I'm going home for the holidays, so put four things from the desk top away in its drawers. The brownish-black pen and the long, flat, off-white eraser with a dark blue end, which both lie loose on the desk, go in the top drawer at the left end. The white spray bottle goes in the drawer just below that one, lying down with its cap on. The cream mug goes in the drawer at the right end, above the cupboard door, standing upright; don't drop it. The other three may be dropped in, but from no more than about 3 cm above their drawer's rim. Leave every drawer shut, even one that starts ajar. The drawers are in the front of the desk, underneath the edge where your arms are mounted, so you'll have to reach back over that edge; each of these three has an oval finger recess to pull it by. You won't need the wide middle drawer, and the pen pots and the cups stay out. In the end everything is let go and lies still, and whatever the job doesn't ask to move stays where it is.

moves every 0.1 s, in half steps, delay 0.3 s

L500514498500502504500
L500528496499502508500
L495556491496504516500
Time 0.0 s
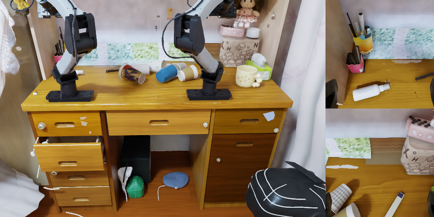C530 R560558565496554584600501504098 L384558557496553585600500505098

L489568489497504526500
L485572490498506530500
R511510495496506503460 L475570489498504534500
R519520490491510505460 L467566490498500536500
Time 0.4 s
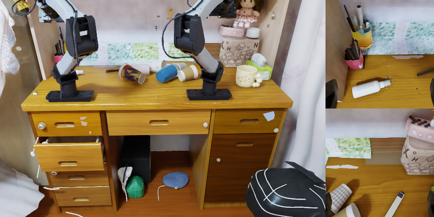C530 R560558565496554584600501504098 L384567555496556583600503503098

R536540482482518512460 L459564487496496536500
R545560477475522521460 L456562482494494535500
R549572476472522529460 L447554473492488535500
R545576475472518533471 L443550469488486533500
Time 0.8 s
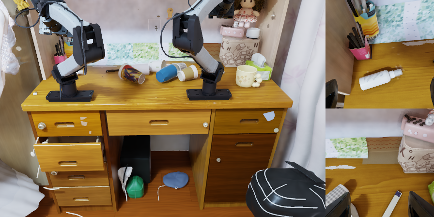C530 R563559564502555583600500497049 L380581553488558581599516503098

R542570473475514535486 L443544459484482528500
R538566470477512535500 L445544453479480524500
R536564466481512538500 L450542445476480517500
R532562466483512538500 L457546440471480508500
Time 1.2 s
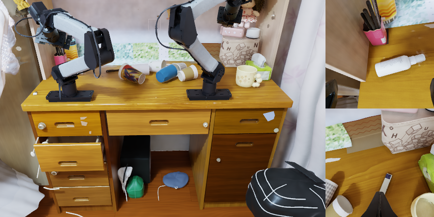C530 R575570560508568573597512479000 L372591548473561574595529511098

R531558464487510539500 L464550433468480500500
R529556463491510539500 L470558432465482490500
R527554459495510540500 L475558428464482481500
R523552459497510540500 L479556427465482477500
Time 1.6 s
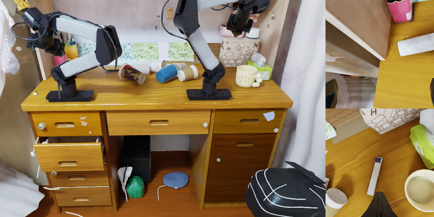C530 R586580554504577564590525465000 L363596539457567561590538522098

R520548456501510538500 L484550421469480476460
R518546456503510539500 L484540419471478476460
R514544453507512539500 L490534416475478477475
R514544453509510539500 L496528419479478475495
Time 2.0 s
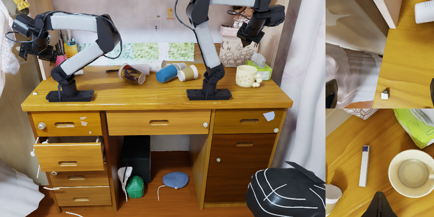C530 R596590546496580560580538454000 L357605527458580543590532529079

R512542451511512538500 L502526418481476475500
R510540451512510536500 L510526419483478474500
R510536449514512532500 L516528419487476474500
R510534449516512530500 L522528420489476474500
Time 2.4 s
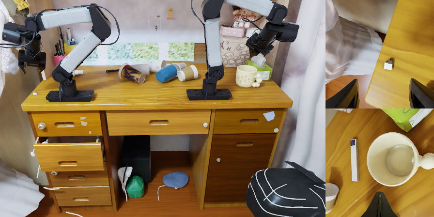C530 R602599536488578561567551447000 L355611513464590527588523541054

R507534446516512530500 L526528423491476477500
R505534446518512531500 L528530425493476477500
R501534446521512529500 L529534427495474479500
R499534445521512529500 L533538432499474480500
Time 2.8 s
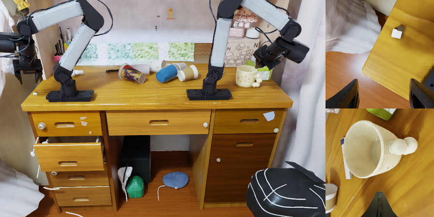C530 R607609526485573567554563444000 L357617500474595516583514554054

R495534447523512527500 L538546438501472478500
R492534449525514525500 L543554447505472476500
R488536450527514526500 L548562458511470477500
R488536452529516524500 L547564462513468477500
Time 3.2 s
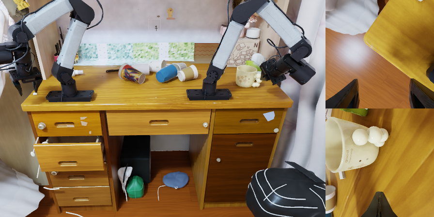C530 R611618515485566573542571444000 L361623487482598511573505568054

R485538456529516524500 L548570472517468478500
R483538460532516522500 L547572480519468478500
R480542467534516520500 L548574490521466480500
R479546471536516521500 L547574496521464480500
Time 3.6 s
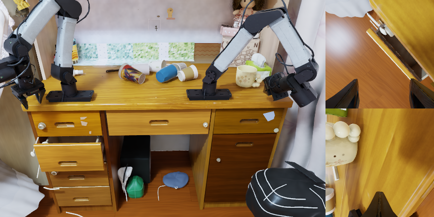C530 R612628504488558580530579447000 L368634479492599515559493581054

R478550485540518519500 L546576502520464482500
R479550493542518519500 L544576505520462482500
R477550507546518518500 L545576512518462484500
R480552516546520518500 L543574513518462484500
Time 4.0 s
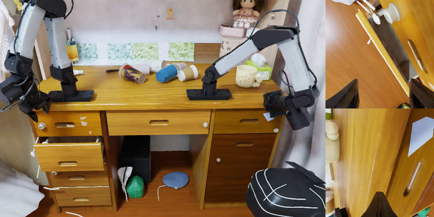C530 R611641496492549587520586453000 L375647477498597525542478588054

R479548524546520516500 L542572515516462486500
R481538526542520515500 L538564517514466486500
R485520522537518513500 L530550516511472489500
R489510521533516510500 L524538517509478491500
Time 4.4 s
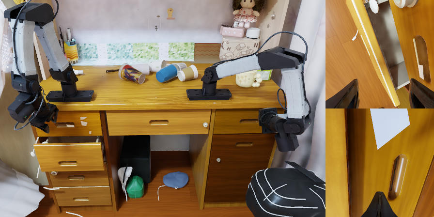C530 R607655496498534594510594467000 L382659478499594534522467592054

R490504519529514510500 L522532519509480491500
R490500519529512512500 L521528523511482491500
R488496519527512511500 L519522527513484492500
R490492517525510511500 L517516526513486494500
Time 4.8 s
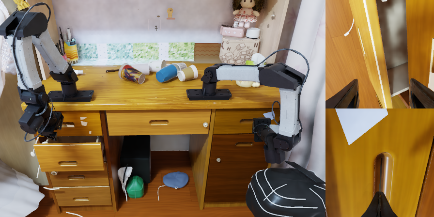C530 R605663498503525597507597475000 L385667478499594535509465593054

R492488515525510511500 L515512526511488493500
R492490515525510511500 L513512526511490495500
R492490515525510511500 L513510528513490496500
R490488517525508511500 L514510530515490494500
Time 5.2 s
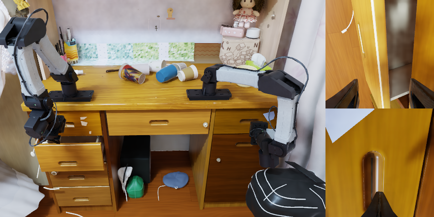C530 R604666499506520598505598479000 L387671478498593536502464593054

R490480515523506511500 L512504530515492496500
R492474513521506511500 L509500527513494496500
R495470511521506511500 L507496525512496498500
R495470511521504511500 L505494527512496498500
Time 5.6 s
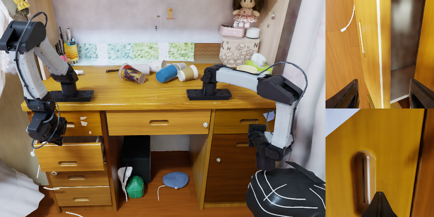C530 R604669500509518598504598482000 L388674479498593537498463593054

R495470511521504511500 L507494527514496498500
R493470511521504513500 L506494529514496498500
R493470511519504512500 L505494527512496498500
R495470507517502512500 L503494525510498497500
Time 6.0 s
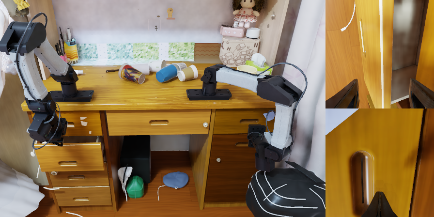C530 R604669500509517598505598482000 L389674478498593536498464593054

R497474506513502510500 L502494518508500497500
R497480506509500507500 L502496514506500499500
R498488504507500505500 L501498508
R498494502
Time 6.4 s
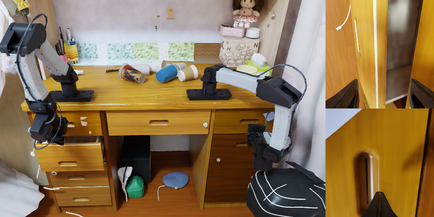C530 R603667500511512599501599488000 L389674481498592540496460592054

hold
hold
hold
hold
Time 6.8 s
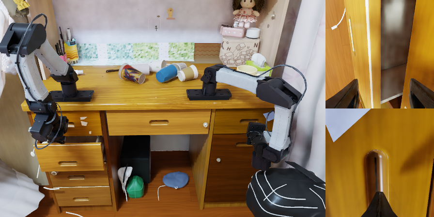C530 R603665501511509599499600491000 L389673482498591542495458591054

L498520488492500501500
L495540475484500502500
L496564487488500502500
L497578496494500501500
L499586506498502500500
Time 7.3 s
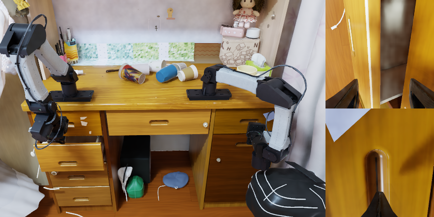C530 R603665501511509599499600491000 L389675482498591541495459591054

R502502512 L497572475492502501500
R505504525504498499500 L496556437484502502500
R508506531 L494536403473500503500
R510508535 L493526390469502502500
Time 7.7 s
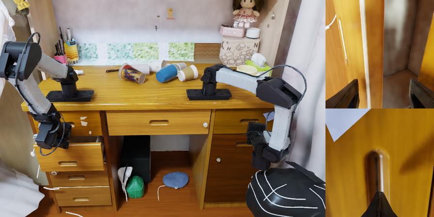C530 R603665501511509599499600491000 L390687487499589546495454589054

R511506538 L495520391466502502500
R508508529 L495520393465502504500
R510512519497502496500 L497518381465502504500
R510512513495504493500 L498514367468502502500
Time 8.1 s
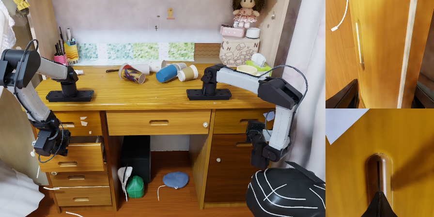C530 R603665506510505599498600495000 L389690480500590543496457590054

R509512507495502493500 L499514345464502502500
R507510507497502496500 L499514331459500503500
R508510503497500496500 L498516353459500503500
R506510503497500496500 L496516350457500503500
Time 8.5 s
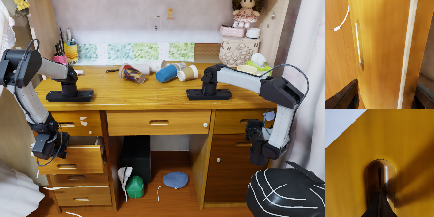C530 R604665508511505599498600495000 L390690474500590543496457590054

R504510502497500496514 L497514361457500503500
R503508504497500496507 L496514367459500503500
R504508502496500498506 L497512377459500503500
R504504502 L496510383461500503500
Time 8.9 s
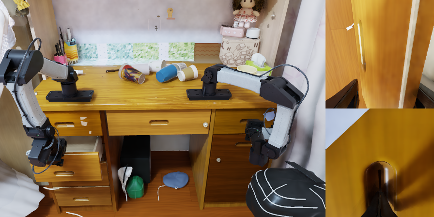C530 R604665509511505599498600495003 L390691463500592539496461592055

R502504500498500500506 L496510385461500503500
R500502500498500500505 L496508385461500503500
R500504500498500500507 L497508375459500503500
R500504500498500500506 L497506365457500503500
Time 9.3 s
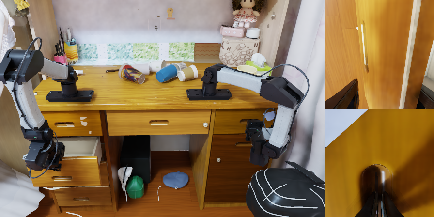C530 R605666509511506599499600494009 L390691458499594535496465593055

R500504500498500500512 L496506354453500504500
R500504500498500498512 L496506354451500504500
R500504500498500500512 L496506352449500504500
R500504500498500500512 L496506354449500504500
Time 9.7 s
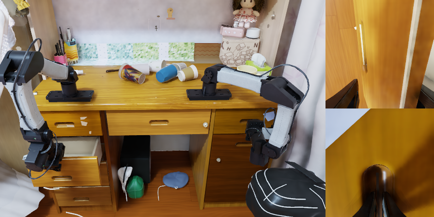C530 R605666509511506599499600495010 L390691458500593538496462592055

R500504500498500498512 L496506352447500503500
R500504500498500500512 L496506352447500503500
R500504500498500500512 L496506354447500503500
R500504500498500500512 L496506352447500503500
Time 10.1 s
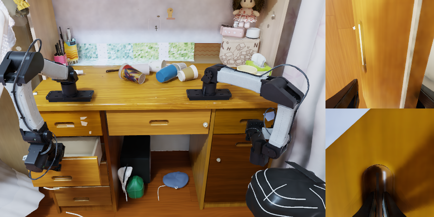C530 R605666509511506599499600495010 L390691458500592539496461592055

R500504500498500498512 L496506352447500503500
R500504500498500498512 L496506352447500503500
R500504500498500498512 L496506354447500503500
R500504500498500500512 L496506354447500503500
R500504500498500500512 L496506354447500503500
R500504500498500498512 L496506354447500503500
R500500500500500500512 L500500500500500500500
R500500500500500500512 L500500500
R500500500500500500512 L501502494
R500500500500500500512 L499502494
R500502500498500500512 L500488496
R500504500498498498512 L500472500500500500500
R500504496498498498515 L501456504
R501506492496498498515 L501442508502500502500
R504510480495498495515 L500436514506500503500
R506514468493500493515 L501436524510498501500
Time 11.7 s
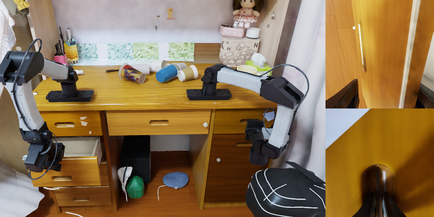C530 R605666509512505599499600495010 L390690457500592538496462592055

R506518454491500493515 L502446534512500501500
R509522447489500491515 L502454536512500501500
R509526425483504490515 L502468532512500501500
R511532411475504489515 L501480526510500503500
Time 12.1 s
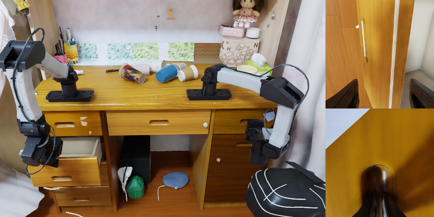C530 R605666508510506599499600494010 L390681456500593537496463593055

R511534411473504489515 L501486524508500503500
R511536415469502488515 L500488520506500503500
R512536423467500488515 L498488520506500503500
R511538429465500488515 L498488518506500503500
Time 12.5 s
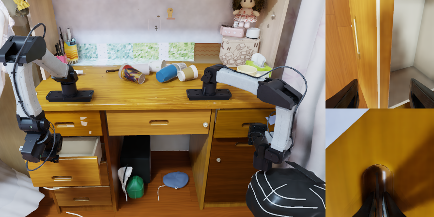C530 R605666498511509599499600491010 L391679458500592539495461592055

R509538443469500488515 L498490514
R509536443467500490515 L497492510
R511538441467500490515 L497496506
R511538441467500490515 L496498503
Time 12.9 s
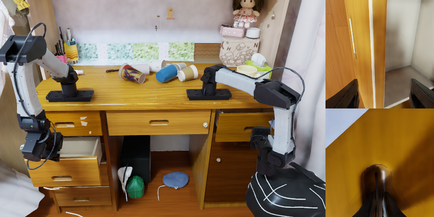C530 R605666492511512599498599488010 L391678459500591541496459591055

R513538447469500490515
R510538453469502490515
R512532455469502490515
R514528455467504490515
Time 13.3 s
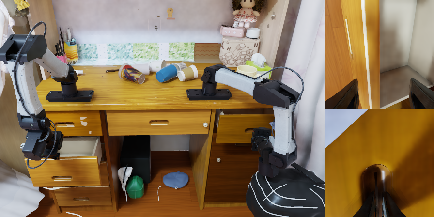C530 R605666489511515598498599485010 L390677460499591542496458591055

R516524454467506492515
R516520452467508492515
R518518452469508492515
R518518456473506491490
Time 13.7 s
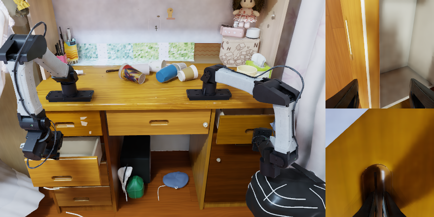C530 R605666489510519598499598481010 L390677460498591542496458591055

R517518458475506491490
R517516462479506491495
R514510467483504492500
R512510469483504490500
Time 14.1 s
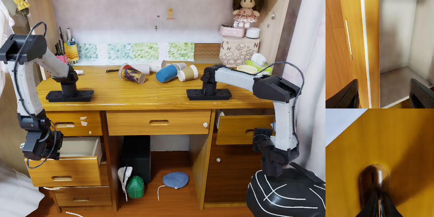C530 R606667487511525596498597475000 L390677460498591542496458591055

R512510469483502488500
R512510471485502488500
R507508479489500491500
R499484496
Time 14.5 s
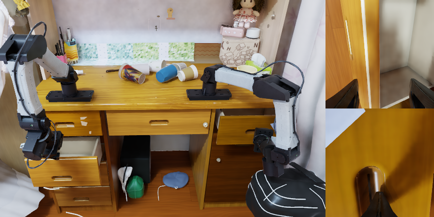C530 R607668485513528595498596472000 L390677460498591542496458591055

R493474507509498505500
R493472509511498505500
R493472509511498505500
R493474509511498505500
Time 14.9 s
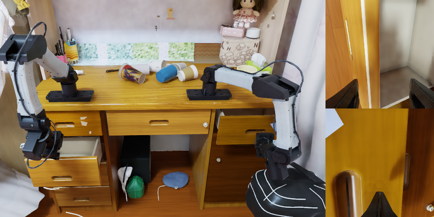C530 R609672482516536592504593463000 L390677460498591542496458591055

R495478507509500505500
R495486505505500505500
R498492504
R498496502
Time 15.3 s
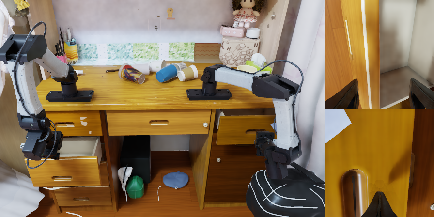C530 R608670482515533593503594466000 L390677460498591542496458591055

hold
hold
hold
R495508489487496504540 L494488501496508498500
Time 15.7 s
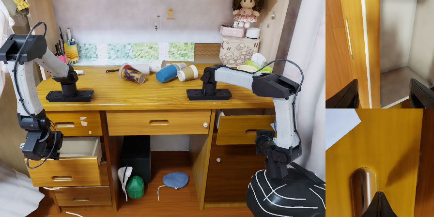C530 R608668483514532594502595467000 L390677460498591542496458591055

R493512479475492509540 L487474504494516497500
R492498465458488511539 L477450509488528497500
R496488453446486509515 L470434514483538494500
R499480445442484509508 L469428520481546494500
R499482443440484509500 L473428523481548494500
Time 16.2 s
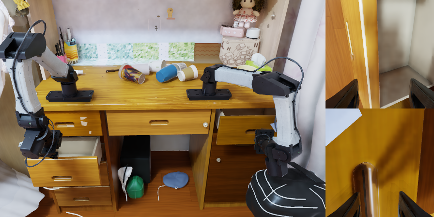C530 R606667482510538592500592462047 L388674460500592539501461592055

R500488448440484509500 L477432525481548494500
R500488452440486511500 L480436528481548494500
R507476461443492507500 L480438528479548493500
R514464471445498503500 L482442528477546493500
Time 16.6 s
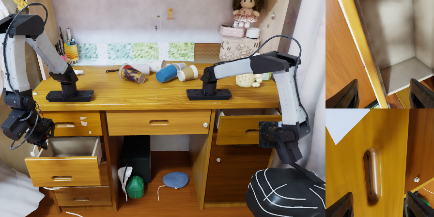C530 R605659474501562579501579438054 L381662462509597525523474594055

R519448490448502500500 L482444528476546495500
R524440501448506496500 L484448528476544495500
R525458525457506493500 L487450527476544497500
R525478541465508494500 L487454527476544497500
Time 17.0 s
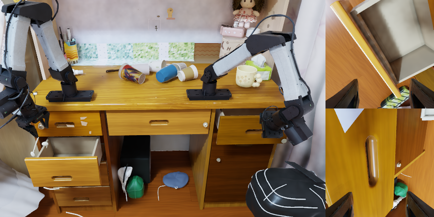C530 R604650473495579561502561421054 L375651466512599508547487588055

R526504552473504491500 L486456529474544499500
R528520554475500489500 L486460529474546499500
R533542530479502487500 L486462529474546501517
R535560510484504486500 L487464525476544501517
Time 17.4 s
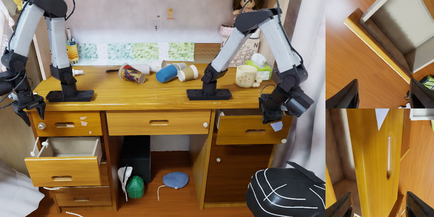C530 R604641482495588547503547412054 L369642470509599491567501575055

R526568489489502491500 L485466526476544501509
R510572487494498497500 L485466526476544501500
R517562458488498497500 L482470528478542501500
R529548431481500492500 L483472526477540503500
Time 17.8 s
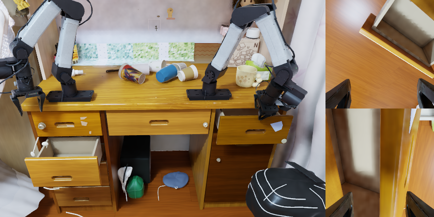C530 R604646489496591542506542410054 L365635476499597477583513554071

R538534424478500485500 L490480517482530502500
R541524416478498485500 L487480523484532502500
R534520420480494485500 L480478530484536502500
R537520396480496485500 L474478547485544504500
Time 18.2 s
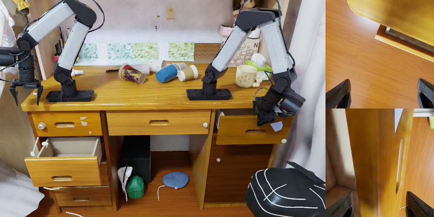C530 R603651485495592539504540408054 L360629482489595470592521532071

R540520376478498485500 L473478553485546506500
R542520372476500485500 L476480560489544509500
R545522379474500485500 L478486564493544509500
R545524397472498484500 L482490566495542509500
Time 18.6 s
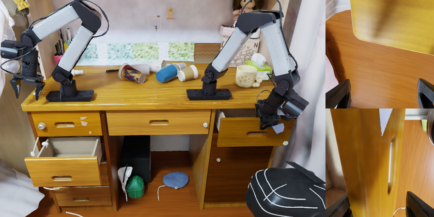C530 R604651478495592540504540408055 L358626491480593469597523506071

R543524411476498485500 L481494568497540512500
R542526419476498485500 L483496570498540514500
R542526419476500483500 L483498568500540518500
R545526415474500483500 L487498569498540518500
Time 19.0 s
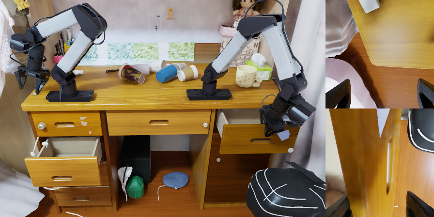C530 R605651467496594535505535407055 L355624504468592476594527477071

R545526411472500482500 L489498571498540518500
R548524405472500482500 L493496576498540516500
R549522397468502480500 L496498578498540514500
R549522397466502480500 L504498579495538507500
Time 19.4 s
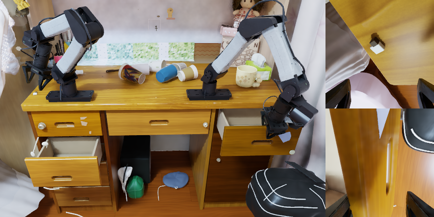C530 R605651465495593536505536407055 L356624516459590487582530452071

R549522397464502479500 L508494582496536503500
R545522411468502480500 L508484584496532501500
R541520427472502482500 L507474592498530502500
R534518456484502486500 L510472594496528498500
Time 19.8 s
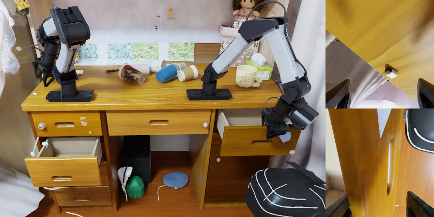C530 R605651465495592539504539408055 L361626528458591494567526430071

R524514483493502489500 L517476593493526493500
R520512499499502492500 L516480579493520493500
R517484506501502494500 L519484571495518491500
R514456514505502495500 L522486567495516491500
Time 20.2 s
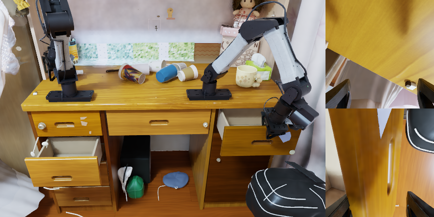C530 R605651465495592539504539408055 L364623542461592496553519417071

R512442518507502495500 L521488559495514491500
R519430529502504498500 L523492561493514491500
R525428539496504501500 L523492559493514491500
R529436542494506503500 L523492557493512491500
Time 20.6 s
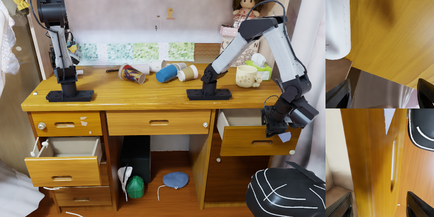C530 R604646467494591540504540409055 L367621552466594495544512411071

R526446554489508507500 L527494562493514489500
R518460565486512512500 L532494564491516489500
R515466574484512514500 L537494571489518489500
R516478550485512510500 L528498554493514491500
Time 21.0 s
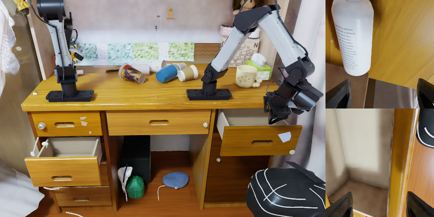C530 R607635473493593537504537407055 L371619561471595494537505407071

R516478546483514508500 L517500528495508495500
R516478550479516505500 L505502507
R514474562477516505500 L501502504
R515468570476514501487 L501502508
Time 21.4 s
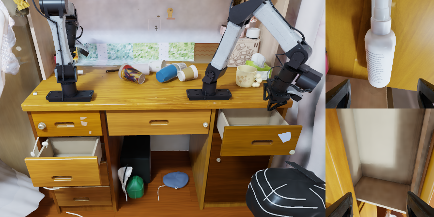C530 R608629484487594532501532405055 L375619570475596492531500405071

R514470568476516499487 L501504510
R512474566476518499493 L501504512
R510474568476520495500 L501502510
R510474568477520491500 L499502508
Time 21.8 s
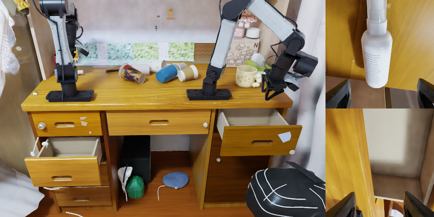C530 R608623497485597522499522402043 L376618569475596491531499405071

R506474567477520489500 L499500506
R506472567478520485500 L497500506
R504474569480520483500 L497500506
R504474567482522482500 L498500504
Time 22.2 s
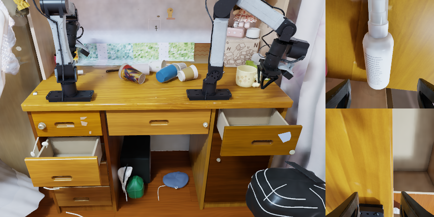C530 R606617509487599511497511401043 L376619570475596490530498405071

R502474569485522476500
R502476567487522474500
R502480563491522473500
R510484546493520477500
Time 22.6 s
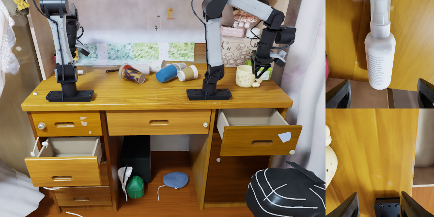C530 R603611522494600503495503400043 L376619570475596491530499405071

R513494538497520477500
R516500536499518478500
R518500536501516478500
R526498535501514476500
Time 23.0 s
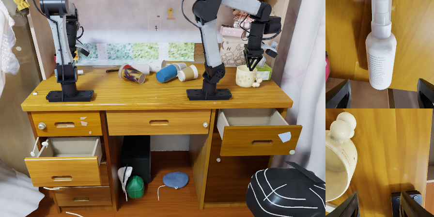C530 R599608530502600499492499400043 L376619570475596491530499405071

R530498532503512478500
R532500532503510478500
R532500532503510478500
R532498532505508478500
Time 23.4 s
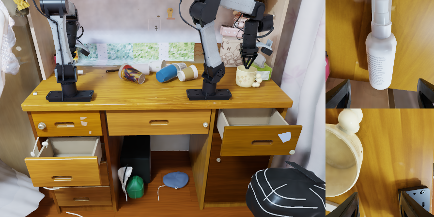C530 R596608534505600497489497401043 L376619570475596491530499405071

R532498532505508478500
R535498529505508478500
R535498525504506480500
R538500521506506483500
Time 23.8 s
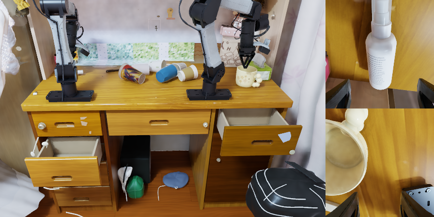C530 R595608536508600496487497401043 L376619570475596491530499405071

R538498519506506483500
R536500521506504485500
R536498519506504485500
R532500518506502487500
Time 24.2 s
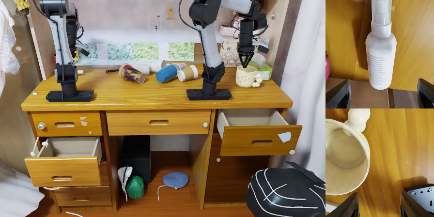C530 R595608537509599495486497401043 L376619570475596491530499405071

R526500515505502489500
R519500512503500492500
R511502507
R506502503
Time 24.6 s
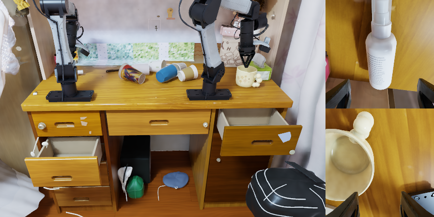C530 R598607538515599497484499401043 L376619570475596491530499405071

hold
hold
hold
hold
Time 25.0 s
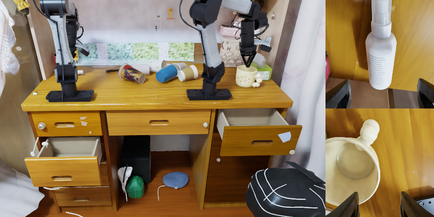C530 R599608539516599497484500401043 L376619570475596491530499405071

R500512500 L498514500
R504524500 L494528499
R510548499 L488556499500502498500
R516564500 L482580498500504498500
R516550504 L482568502
R520538504 L485554508
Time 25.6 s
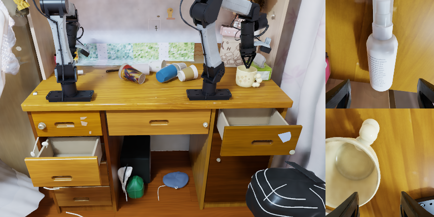C530 R599611539515599497484499401043 L376621570475596492529499404071

R521532507505498495500 L486544514506504501500
R516528504504498497477 L489538509504502500483
R512522503502498498477 L490532503502500500483
R510510503502498496469 L494520503502500500460
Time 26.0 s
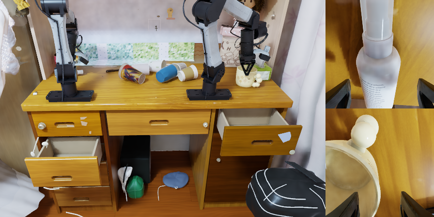C530 R601619539515599497484499401043 L373631569475597491528499404071

R506504503502498498480 L494512501502500500460
R502496502502498500494 L496502500500500500460
R502490502502498500494 L496494498498500500461
R500458502502498500494 L497464496498500500461
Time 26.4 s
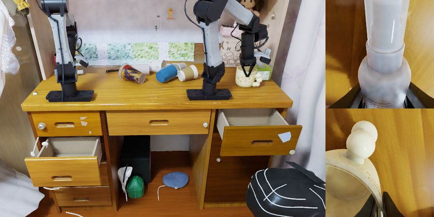C530 R602622539516599496484499401007 L372634570475597492528500404040

R502428502 L497434496
R505430505 L496436498
R509446507507498495494 L496452500
R505468505505498495494 L499478492
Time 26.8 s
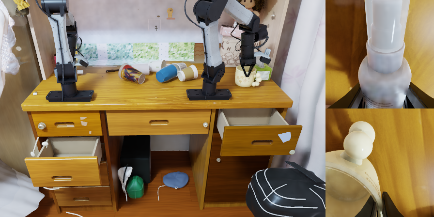C530 R600619538513599495484497401007 L373632570475597491527498404040

R502478502 L499490490
R505478505505498495494 L499490494
R509476507507498493494 L496490498
R511478507507498493494 L496490500
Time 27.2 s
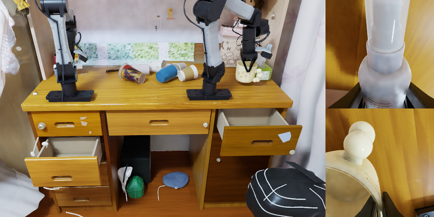C530 R601615538513599495484497401007 L372627570475597492527499404040

R509482507507500495494 L498490504
R505492505 L500492504
L500494504
hold
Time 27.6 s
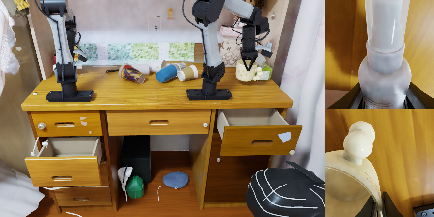C530 R602613539516599496485499401007 L372626569476596490528497404040

hold
hold
hold
hold
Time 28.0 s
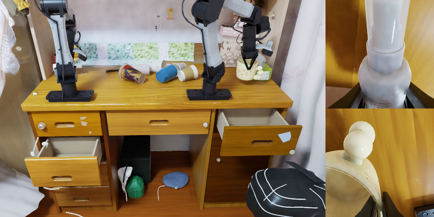C530 R602612539516599498485500401007 L372625570475597491528499404040

R503502492498494502494
R504504484498490504494
R510506469497480506494
R513508457495472507494
R522510450495468509494 L500502486504492500490
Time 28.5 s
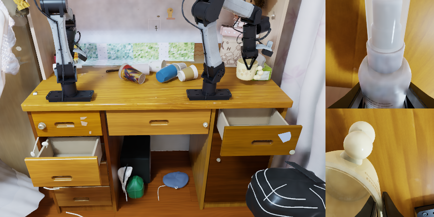C530 R602612538515599498486500401007 L372625570475597491528499404040

R529510449497464510494 L498504471508484503490
R537512448499462510494 L495508445513472506490
R541510447501462506494 L491514424517460508490
R543510447503462504494 L480514417523454511490
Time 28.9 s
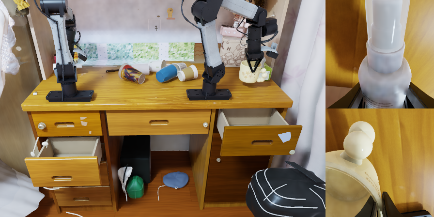C530 R606613529512599497494497400007 L372625569475597493529501404040

R543510445506462501494 L469512422526452515490
R539510442508460501494 L459508428530452520490
R534508440508460499494 L454506434529452524490
R526508439508460497494 L450504435529454524490
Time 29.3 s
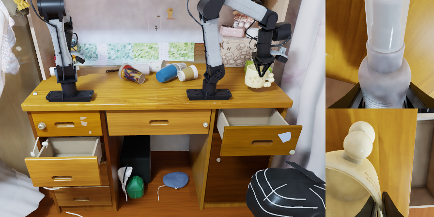C530 R612614518509600498506497400007 L370625555473596498547511412040

R520508438508458497494 L448502435527454524490
R510506437508458497494 L448500435526454521490
R506506434508458497494 L450498435526454521490
R500506436509458495494 L452500434522452517490
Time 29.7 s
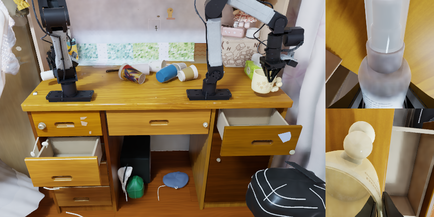C530 R616614505511599501519499402007 L364625543463593504564529429040

R496506435507458495494 L456502432519452512490
R490512438507456495494 L462504431513452506490
R487516440507456495494 L470508432512454501490
R487538456508458497494 L480512431509456495490
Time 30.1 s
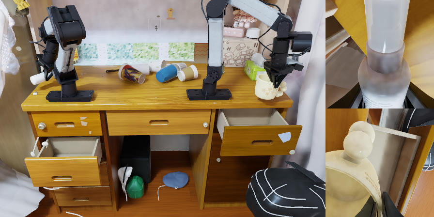C530 R616614491513599503532498405007 L356622531453588504577544453040

R490558470510460499494 L487516428507456489490
R495580495510468499494 L495518427506458485490
R496596514512476499494 L499518427506458483490
R495606524512486501494 L505516430504460482490
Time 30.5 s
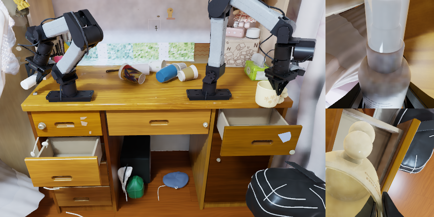C530 R614617478514599503546496411007 L352622517453588494587545480040

R497604522512492499494 L507514430506460485490
R502602518510496499494 L508510433506460487490
R502602516508496497494 L511512431505460489490
R501600520508498497494 L517514432505460489490
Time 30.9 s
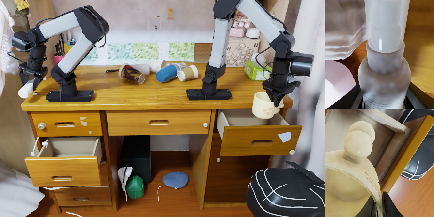C530 R613631478512599506553498416007 L354625503466592483593536506040

R499598524508498497494 L521516432507458491490
R498586536508498499494 L523516432507458491490
R496578546510498499494 L520516434507458493490
R494566550510500499494 L520520434507460493490
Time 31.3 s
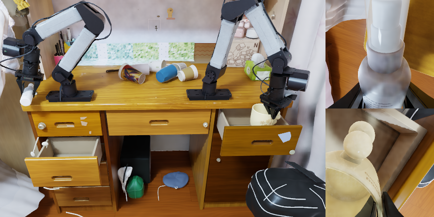C530 R613645478512599506554498416007 L359627490480595477590527533040

R492560551510502499494 L520522436507460495490
R490552545510502501494 L522532438509458495490
R489546539512502501494 L523540442508458497490
R488538533512504503494 L524552451511458495490
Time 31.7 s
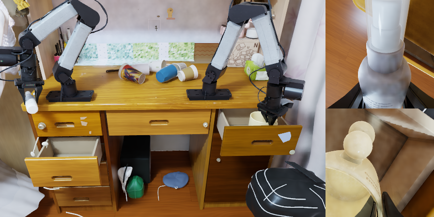C530 R614654480514599505555497417007 L366630479494597477580518557040

R482534532512504503494 L525560459511460495490
R480526534513502506494 L528570471513462496490
R475524537513502508494 L531576480512460498490
R475522537513502508524 L535580490512458498490
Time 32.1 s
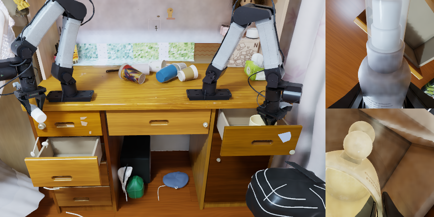C530 R615658481516599504555494417007 L372638472507599484565508576040

R475520537513502508524 L540584503515458496490
R473514535513502508518 L541584511514458498490
R475508523509502507500 L542584517512458498490
R471482519509502509500 L541582523512458498490
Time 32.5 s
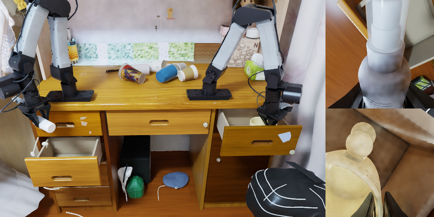C530 R615658483516599507555497417029 L379649469514599495547498588040

R470456516509502507500 L541580527512456498490
R481444506516506514500 L540578533510456499490
R488448501523510523500 L542576537508454499490
R490466503530514532471 L541576543508456499490
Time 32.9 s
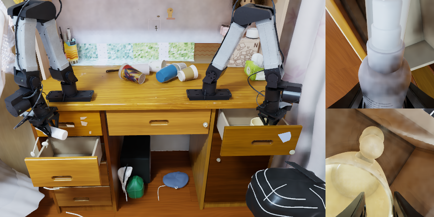C530 R616655482517598506555496416030 L387661471518598507527489596040

R476482513537516541471 L537576543506458499490
R457496519544520550489 L528580538504470500490
R451496518546524554500 L520584533500480502490
R445502503546528552500 L513586528498490502490
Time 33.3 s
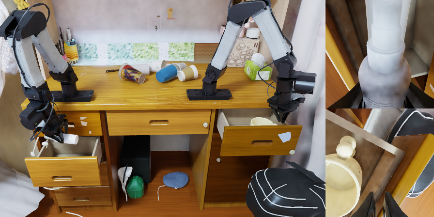C530 R623643474516598507551498414000 L394672476518597516504482598040

R442508495548530552500 L512586520496494503490
R431524487549534546500 L507572511494498503490
R426532493547534540500 L506554513494498503490
R430530513542526533500 L504532513
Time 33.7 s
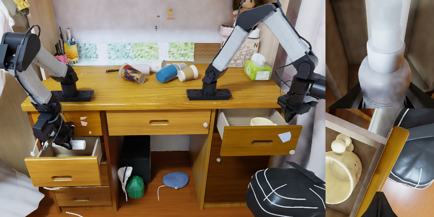C530 R625640466503598518539516409000 L397686480518596520496481598040

R438532529539524525500 L504516517
R449536538538522521500 L503506521
R454540543536522517500 L502502529506500501490
R459540541534520514500 L504502535508500499490
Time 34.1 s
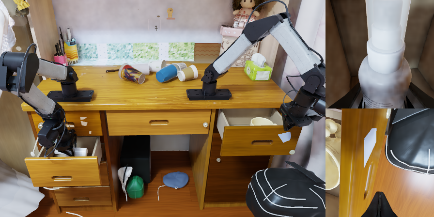C530 R618643457497595530522530407000 L398693478516598515496486599040

R463534538531516514500 L505500537510500499490
R467530542531514514500 L505500539510500499515
R472530549531512514500 L504498535510500499515
R471530551531512512500 L502498529508500499514
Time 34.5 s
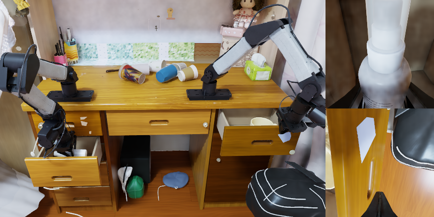C530 R615646456498593537514537408000 L398693477516598513496487599040

R471530551529514512500 L502498516
R470528551529512512500 L501500508
R471526551527510513500 L499498506
R473526551525508513500 L500498504
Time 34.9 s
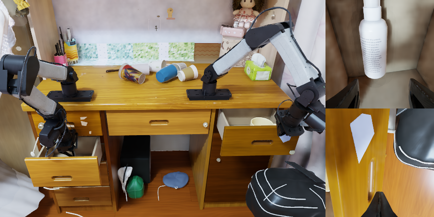C530 R614648457500591541511540409000 L398693481516597517496484599053

R473524551525506513500 L500500504
R474522549523504513500
R474522549523504513500
R474522549523504513500
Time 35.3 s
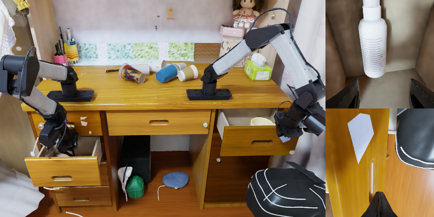C530 R614649457501591542509542410000 L398693481516597517496483599053

R474518543521504513500
R482506530515502510500
R492496517507502505500
R497494510
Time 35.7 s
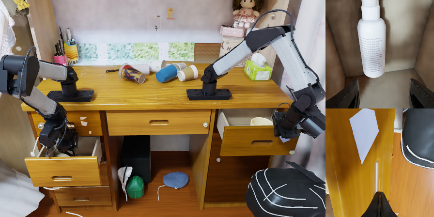C530 R612652461498588548506548412000 L398693481516597518496483598053

R498496504
hold
R500496498
R502498498
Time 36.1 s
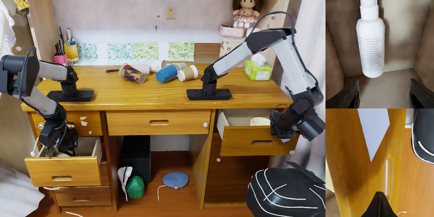C530 R611652463496586551504551414000 L398693482516597518496483598053

R502498496
R502498496
R502498496
R502498496
R500498496
R502498496
hold
R501504510 L500494498
R499508522 L498490498
R494504548508500503500 L495464493
R496494564514500504500 L490438485
R495486576520500504500 L488426480
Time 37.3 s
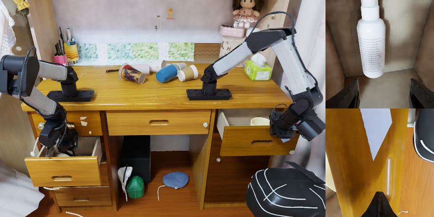C530 R609653465495585553503553415000 L398693482516597518496482598053

R492486600530502506500 L492448483512500498460
R492488616539504507500 L499476494529498496460
R491488618543504507500 L504492500539498495466
R491492622548504506500 L504484499541498495486
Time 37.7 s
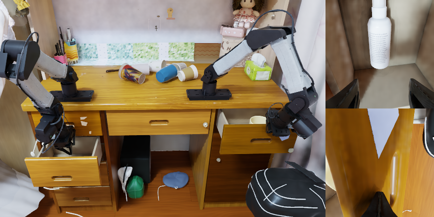C530 R608653471494584555502555416000 L397685476516598515496485599034

R493494622550504506500 L507476509545498496500
R493498624552506506500 L510468519549500496500
R493502622552506506500 L508460519549500498500
R491502620550504506500 L507454511546500500500
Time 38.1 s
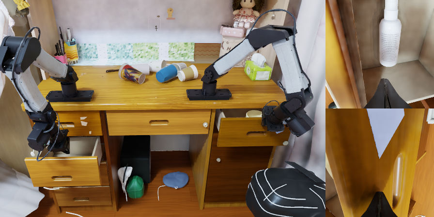C530 R608653484494575566502566425000 L396685469517595527494473596000

R492500600539504507500 L505458489542498503500
R490496581532502506500 L504466470537496509500
R490494561524502505500 L502474464533496510500
R489494553520504504500 L500492466527496513500
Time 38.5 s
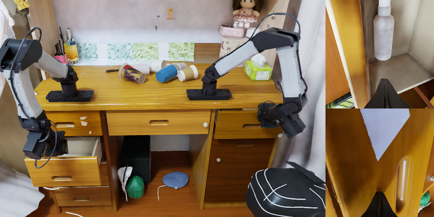C530 R607654499493561579499579438000 L396681464517589543493458590000

R490494551517504506500 L498510469522496517500
R487492553517502508500 L497536492524494521500
R487490553515502510500 L495554507523492525500
R485488553515502510500 L493550537526494521500
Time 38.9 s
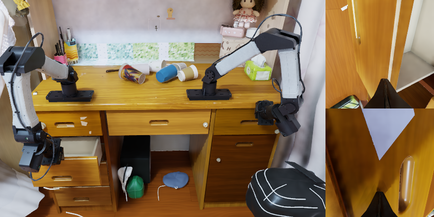C530 R607654505494557582499582443000 L396682452510586550493451587000

R485486559515502510500 L491540555528498518500
R485484559517500510500 L491510573531500512500
R485484559519500510500 L494490580531500508500
R488490545517500508500 L497472590533500506500
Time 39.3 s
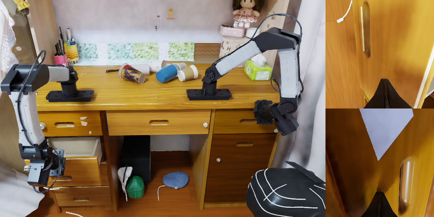C530 R607654506495558582498582442000 L395692454500581559494442581000

R492494533513500506500 L497464608540500505500
R499500506506498501500 L496470632548500506500
R506508481497498496500 L494478648556500505500
R511512459489496493500 L495484653560500505500
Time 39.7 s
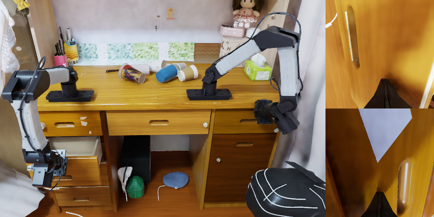C530 R607654506495559581499581441000 L395694460499578563495437578000

R510496437478494495500 L495484651560500505500
R503478424468490498500 L494478644558500503500
R493474443474490501500 L494472610546500504500
R492450455469486506500 L496468594540500503500
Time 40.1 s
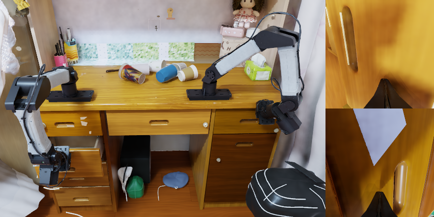C530 R610655502497562578501578438000 L394697475497566575495425566000

R487438462464482512500 L498468582536500502500
R485446472470484512500 L498468568532502502500
R488436484464482514500 L498464568532502502500
R484432498462478517500 L498460564530502502500
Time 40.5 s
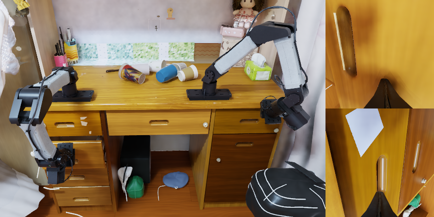C530 R610649494494574567505568427000 L394698486496556583495417556000

R477430525459472519500 L498456564528502503500
R472432545459470519500 L498452566530502502500
R462450560463472520500 L499448572532502502500
R458464563465476520500 L499446576532502502500
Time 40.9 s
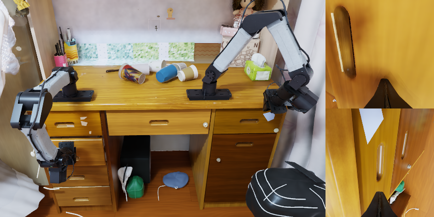C530 R611638493486585551512552416000 L393698490496552585495415552000

R456476563468478514540 L498444578534500502500
R458480563469478508540 L498444578534500502500
R460482560469480504535 L499446574534502502500
R463486558470482498511 L501442575534502502500
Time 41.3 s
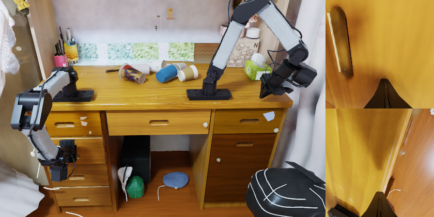C530 R606630506473591533524539411015 L393697495496549587496413549000

R463490558472482495505 L500440583536502500500
R461494558475482489500 L499438587536500500500
R465498558478482483500 L501436591538500501500
R467502556481484477500 L499436587536500500500
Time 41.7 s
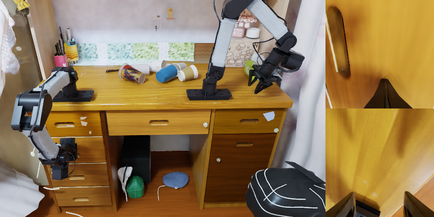C530 R599627518469594517537529412050 L393697496496548588496412548000

R471504557485484472500 L500438583536500500500
R474506559490484468500 L500452563530500502500
R478506562494484467500 L501466544522502503500
R483506568500486464500 L500482518512502501500
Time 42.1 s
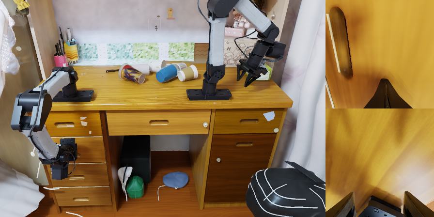C530 R589626530474596505552519416050 L393697496496549587496413549000

R487508573505486462500 L501496494502502502500
R490506577509486461500 L498488471506502503500
R494506580513488461500 L496476451510502503500
R496504582519490462500 L493440457524502503500
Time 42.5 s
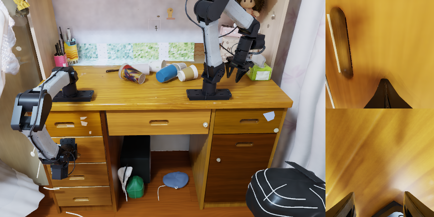C530 R581626540487599502566510426050 L393698496496549587496413549000

R496502582523492463500 L490402481540502505500
R506498565520498470500 L492400503542502503500
R508496562520500472500 L490388513544502505500
R509494558519500474500 L490384515542502505500
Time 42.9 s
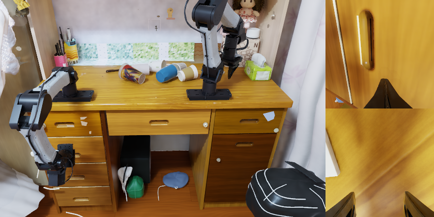C530 R574627551499600507577505436050 L392697487495549587496413549000

R503494559521496474500 L488380513540502505500
R505492555521498476500 L489388509534502504500
R510492550521500478500 L491398507530502504500
R510492546519502480500 L493412505528502503500
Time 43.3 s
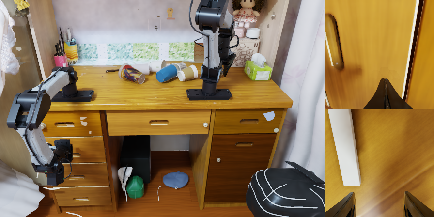C530 R571627557506599513580503440050 L391686489495533594497406533000

R511492542518502482500 L494422503524502503500
R511492540518502482500 L496430501522502503500
R514492536516502484500 L496434500518502504500
R512490536516502484500 L496438500518502504500
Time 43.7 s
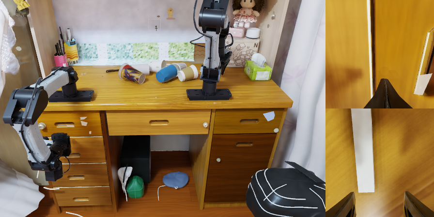C530 R569626561510598518582502443050 L390677490495524597497403523000

R514490536516500486500 L496442500516502504500
R512490536516500486500 L496444498516502504500
R512492534516502486500 L498444498516502504500
R514492530514502488500 L499450496514502504500
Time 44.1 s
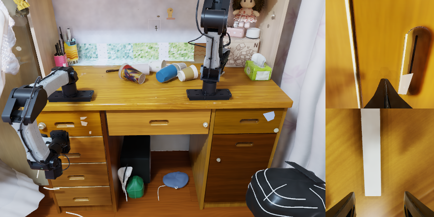C530 R567626563512597521583502444050 L389673491495519598498402519000

R517490528514502488500 L499456496510502503500
R519490527511504489500 L500460496510502503500
R517490526511504489500 L500462496508502503500
R517490524511502489500 L501464494508502503500
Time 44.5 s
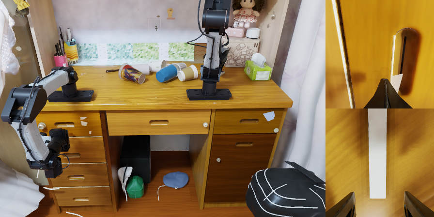C530 R567626564513597522583501444050 L389671491494516599498401516000

R515492524511502491500 L501464494508502503500
R510494517507502493500 L501470494506502503500
R507496511504500497500 L500480498506502501500
R501500504 L500488502
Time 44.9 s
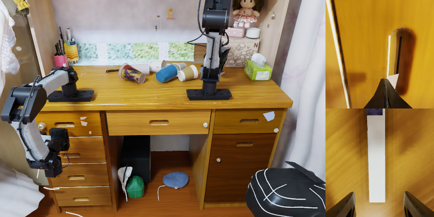C530 R568626566517595525583501444050 L389669491494515599498401515000

L502496502
hold
hold
hold
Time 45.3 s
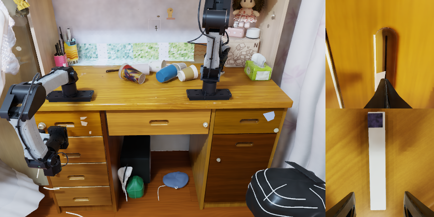C530 R569625568518594528582501443050 L389666491495512599499401512000

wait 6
R501510504 L500506514
R503522508 L501506526
R506534517 L500508536
R509540525 L499512538
R512536530506498499500 L498518532
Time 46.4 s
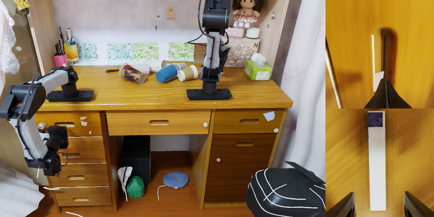C530 R569627567518595526582500443050 L389666492495511599499401511000

R512530532508498499500 L496520530494500501500
R510524532510498497500 L497520524494500501500
R508522529510498499500 L495518522
R507512523510498499500 L496516516
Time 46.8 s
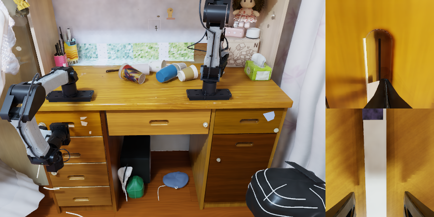C530 R570634568518596523583498444050 L389665497495510599499401510000

R506506517508500499500 L495512511
R501504508504498500485 L495510509498498500514
R500504504502498500485 L495510507498498500507
R500504500500500500460 L495508507498498500505
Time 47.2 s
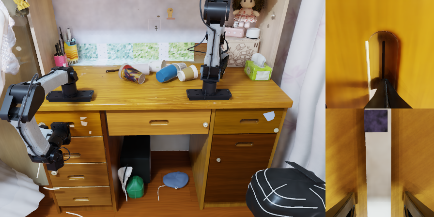C530 R571637571519595527583500444050 L389666498496511599499401511000

R500504498498500500465 L495508507
R500504496498500500481 L495506507500498500506
R500504496498500500481 L497506506500498500505
R500492496498500500481 L498506504498498500507
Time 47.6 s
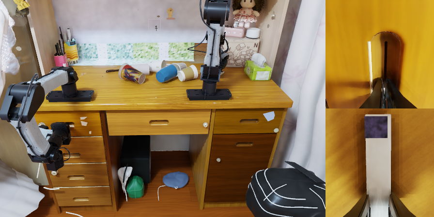C530 R571637572518594528583501444021 L389667499496512599499401512006

R500478496 L498508502498498500505
R500454496 L498508502498498500511
R500428498 L498508502498498500511
R503434504 L498510498496498500514
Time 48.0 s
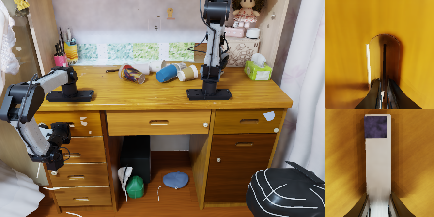C530 R571637572518594528583501444021 L389667499496511599499401511010

R503452508 L499512496496498500514
R502476500 L498518484492498501514
R502484500 L499526472488498501514
R503480508 L499532460484498502514
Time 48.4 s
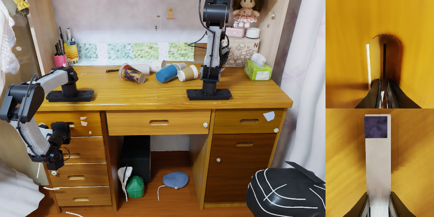C530 R571630572518595527583500444021 L389667499496511599499401511010

R504480513 L498538447480500501514
R504480513506500499490 L500544421476500501514
R504482513 L501550397471500502514
R503490506 L503554381468498502513
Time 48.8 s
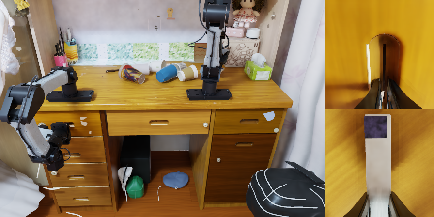C530 R570630570517595525583499444021 L389667498496509600499400509010

R500496502 L500556403465496504513
L500556403463496503513
L500556399464496502513
L502556387464496502513
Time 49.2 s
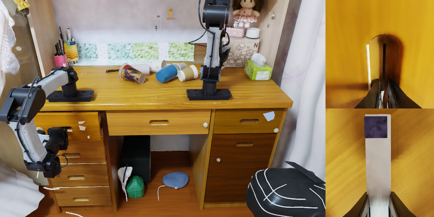C530 R571628572518595527583500444021 L389667487497509600499400509010

L502556387455496503513
L502558402451496502513
L500560417451498502513
L501560430453498502513
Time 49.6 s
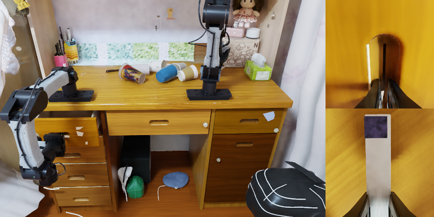C530 R571628572518595527583500444021 L390667476497511599499401511010

L501560428449498502513
L501560428449498502513
L501560428447498502513
L501560428447498502513
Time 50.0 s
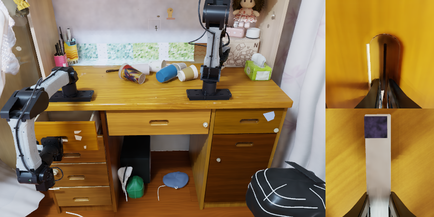C530 R571628572518595527583500444021 L390667472497514599499401514010

L500560432449498502513
L500556432445496501513
L501550430443496501513
L499546427441496501513
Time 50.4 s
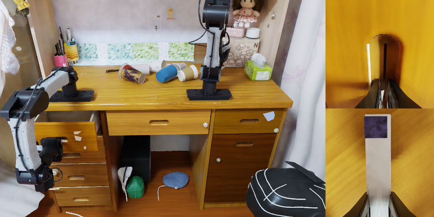C530 R571628572518595527583500444021 L390667471497515599499401515010

L499540427441496501513
L500538432445498501514
L500538436452498500488
L500538437456498501489
L499536441460498501494
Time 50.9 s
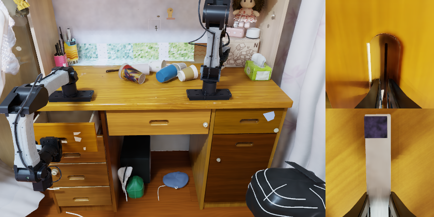C530 R571628572518595527583500444021 L390667469497523597499403523010

L500530448466498502500
L500530448466498502500
L500528452468498500500
L502516466480498500500
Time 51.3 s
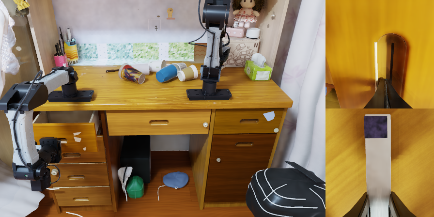C530 R571628572518595527583500444021 L390668467497528596499404528000

L503486488
L504474500506500499500
L503474508510500499500
L503476510510500499500
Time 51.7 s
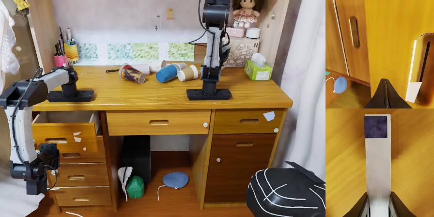C530 R571628572518595527583500444021 L390675460495545589499411545000

L502480512510500499500
L503484510508500499500
L501488508506502499500
L501492506
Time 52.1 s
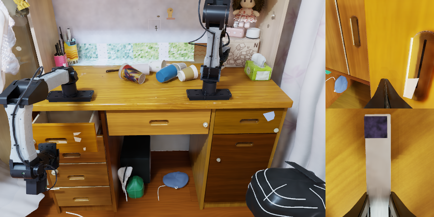C530 R571628572518595527583500444021 L390673460495544590499410544000

L502498502
hold
hold
hold
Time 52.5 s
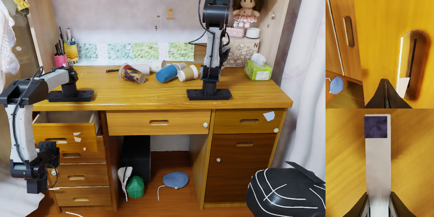C530 R571628572518595527583500444021 L390672461495541591498409541000

L495484493493506505500
L488466486489510509500
R490488501500494498490 L480442479480518514500
R478476499500488496490 L473430472473524519500
R474470499499486496490 L472438478475524519500
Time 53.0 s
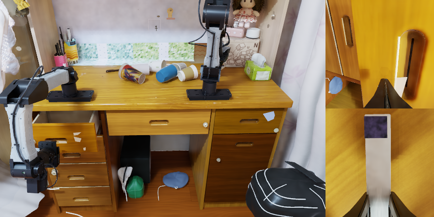C530 R571628572518595527583500444021 L390669461495542591499409542000

R455448492499474492490 L467434490473528523500
R440430482495466489490 L463426503472532527500
R425420472498456488490 L457420521470536531500
R426422465496454485490 L451422524466540532500
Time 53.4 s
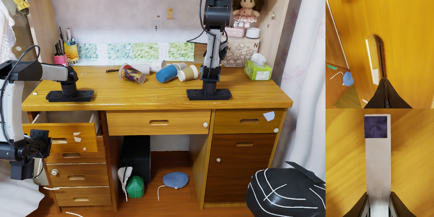C530 R566623573517593531587501451021 L386656457502553585511416553000

R437446456492458485490 L453438535468536532500
R445464455488464486490 L455454541472534533500
R466482462487474488490 L462478530478524530500
R462484465489472489490 L462482532476524529500
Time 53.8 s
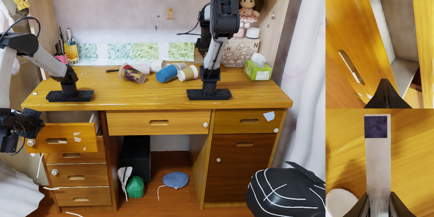C530 R551609572510591541597500476021 L380639464511565575532426559000

R454484466493468489490 L457482537474526533500
R463486475495474491490 L464490528478520528500
R459488475495474491490 L458488529476520531500
R453490472495470491490 L455490535476522533500
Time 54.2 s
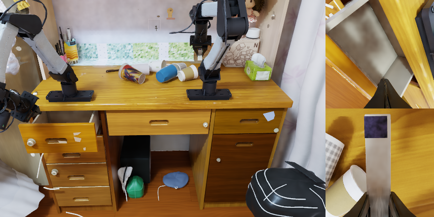C530 R542605567506592539600496496021 L377632472515573566548436560000

R434494466493460491490 L453486553473528537500
R432496465493460491490 L445482556470532543500
R434500466493462491490 L443488555472530545500
R434502468495462489490 L443492555474530545500
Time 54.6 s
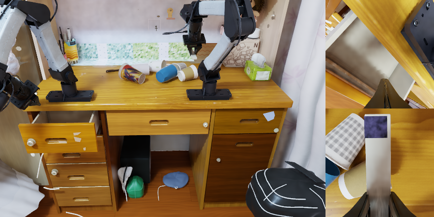C530 R532603562498592539598494517021 L373626481514582555563450559000

R434504468497464490490 L444498558478530546538
R434502468499464492490 L444500558480530548538
R434502468501466492490 L446506558484530546524
R431502469503466494490 L446508560486530547500
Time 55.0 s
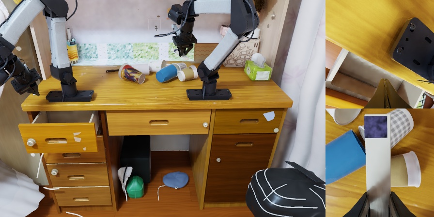C530 R519603556491593534590493542021 L369622493508591540582471550014

R427502471505466495490 L444510560490532545500
R425502471505468495490 L444510562492534545500
R423502470506468497490 L442510563497536544500
R423502468506468497490 L443510568499536542500
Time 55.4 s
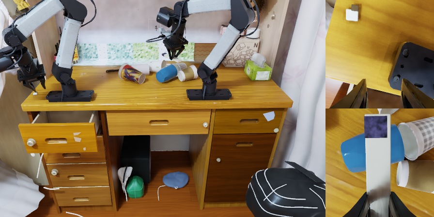C530 R507604549487595530578491562021 L366623504499595532594491532037

R423504468508470497490 L445508572501538538500
R424504466508470497490 L448508576503538539500
R424506464508470497490 L456506579506538535500
R424508464508472497490 L464506582508536533500
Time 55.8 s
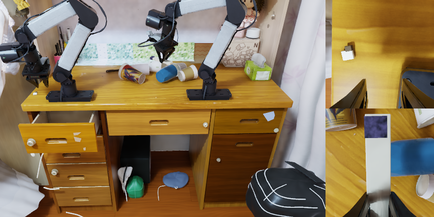C530 R495605541483595527564489576021 L365625515493595529600506507037

R424510464508472497490 L473506583510534530500
R424512462508472497490 L482506582511534528500
R426514461508472497490 L494504580509532523500
R426514461510474497490 L500500581510532519500
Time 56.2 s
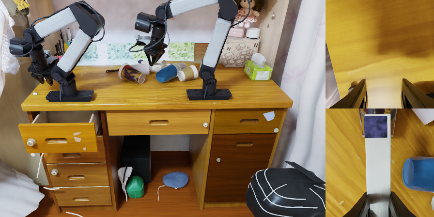C530 R483607534480595525550488586021 L366627527491594533597516481037

R426516461510474497490 L508498580510532515500
R427518459511476495490 L514496580509532511500
R427520457511476495490 L522494581507532507500
R427522457510478497490 L528490584503530504500
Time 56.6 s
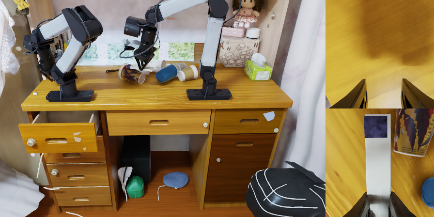C530 R471609526477595524537486592021 L373629537496594534589519459037

R431524455510478497490 L527482588504528502500
R433524455510478497490 L526470598506526503500
R431524453510478497490 L527468604508524503500
R431526453510480497490 L533468605506524503500
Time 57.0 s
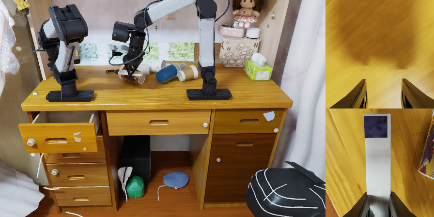C530 R460612517476594523525484595021 L383631544508596528577512438038

R433528453510480497490 L539472604506522501500
R433530453510482497490 L543474604506520501500
R435530454510482497490 L550476603508520501500
R435530454510482497490 L554480599506520501500
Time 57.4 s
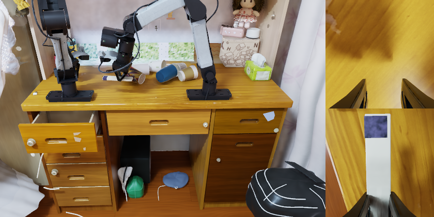C530 R449615508473594521514482597021 L391628554515597518565504424038

R439532452511482495490 L560484598506518501500
R439534452511482495490 L565488595504516500500
R445538453511484495490 L567490591504514500500
R447540455511484495490 L570492589506514501500
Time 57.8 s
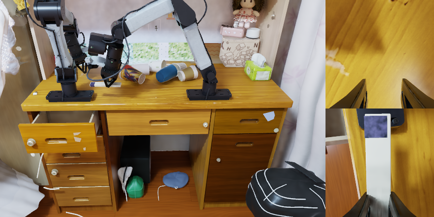C530 R437618499470593520505481598021 L400626564517598511553500416038

R447540455513486496490 L572494588506514501500
R445538457512486498490 L574496586506512501500
R469534476513490496490 L552498569508508499500
R476534481513492496490 L548500564510506499500
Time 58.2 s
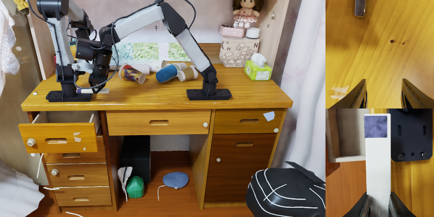C530 R425621490466592518498480598021 L411625572517598505544497410038

R480532485513494496490 L545502558510504499500
R470530482512494498490 L551502563510506499500
R480532485512494498490 L545504558510506497500
R487534488511494495490 L537504555510504497500
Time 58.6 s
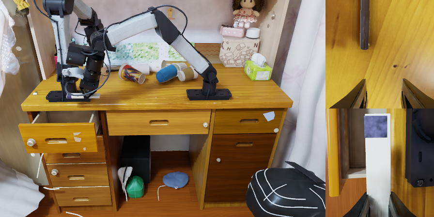C530 R418622484462591518494478597021 L418624578516599502539496408038

R493532493511496495490 L534504551510502497500
R491530495511496495490 L536504551512502498500
R493530495511496495490 L534504549512502498500
R495532495511496495490 L532504548512502498500
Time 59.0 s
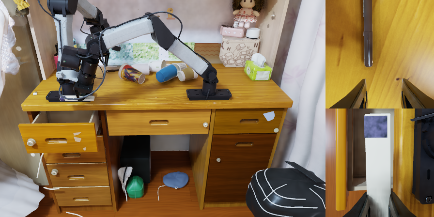C530 R414623481460590518492477597021 L423625581515599501536495407038

R495534493511496495490 L532504548510502497500
R495532493511498495490 L532506548510504497500
R498532498509498495490 L529506546511502495500
R504530500509498495490 L523506541513502496500
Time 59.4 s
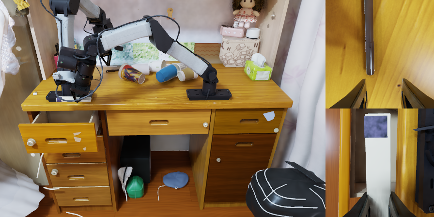C530 R411624479458589518491476597021 L426624582514599500535495406038

R507530505509498493490 L519504539513500496500
R507530505509500493490 L519504539513500496500
R507528505509500493490 L519504539513500496500
R507530505509500493490 L519504539513500496500
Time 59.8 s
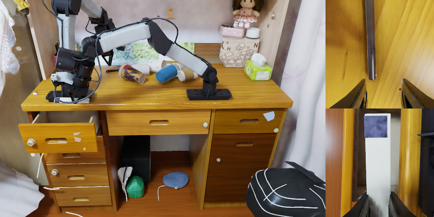C530 R410624478458589518490475596021 L427625583514599500534495406038

R507526505507500495490 L517504538513500496500
R506516503504500497490 L514502532511500495500
R504506502 L509500523508500497500
R502504502 L506498513506500499500
R502506502 L503498506
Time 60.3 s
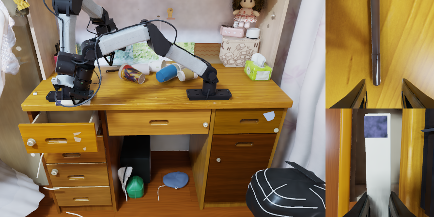C530 R411627479459589521490473596021 L428625586515599503534497406038

R502506500
R502506500
R502506500
R502504500
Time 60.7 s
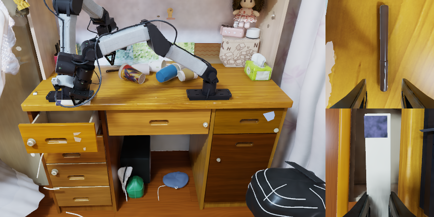C530 R411627479459589521490472596021 L429625588516599505534500406038

R502504500
hold
hold
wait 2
L504514499
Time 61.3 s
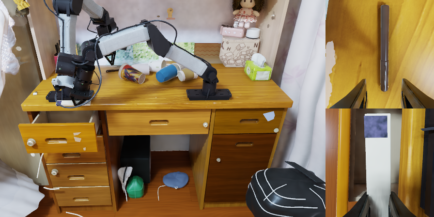C530 R411628479460589522490472596021 L429625588515599506534500406038

L508528501
R498504500 L512542501
R498508500 L512554499
R487536504 L510560497
R475560507 L508560497
R471562506 L506548499
R465568508 L504532499
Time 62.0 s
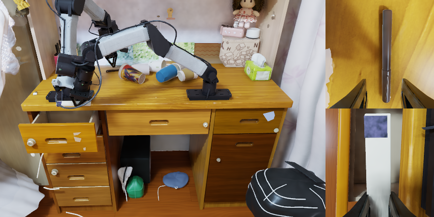C530 R411629479461589522490472595021 L431631589515599505534500406038

R455556508497500508490 L502518496
R446534509495500511490 L501514494
R444526513494500513490 L499514490498502500462
R448524514495500511490 L498514488496502500462
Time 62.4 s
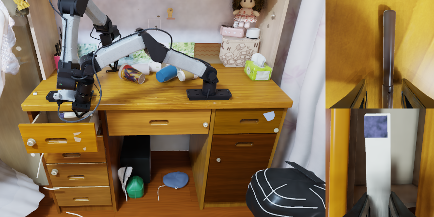C530 R410645479465591524487470595021 L432635590515599506534500406038

R452520512495500511490 L498514488496502500485
R457520509495500509490 L497512490498502500490
R471516508495500505490 L497504490496502500490
R479504507495500505490 L498498488496502501490
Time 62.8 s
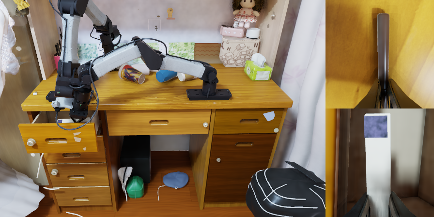C530 R405651481462590523488470595021 L432636590516599506534501406011

R485486504495500505516 L498484488
R484478500493500507516 L497474490
R484478500493500507514 L497468490
R485478494491500507500 L499462492
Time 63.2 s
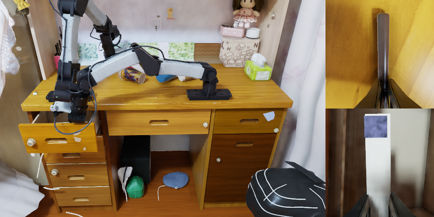C530 R403656482463590524488470595022 L432636590516599507534501406011

R485474492493500507500 L500456498
R487474494495500507500 L503452504
R487474494495500507500 L505448509506502497490
R489474495497500506500 L505446511508502497490
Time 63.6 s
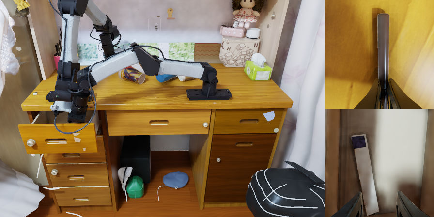C530 R403657484463590523488471595036 L431635588514599502534497406011

R490476497 L505452511508500497490
R494482499 L505458511506502497490
R496486501 L505464511506502497490
R500490502 L505466511506502497490
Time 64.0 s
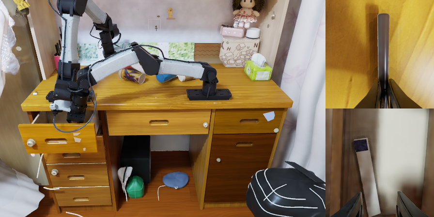C530 R401655483461590521488472595036 L431632587514599502534497406011

R502494502 L505468511506502497490
R505500505 L505468511508502497490
R505504505 L505472511508500497490
R505504505 L503480506506500497490
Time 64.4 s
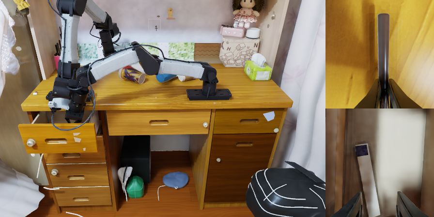C530 R400653483459589521489473596036 L431631587514599501534497406011

R503504504 L503492504
R504504502 L502500500
R502504502
R502504502
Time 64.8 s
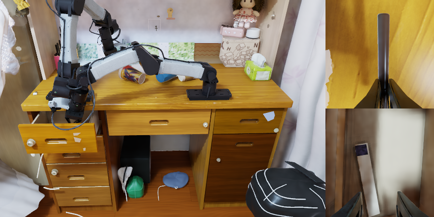C530 R401653483460589521489473596036 L432627589515599506534500406011

hold
R502504502
hold
hold
hold
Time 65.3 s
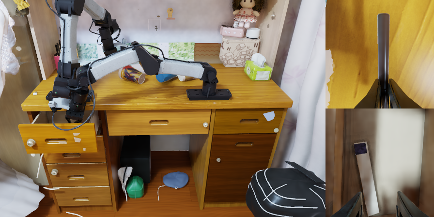C530 R401654483461589522489472595036 L432627589515599506534500406011

R496498498
R496496500
R505476495 L486504500498496500490
R516458488 L472506501500490502490
R528434483 L452508498500482504490
R533420474 L436510496500476504490
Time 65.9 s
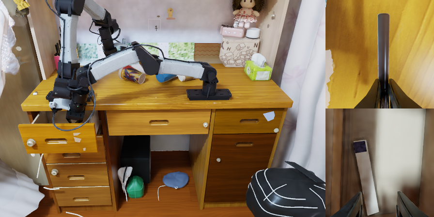C530 R402654483461590522489472595036 L432627589515599505534500406011

R534426472 L432506498501474504490
R547444476500500500500 L424504499503470506490
R563464484501500494500 L414504497505468509490
R578476490503500490500 L404506494505464509490
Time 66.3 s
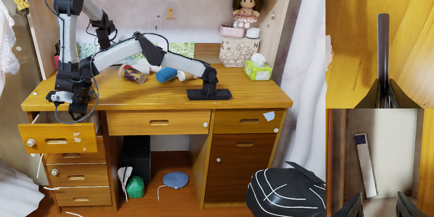C530 R407641481461589522489472595036 L425629588515599505542498409011

R580476492503500492535 L399506489507462511490
R580472492502500496535 L399506487509462511490
R576470491502500498518 L403506486509464511490
R573472493 L403506482511464511490
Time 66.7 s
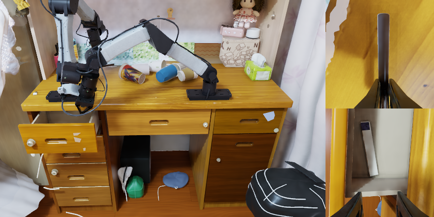C530 R419635480464591523487471595052 L412629587512599509556500417011

R573474493 L404506476511464511490
R575478495500500500500 L407506472510466513490
R577480497500498500500 L410504465512466514490
R579480498 L412504459512468514490
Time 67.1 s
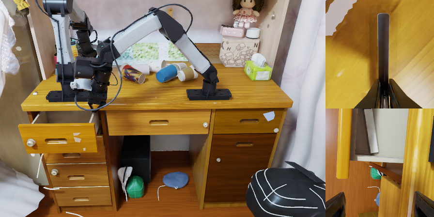C530 R432628479465591523486470595070 L398630583507599514570505429011

R579480500500498502500 L415502453512470514490
R579482500500496504500 L420500450514472516490
R579484500499496506500 L422500444514474516490
R576486501499496506500 L427502440514474518490
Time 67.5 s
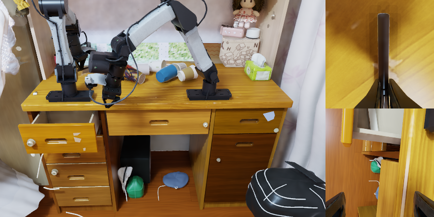C530 R446623479464591522485471594070 L386630576500598519581511442011

R570488501497496506500 L429500439514476518490
R564490502497496506500 L433502437512476518490
R544498501 L436502432512476518490
R526504499 L438502430512476520490
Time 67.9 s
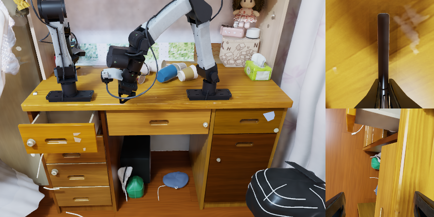C530 R460618480460589520483472594070 L376630566492596526588519456011

R508510497 L441500424510476517490
R504516500 L443500424508474517490
R504516500 L447500425506474515490
R504514500 L455500424503476510490
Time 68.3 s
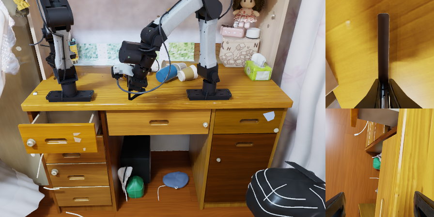C530 R466616480457589518483473595070 L367629555481593531591528471011

R502514500 L462500421500476504490
R502512498 L468498419498476500490
R502512498 L474498418499476496490
R502512498 L484502417499474492490
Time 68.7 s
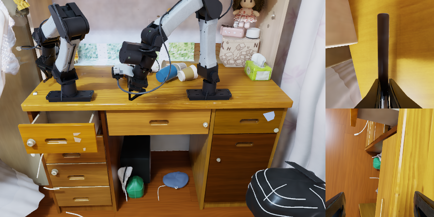C530 R466616480457589518483473595070 L357626543468589531592537489011

R502512500 L490502420499474490490
R502512502 L497504423502474486490
R502510502 L499504425504474484490
R500506500 L501502428506472485490
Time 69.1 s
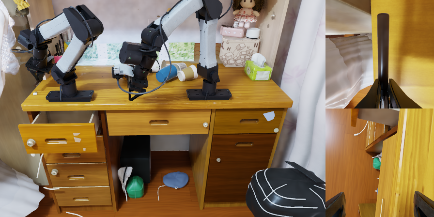C530 R466616480457589518483472595070 L352626528464590524593535508011

L506504432508472483490
L514506433510470481490
L518508434511470479490
L522508434513468479490
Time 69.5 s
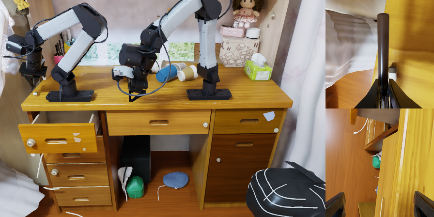C530 R466618480458589519483472594070 L352627515467592519592527528011

L526510437515466480490
L532508437516464482490
L533508442516462482490
L537508446516462486490
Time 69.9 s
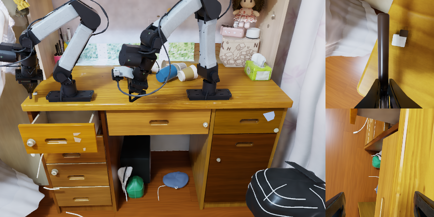C530 R466618480458589519483472594070 L354628502473595517585516550011

L538508450518460486490
L544508453516458488490
L544508455515458490490
L547510464515456490490
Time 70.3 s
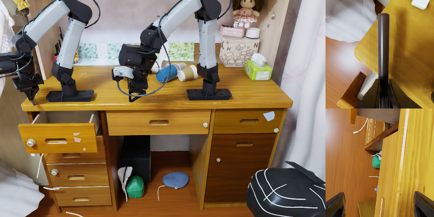C530 R466618480458589519483472594070 L360630491477596518570504571011

L550514468515456490490
L555520479516456488490
L560528485518456484490
L568538506521458480490
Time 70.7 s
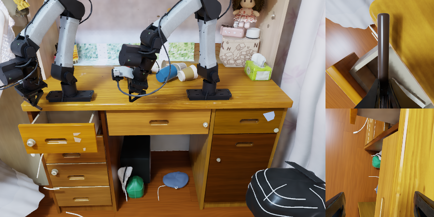C530 R466618480458589519483472594070 L367632482477596517549496587011

L574550523523460477490
L571560543523468475490
L561560548523474475490
L546548538517482480490
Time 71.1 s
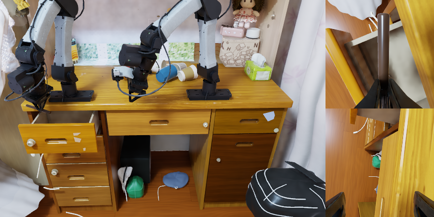C530 R466618480458589519483472594070 L376636480478596520527486595011

L530544522510488485490
L521544513505494491490
L515544512505496493490
L515540512505496495490
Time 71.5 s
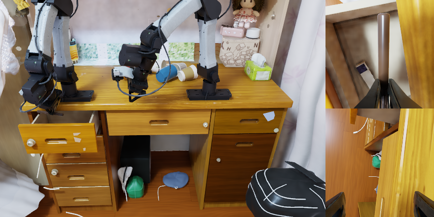C530 R466618480458589519483472594070 L382644485484595526515476596011

L513532510503496494490
L513522510503498494490
L510520513503498494490
L512520516505498495490
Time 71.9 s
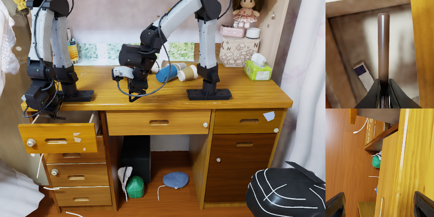C530 R466618480458589519483472594070 L383650485484595527514475596011

L511524522507498495490
L511526522507498493490
L512520520507498495490
L512514518507498495516
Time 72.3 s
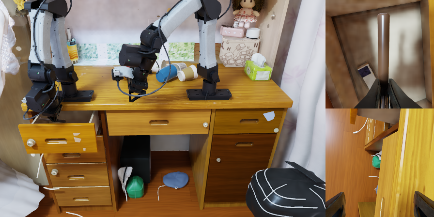C530 R466618480458589519483472594070 L383652484484595525514477596011

L512508518507498495516
L511506522507498495513
L513506524509498493500
L513504524509498493500
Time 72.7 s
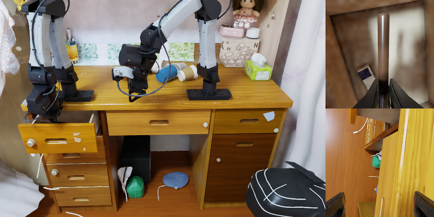C530 R466618480458589519483472594070 L383654484484596525514477596025

L511504522507498495500
L508502515504498497500
L505500511
L501498504
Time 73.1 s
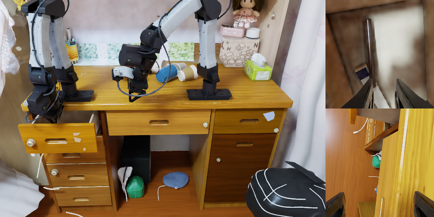C530 R466618480458589519483472594070 L384654485485595526513475596025

hold
hold
L500486502
L500474500
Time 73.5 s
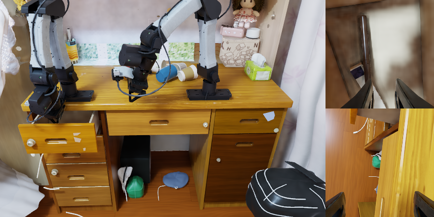C530 R466618480458589519483472594070 L384655486486595527512474596025

L500450498
L499432494
L504436468509496495474
L512448451520492488474
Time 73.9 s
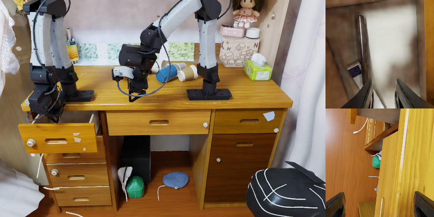C530 R466618480458589519483472594070 L384652487486595527512474596025

L518464440526490485492
L524480436526490483500
L528486433522490485500
L530492433520490484500
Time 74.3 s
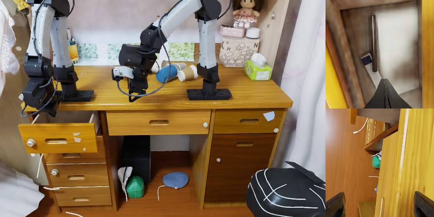C530 R466618480458589519483472594070 L385643478489594531508469595000

L530512439520494484500
L525530447520496486500
L516548482522498489500
L511558509521500491500
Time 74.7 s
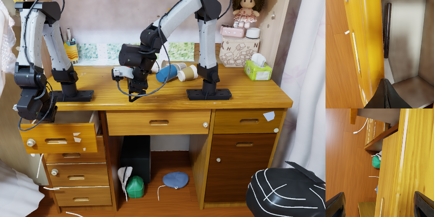C530 R466618480458589519483472594070 L389643465493592539499460592000

L505542539519500494500
L502526551515500496500
L500502568518502498500
L501484593531502498500
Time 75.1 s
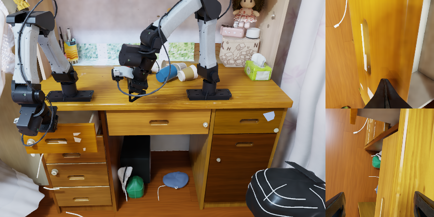C530 R466618480458589519483472594070 L391651465497586551496449586000

L501470607540500499500
L499470603550500500500
L496470596562500502500
L494478594570500503500
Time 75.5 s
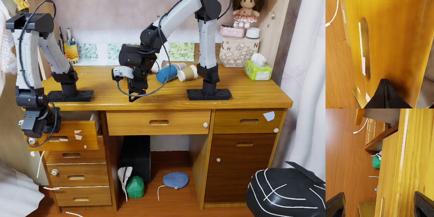C530 R466618480458589519483472594070 L392653472498584555495445583000

L492480594576500503500
L491478592576500505500
L491478590574500507500
L490474581565500508500
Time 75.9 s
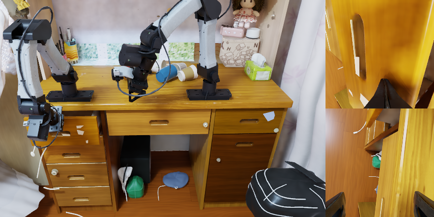C530 R466618480458589519483472594070 L392654481498569572494428569000

L489472571558500507500
L490464563548500506500
L491460557540500505500
L491456555535500506500
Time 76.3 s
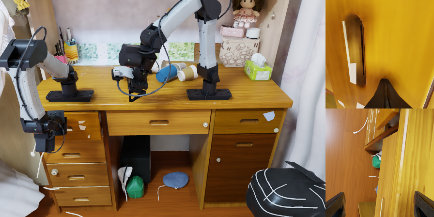C530 R466618480458589519483472594070 L392657490497547588494412547000

L491452557535498506500
L492450562538498505500
L492450564540500505500
L493452558536500504500
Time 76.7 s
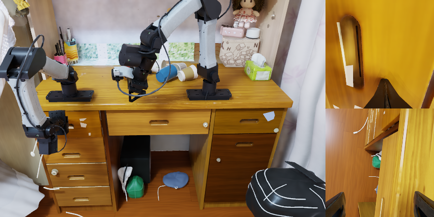C530 R466618480458589519483472594070 L391656494497540592495408540000

L493452554536500504500
L494454552534498504500
L494458548532498504500
L493476523522498505500
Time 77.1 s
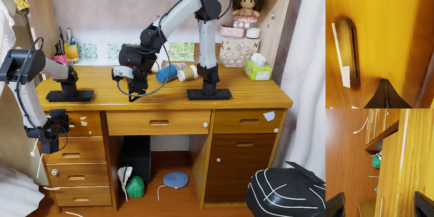C530 R466618480458589519483472594070 L391656496497537593496407537000

L492494499513498506500
L493510475503500506500
L494510471
L495510461505500505540
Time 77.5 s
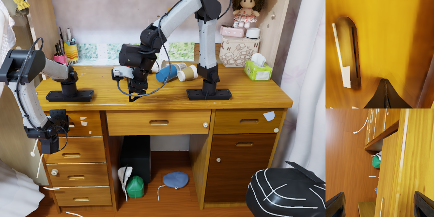C530 R466618480458589519483472594070 L391656496497536593496407536000

L497506463515500506540
L499496478520500504540
L500484480518500504521
L502472484516502504512
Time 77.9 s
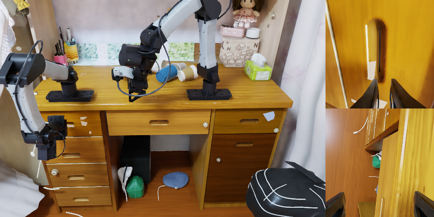C530 R466618480458589519483472594070 L390662487496541591496409541039

L502468486516502504500
L504472486514502504500
L505474495514502504500
L504476499514502502500
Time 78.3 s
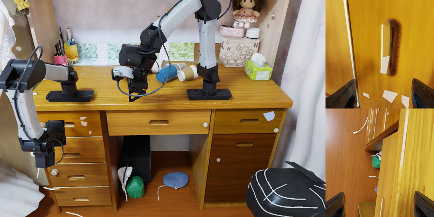C530 R466618480458589519483472594070 L390663481496541591497409541059

L504476500514504502500
L504478497512504501500
L504478497512504503500
L504478500512502503500
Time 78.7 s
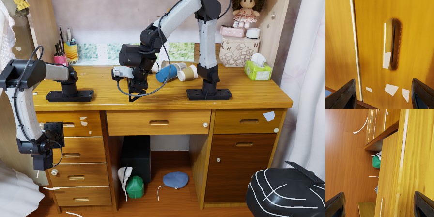C530 R466618480458589519483472594070 L390662478495542591497409542059

L503480506514502504500
L502480512514502502500
L502482512514502502500
L502484512514504504500
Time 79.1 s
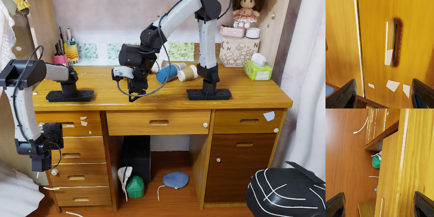C530 R466618480458589519483472594070 L390662476495542590497409542059

L502484512514502502500
L502486512512502503500
L501490510508502501500
L501494504
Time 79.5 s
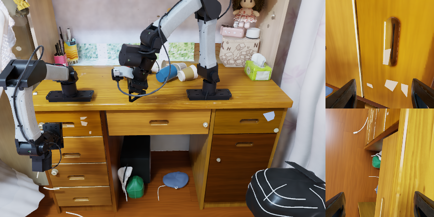C530 R466618480458589519483472594070 L391661476495540591497408540059

L502498502
hold
hold
hold
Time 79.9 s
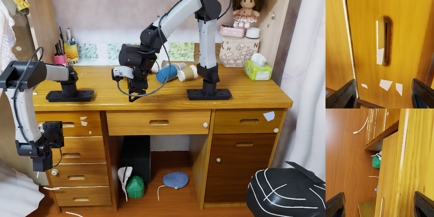C530 R466618480458589519483472594070 L391659477496537593498407537059

hold
hold
hold
hold
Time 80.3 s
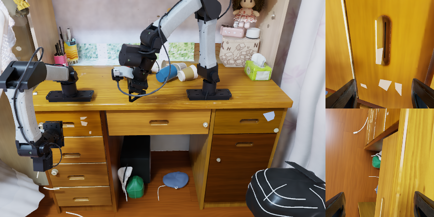C530 R466618480458589519483472594070 L391659477496536593498407536059

hold
hold
hold
hold
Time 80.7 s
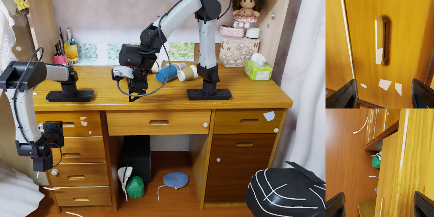C530 R466618480458589519483472594070 L391659477496536593498407536059

hold
hold
hold
hold
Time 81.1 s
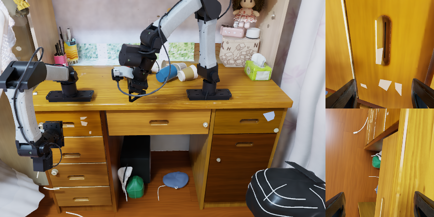C530 R466618480458589519483472594070 L391659477496536593498407536059

done
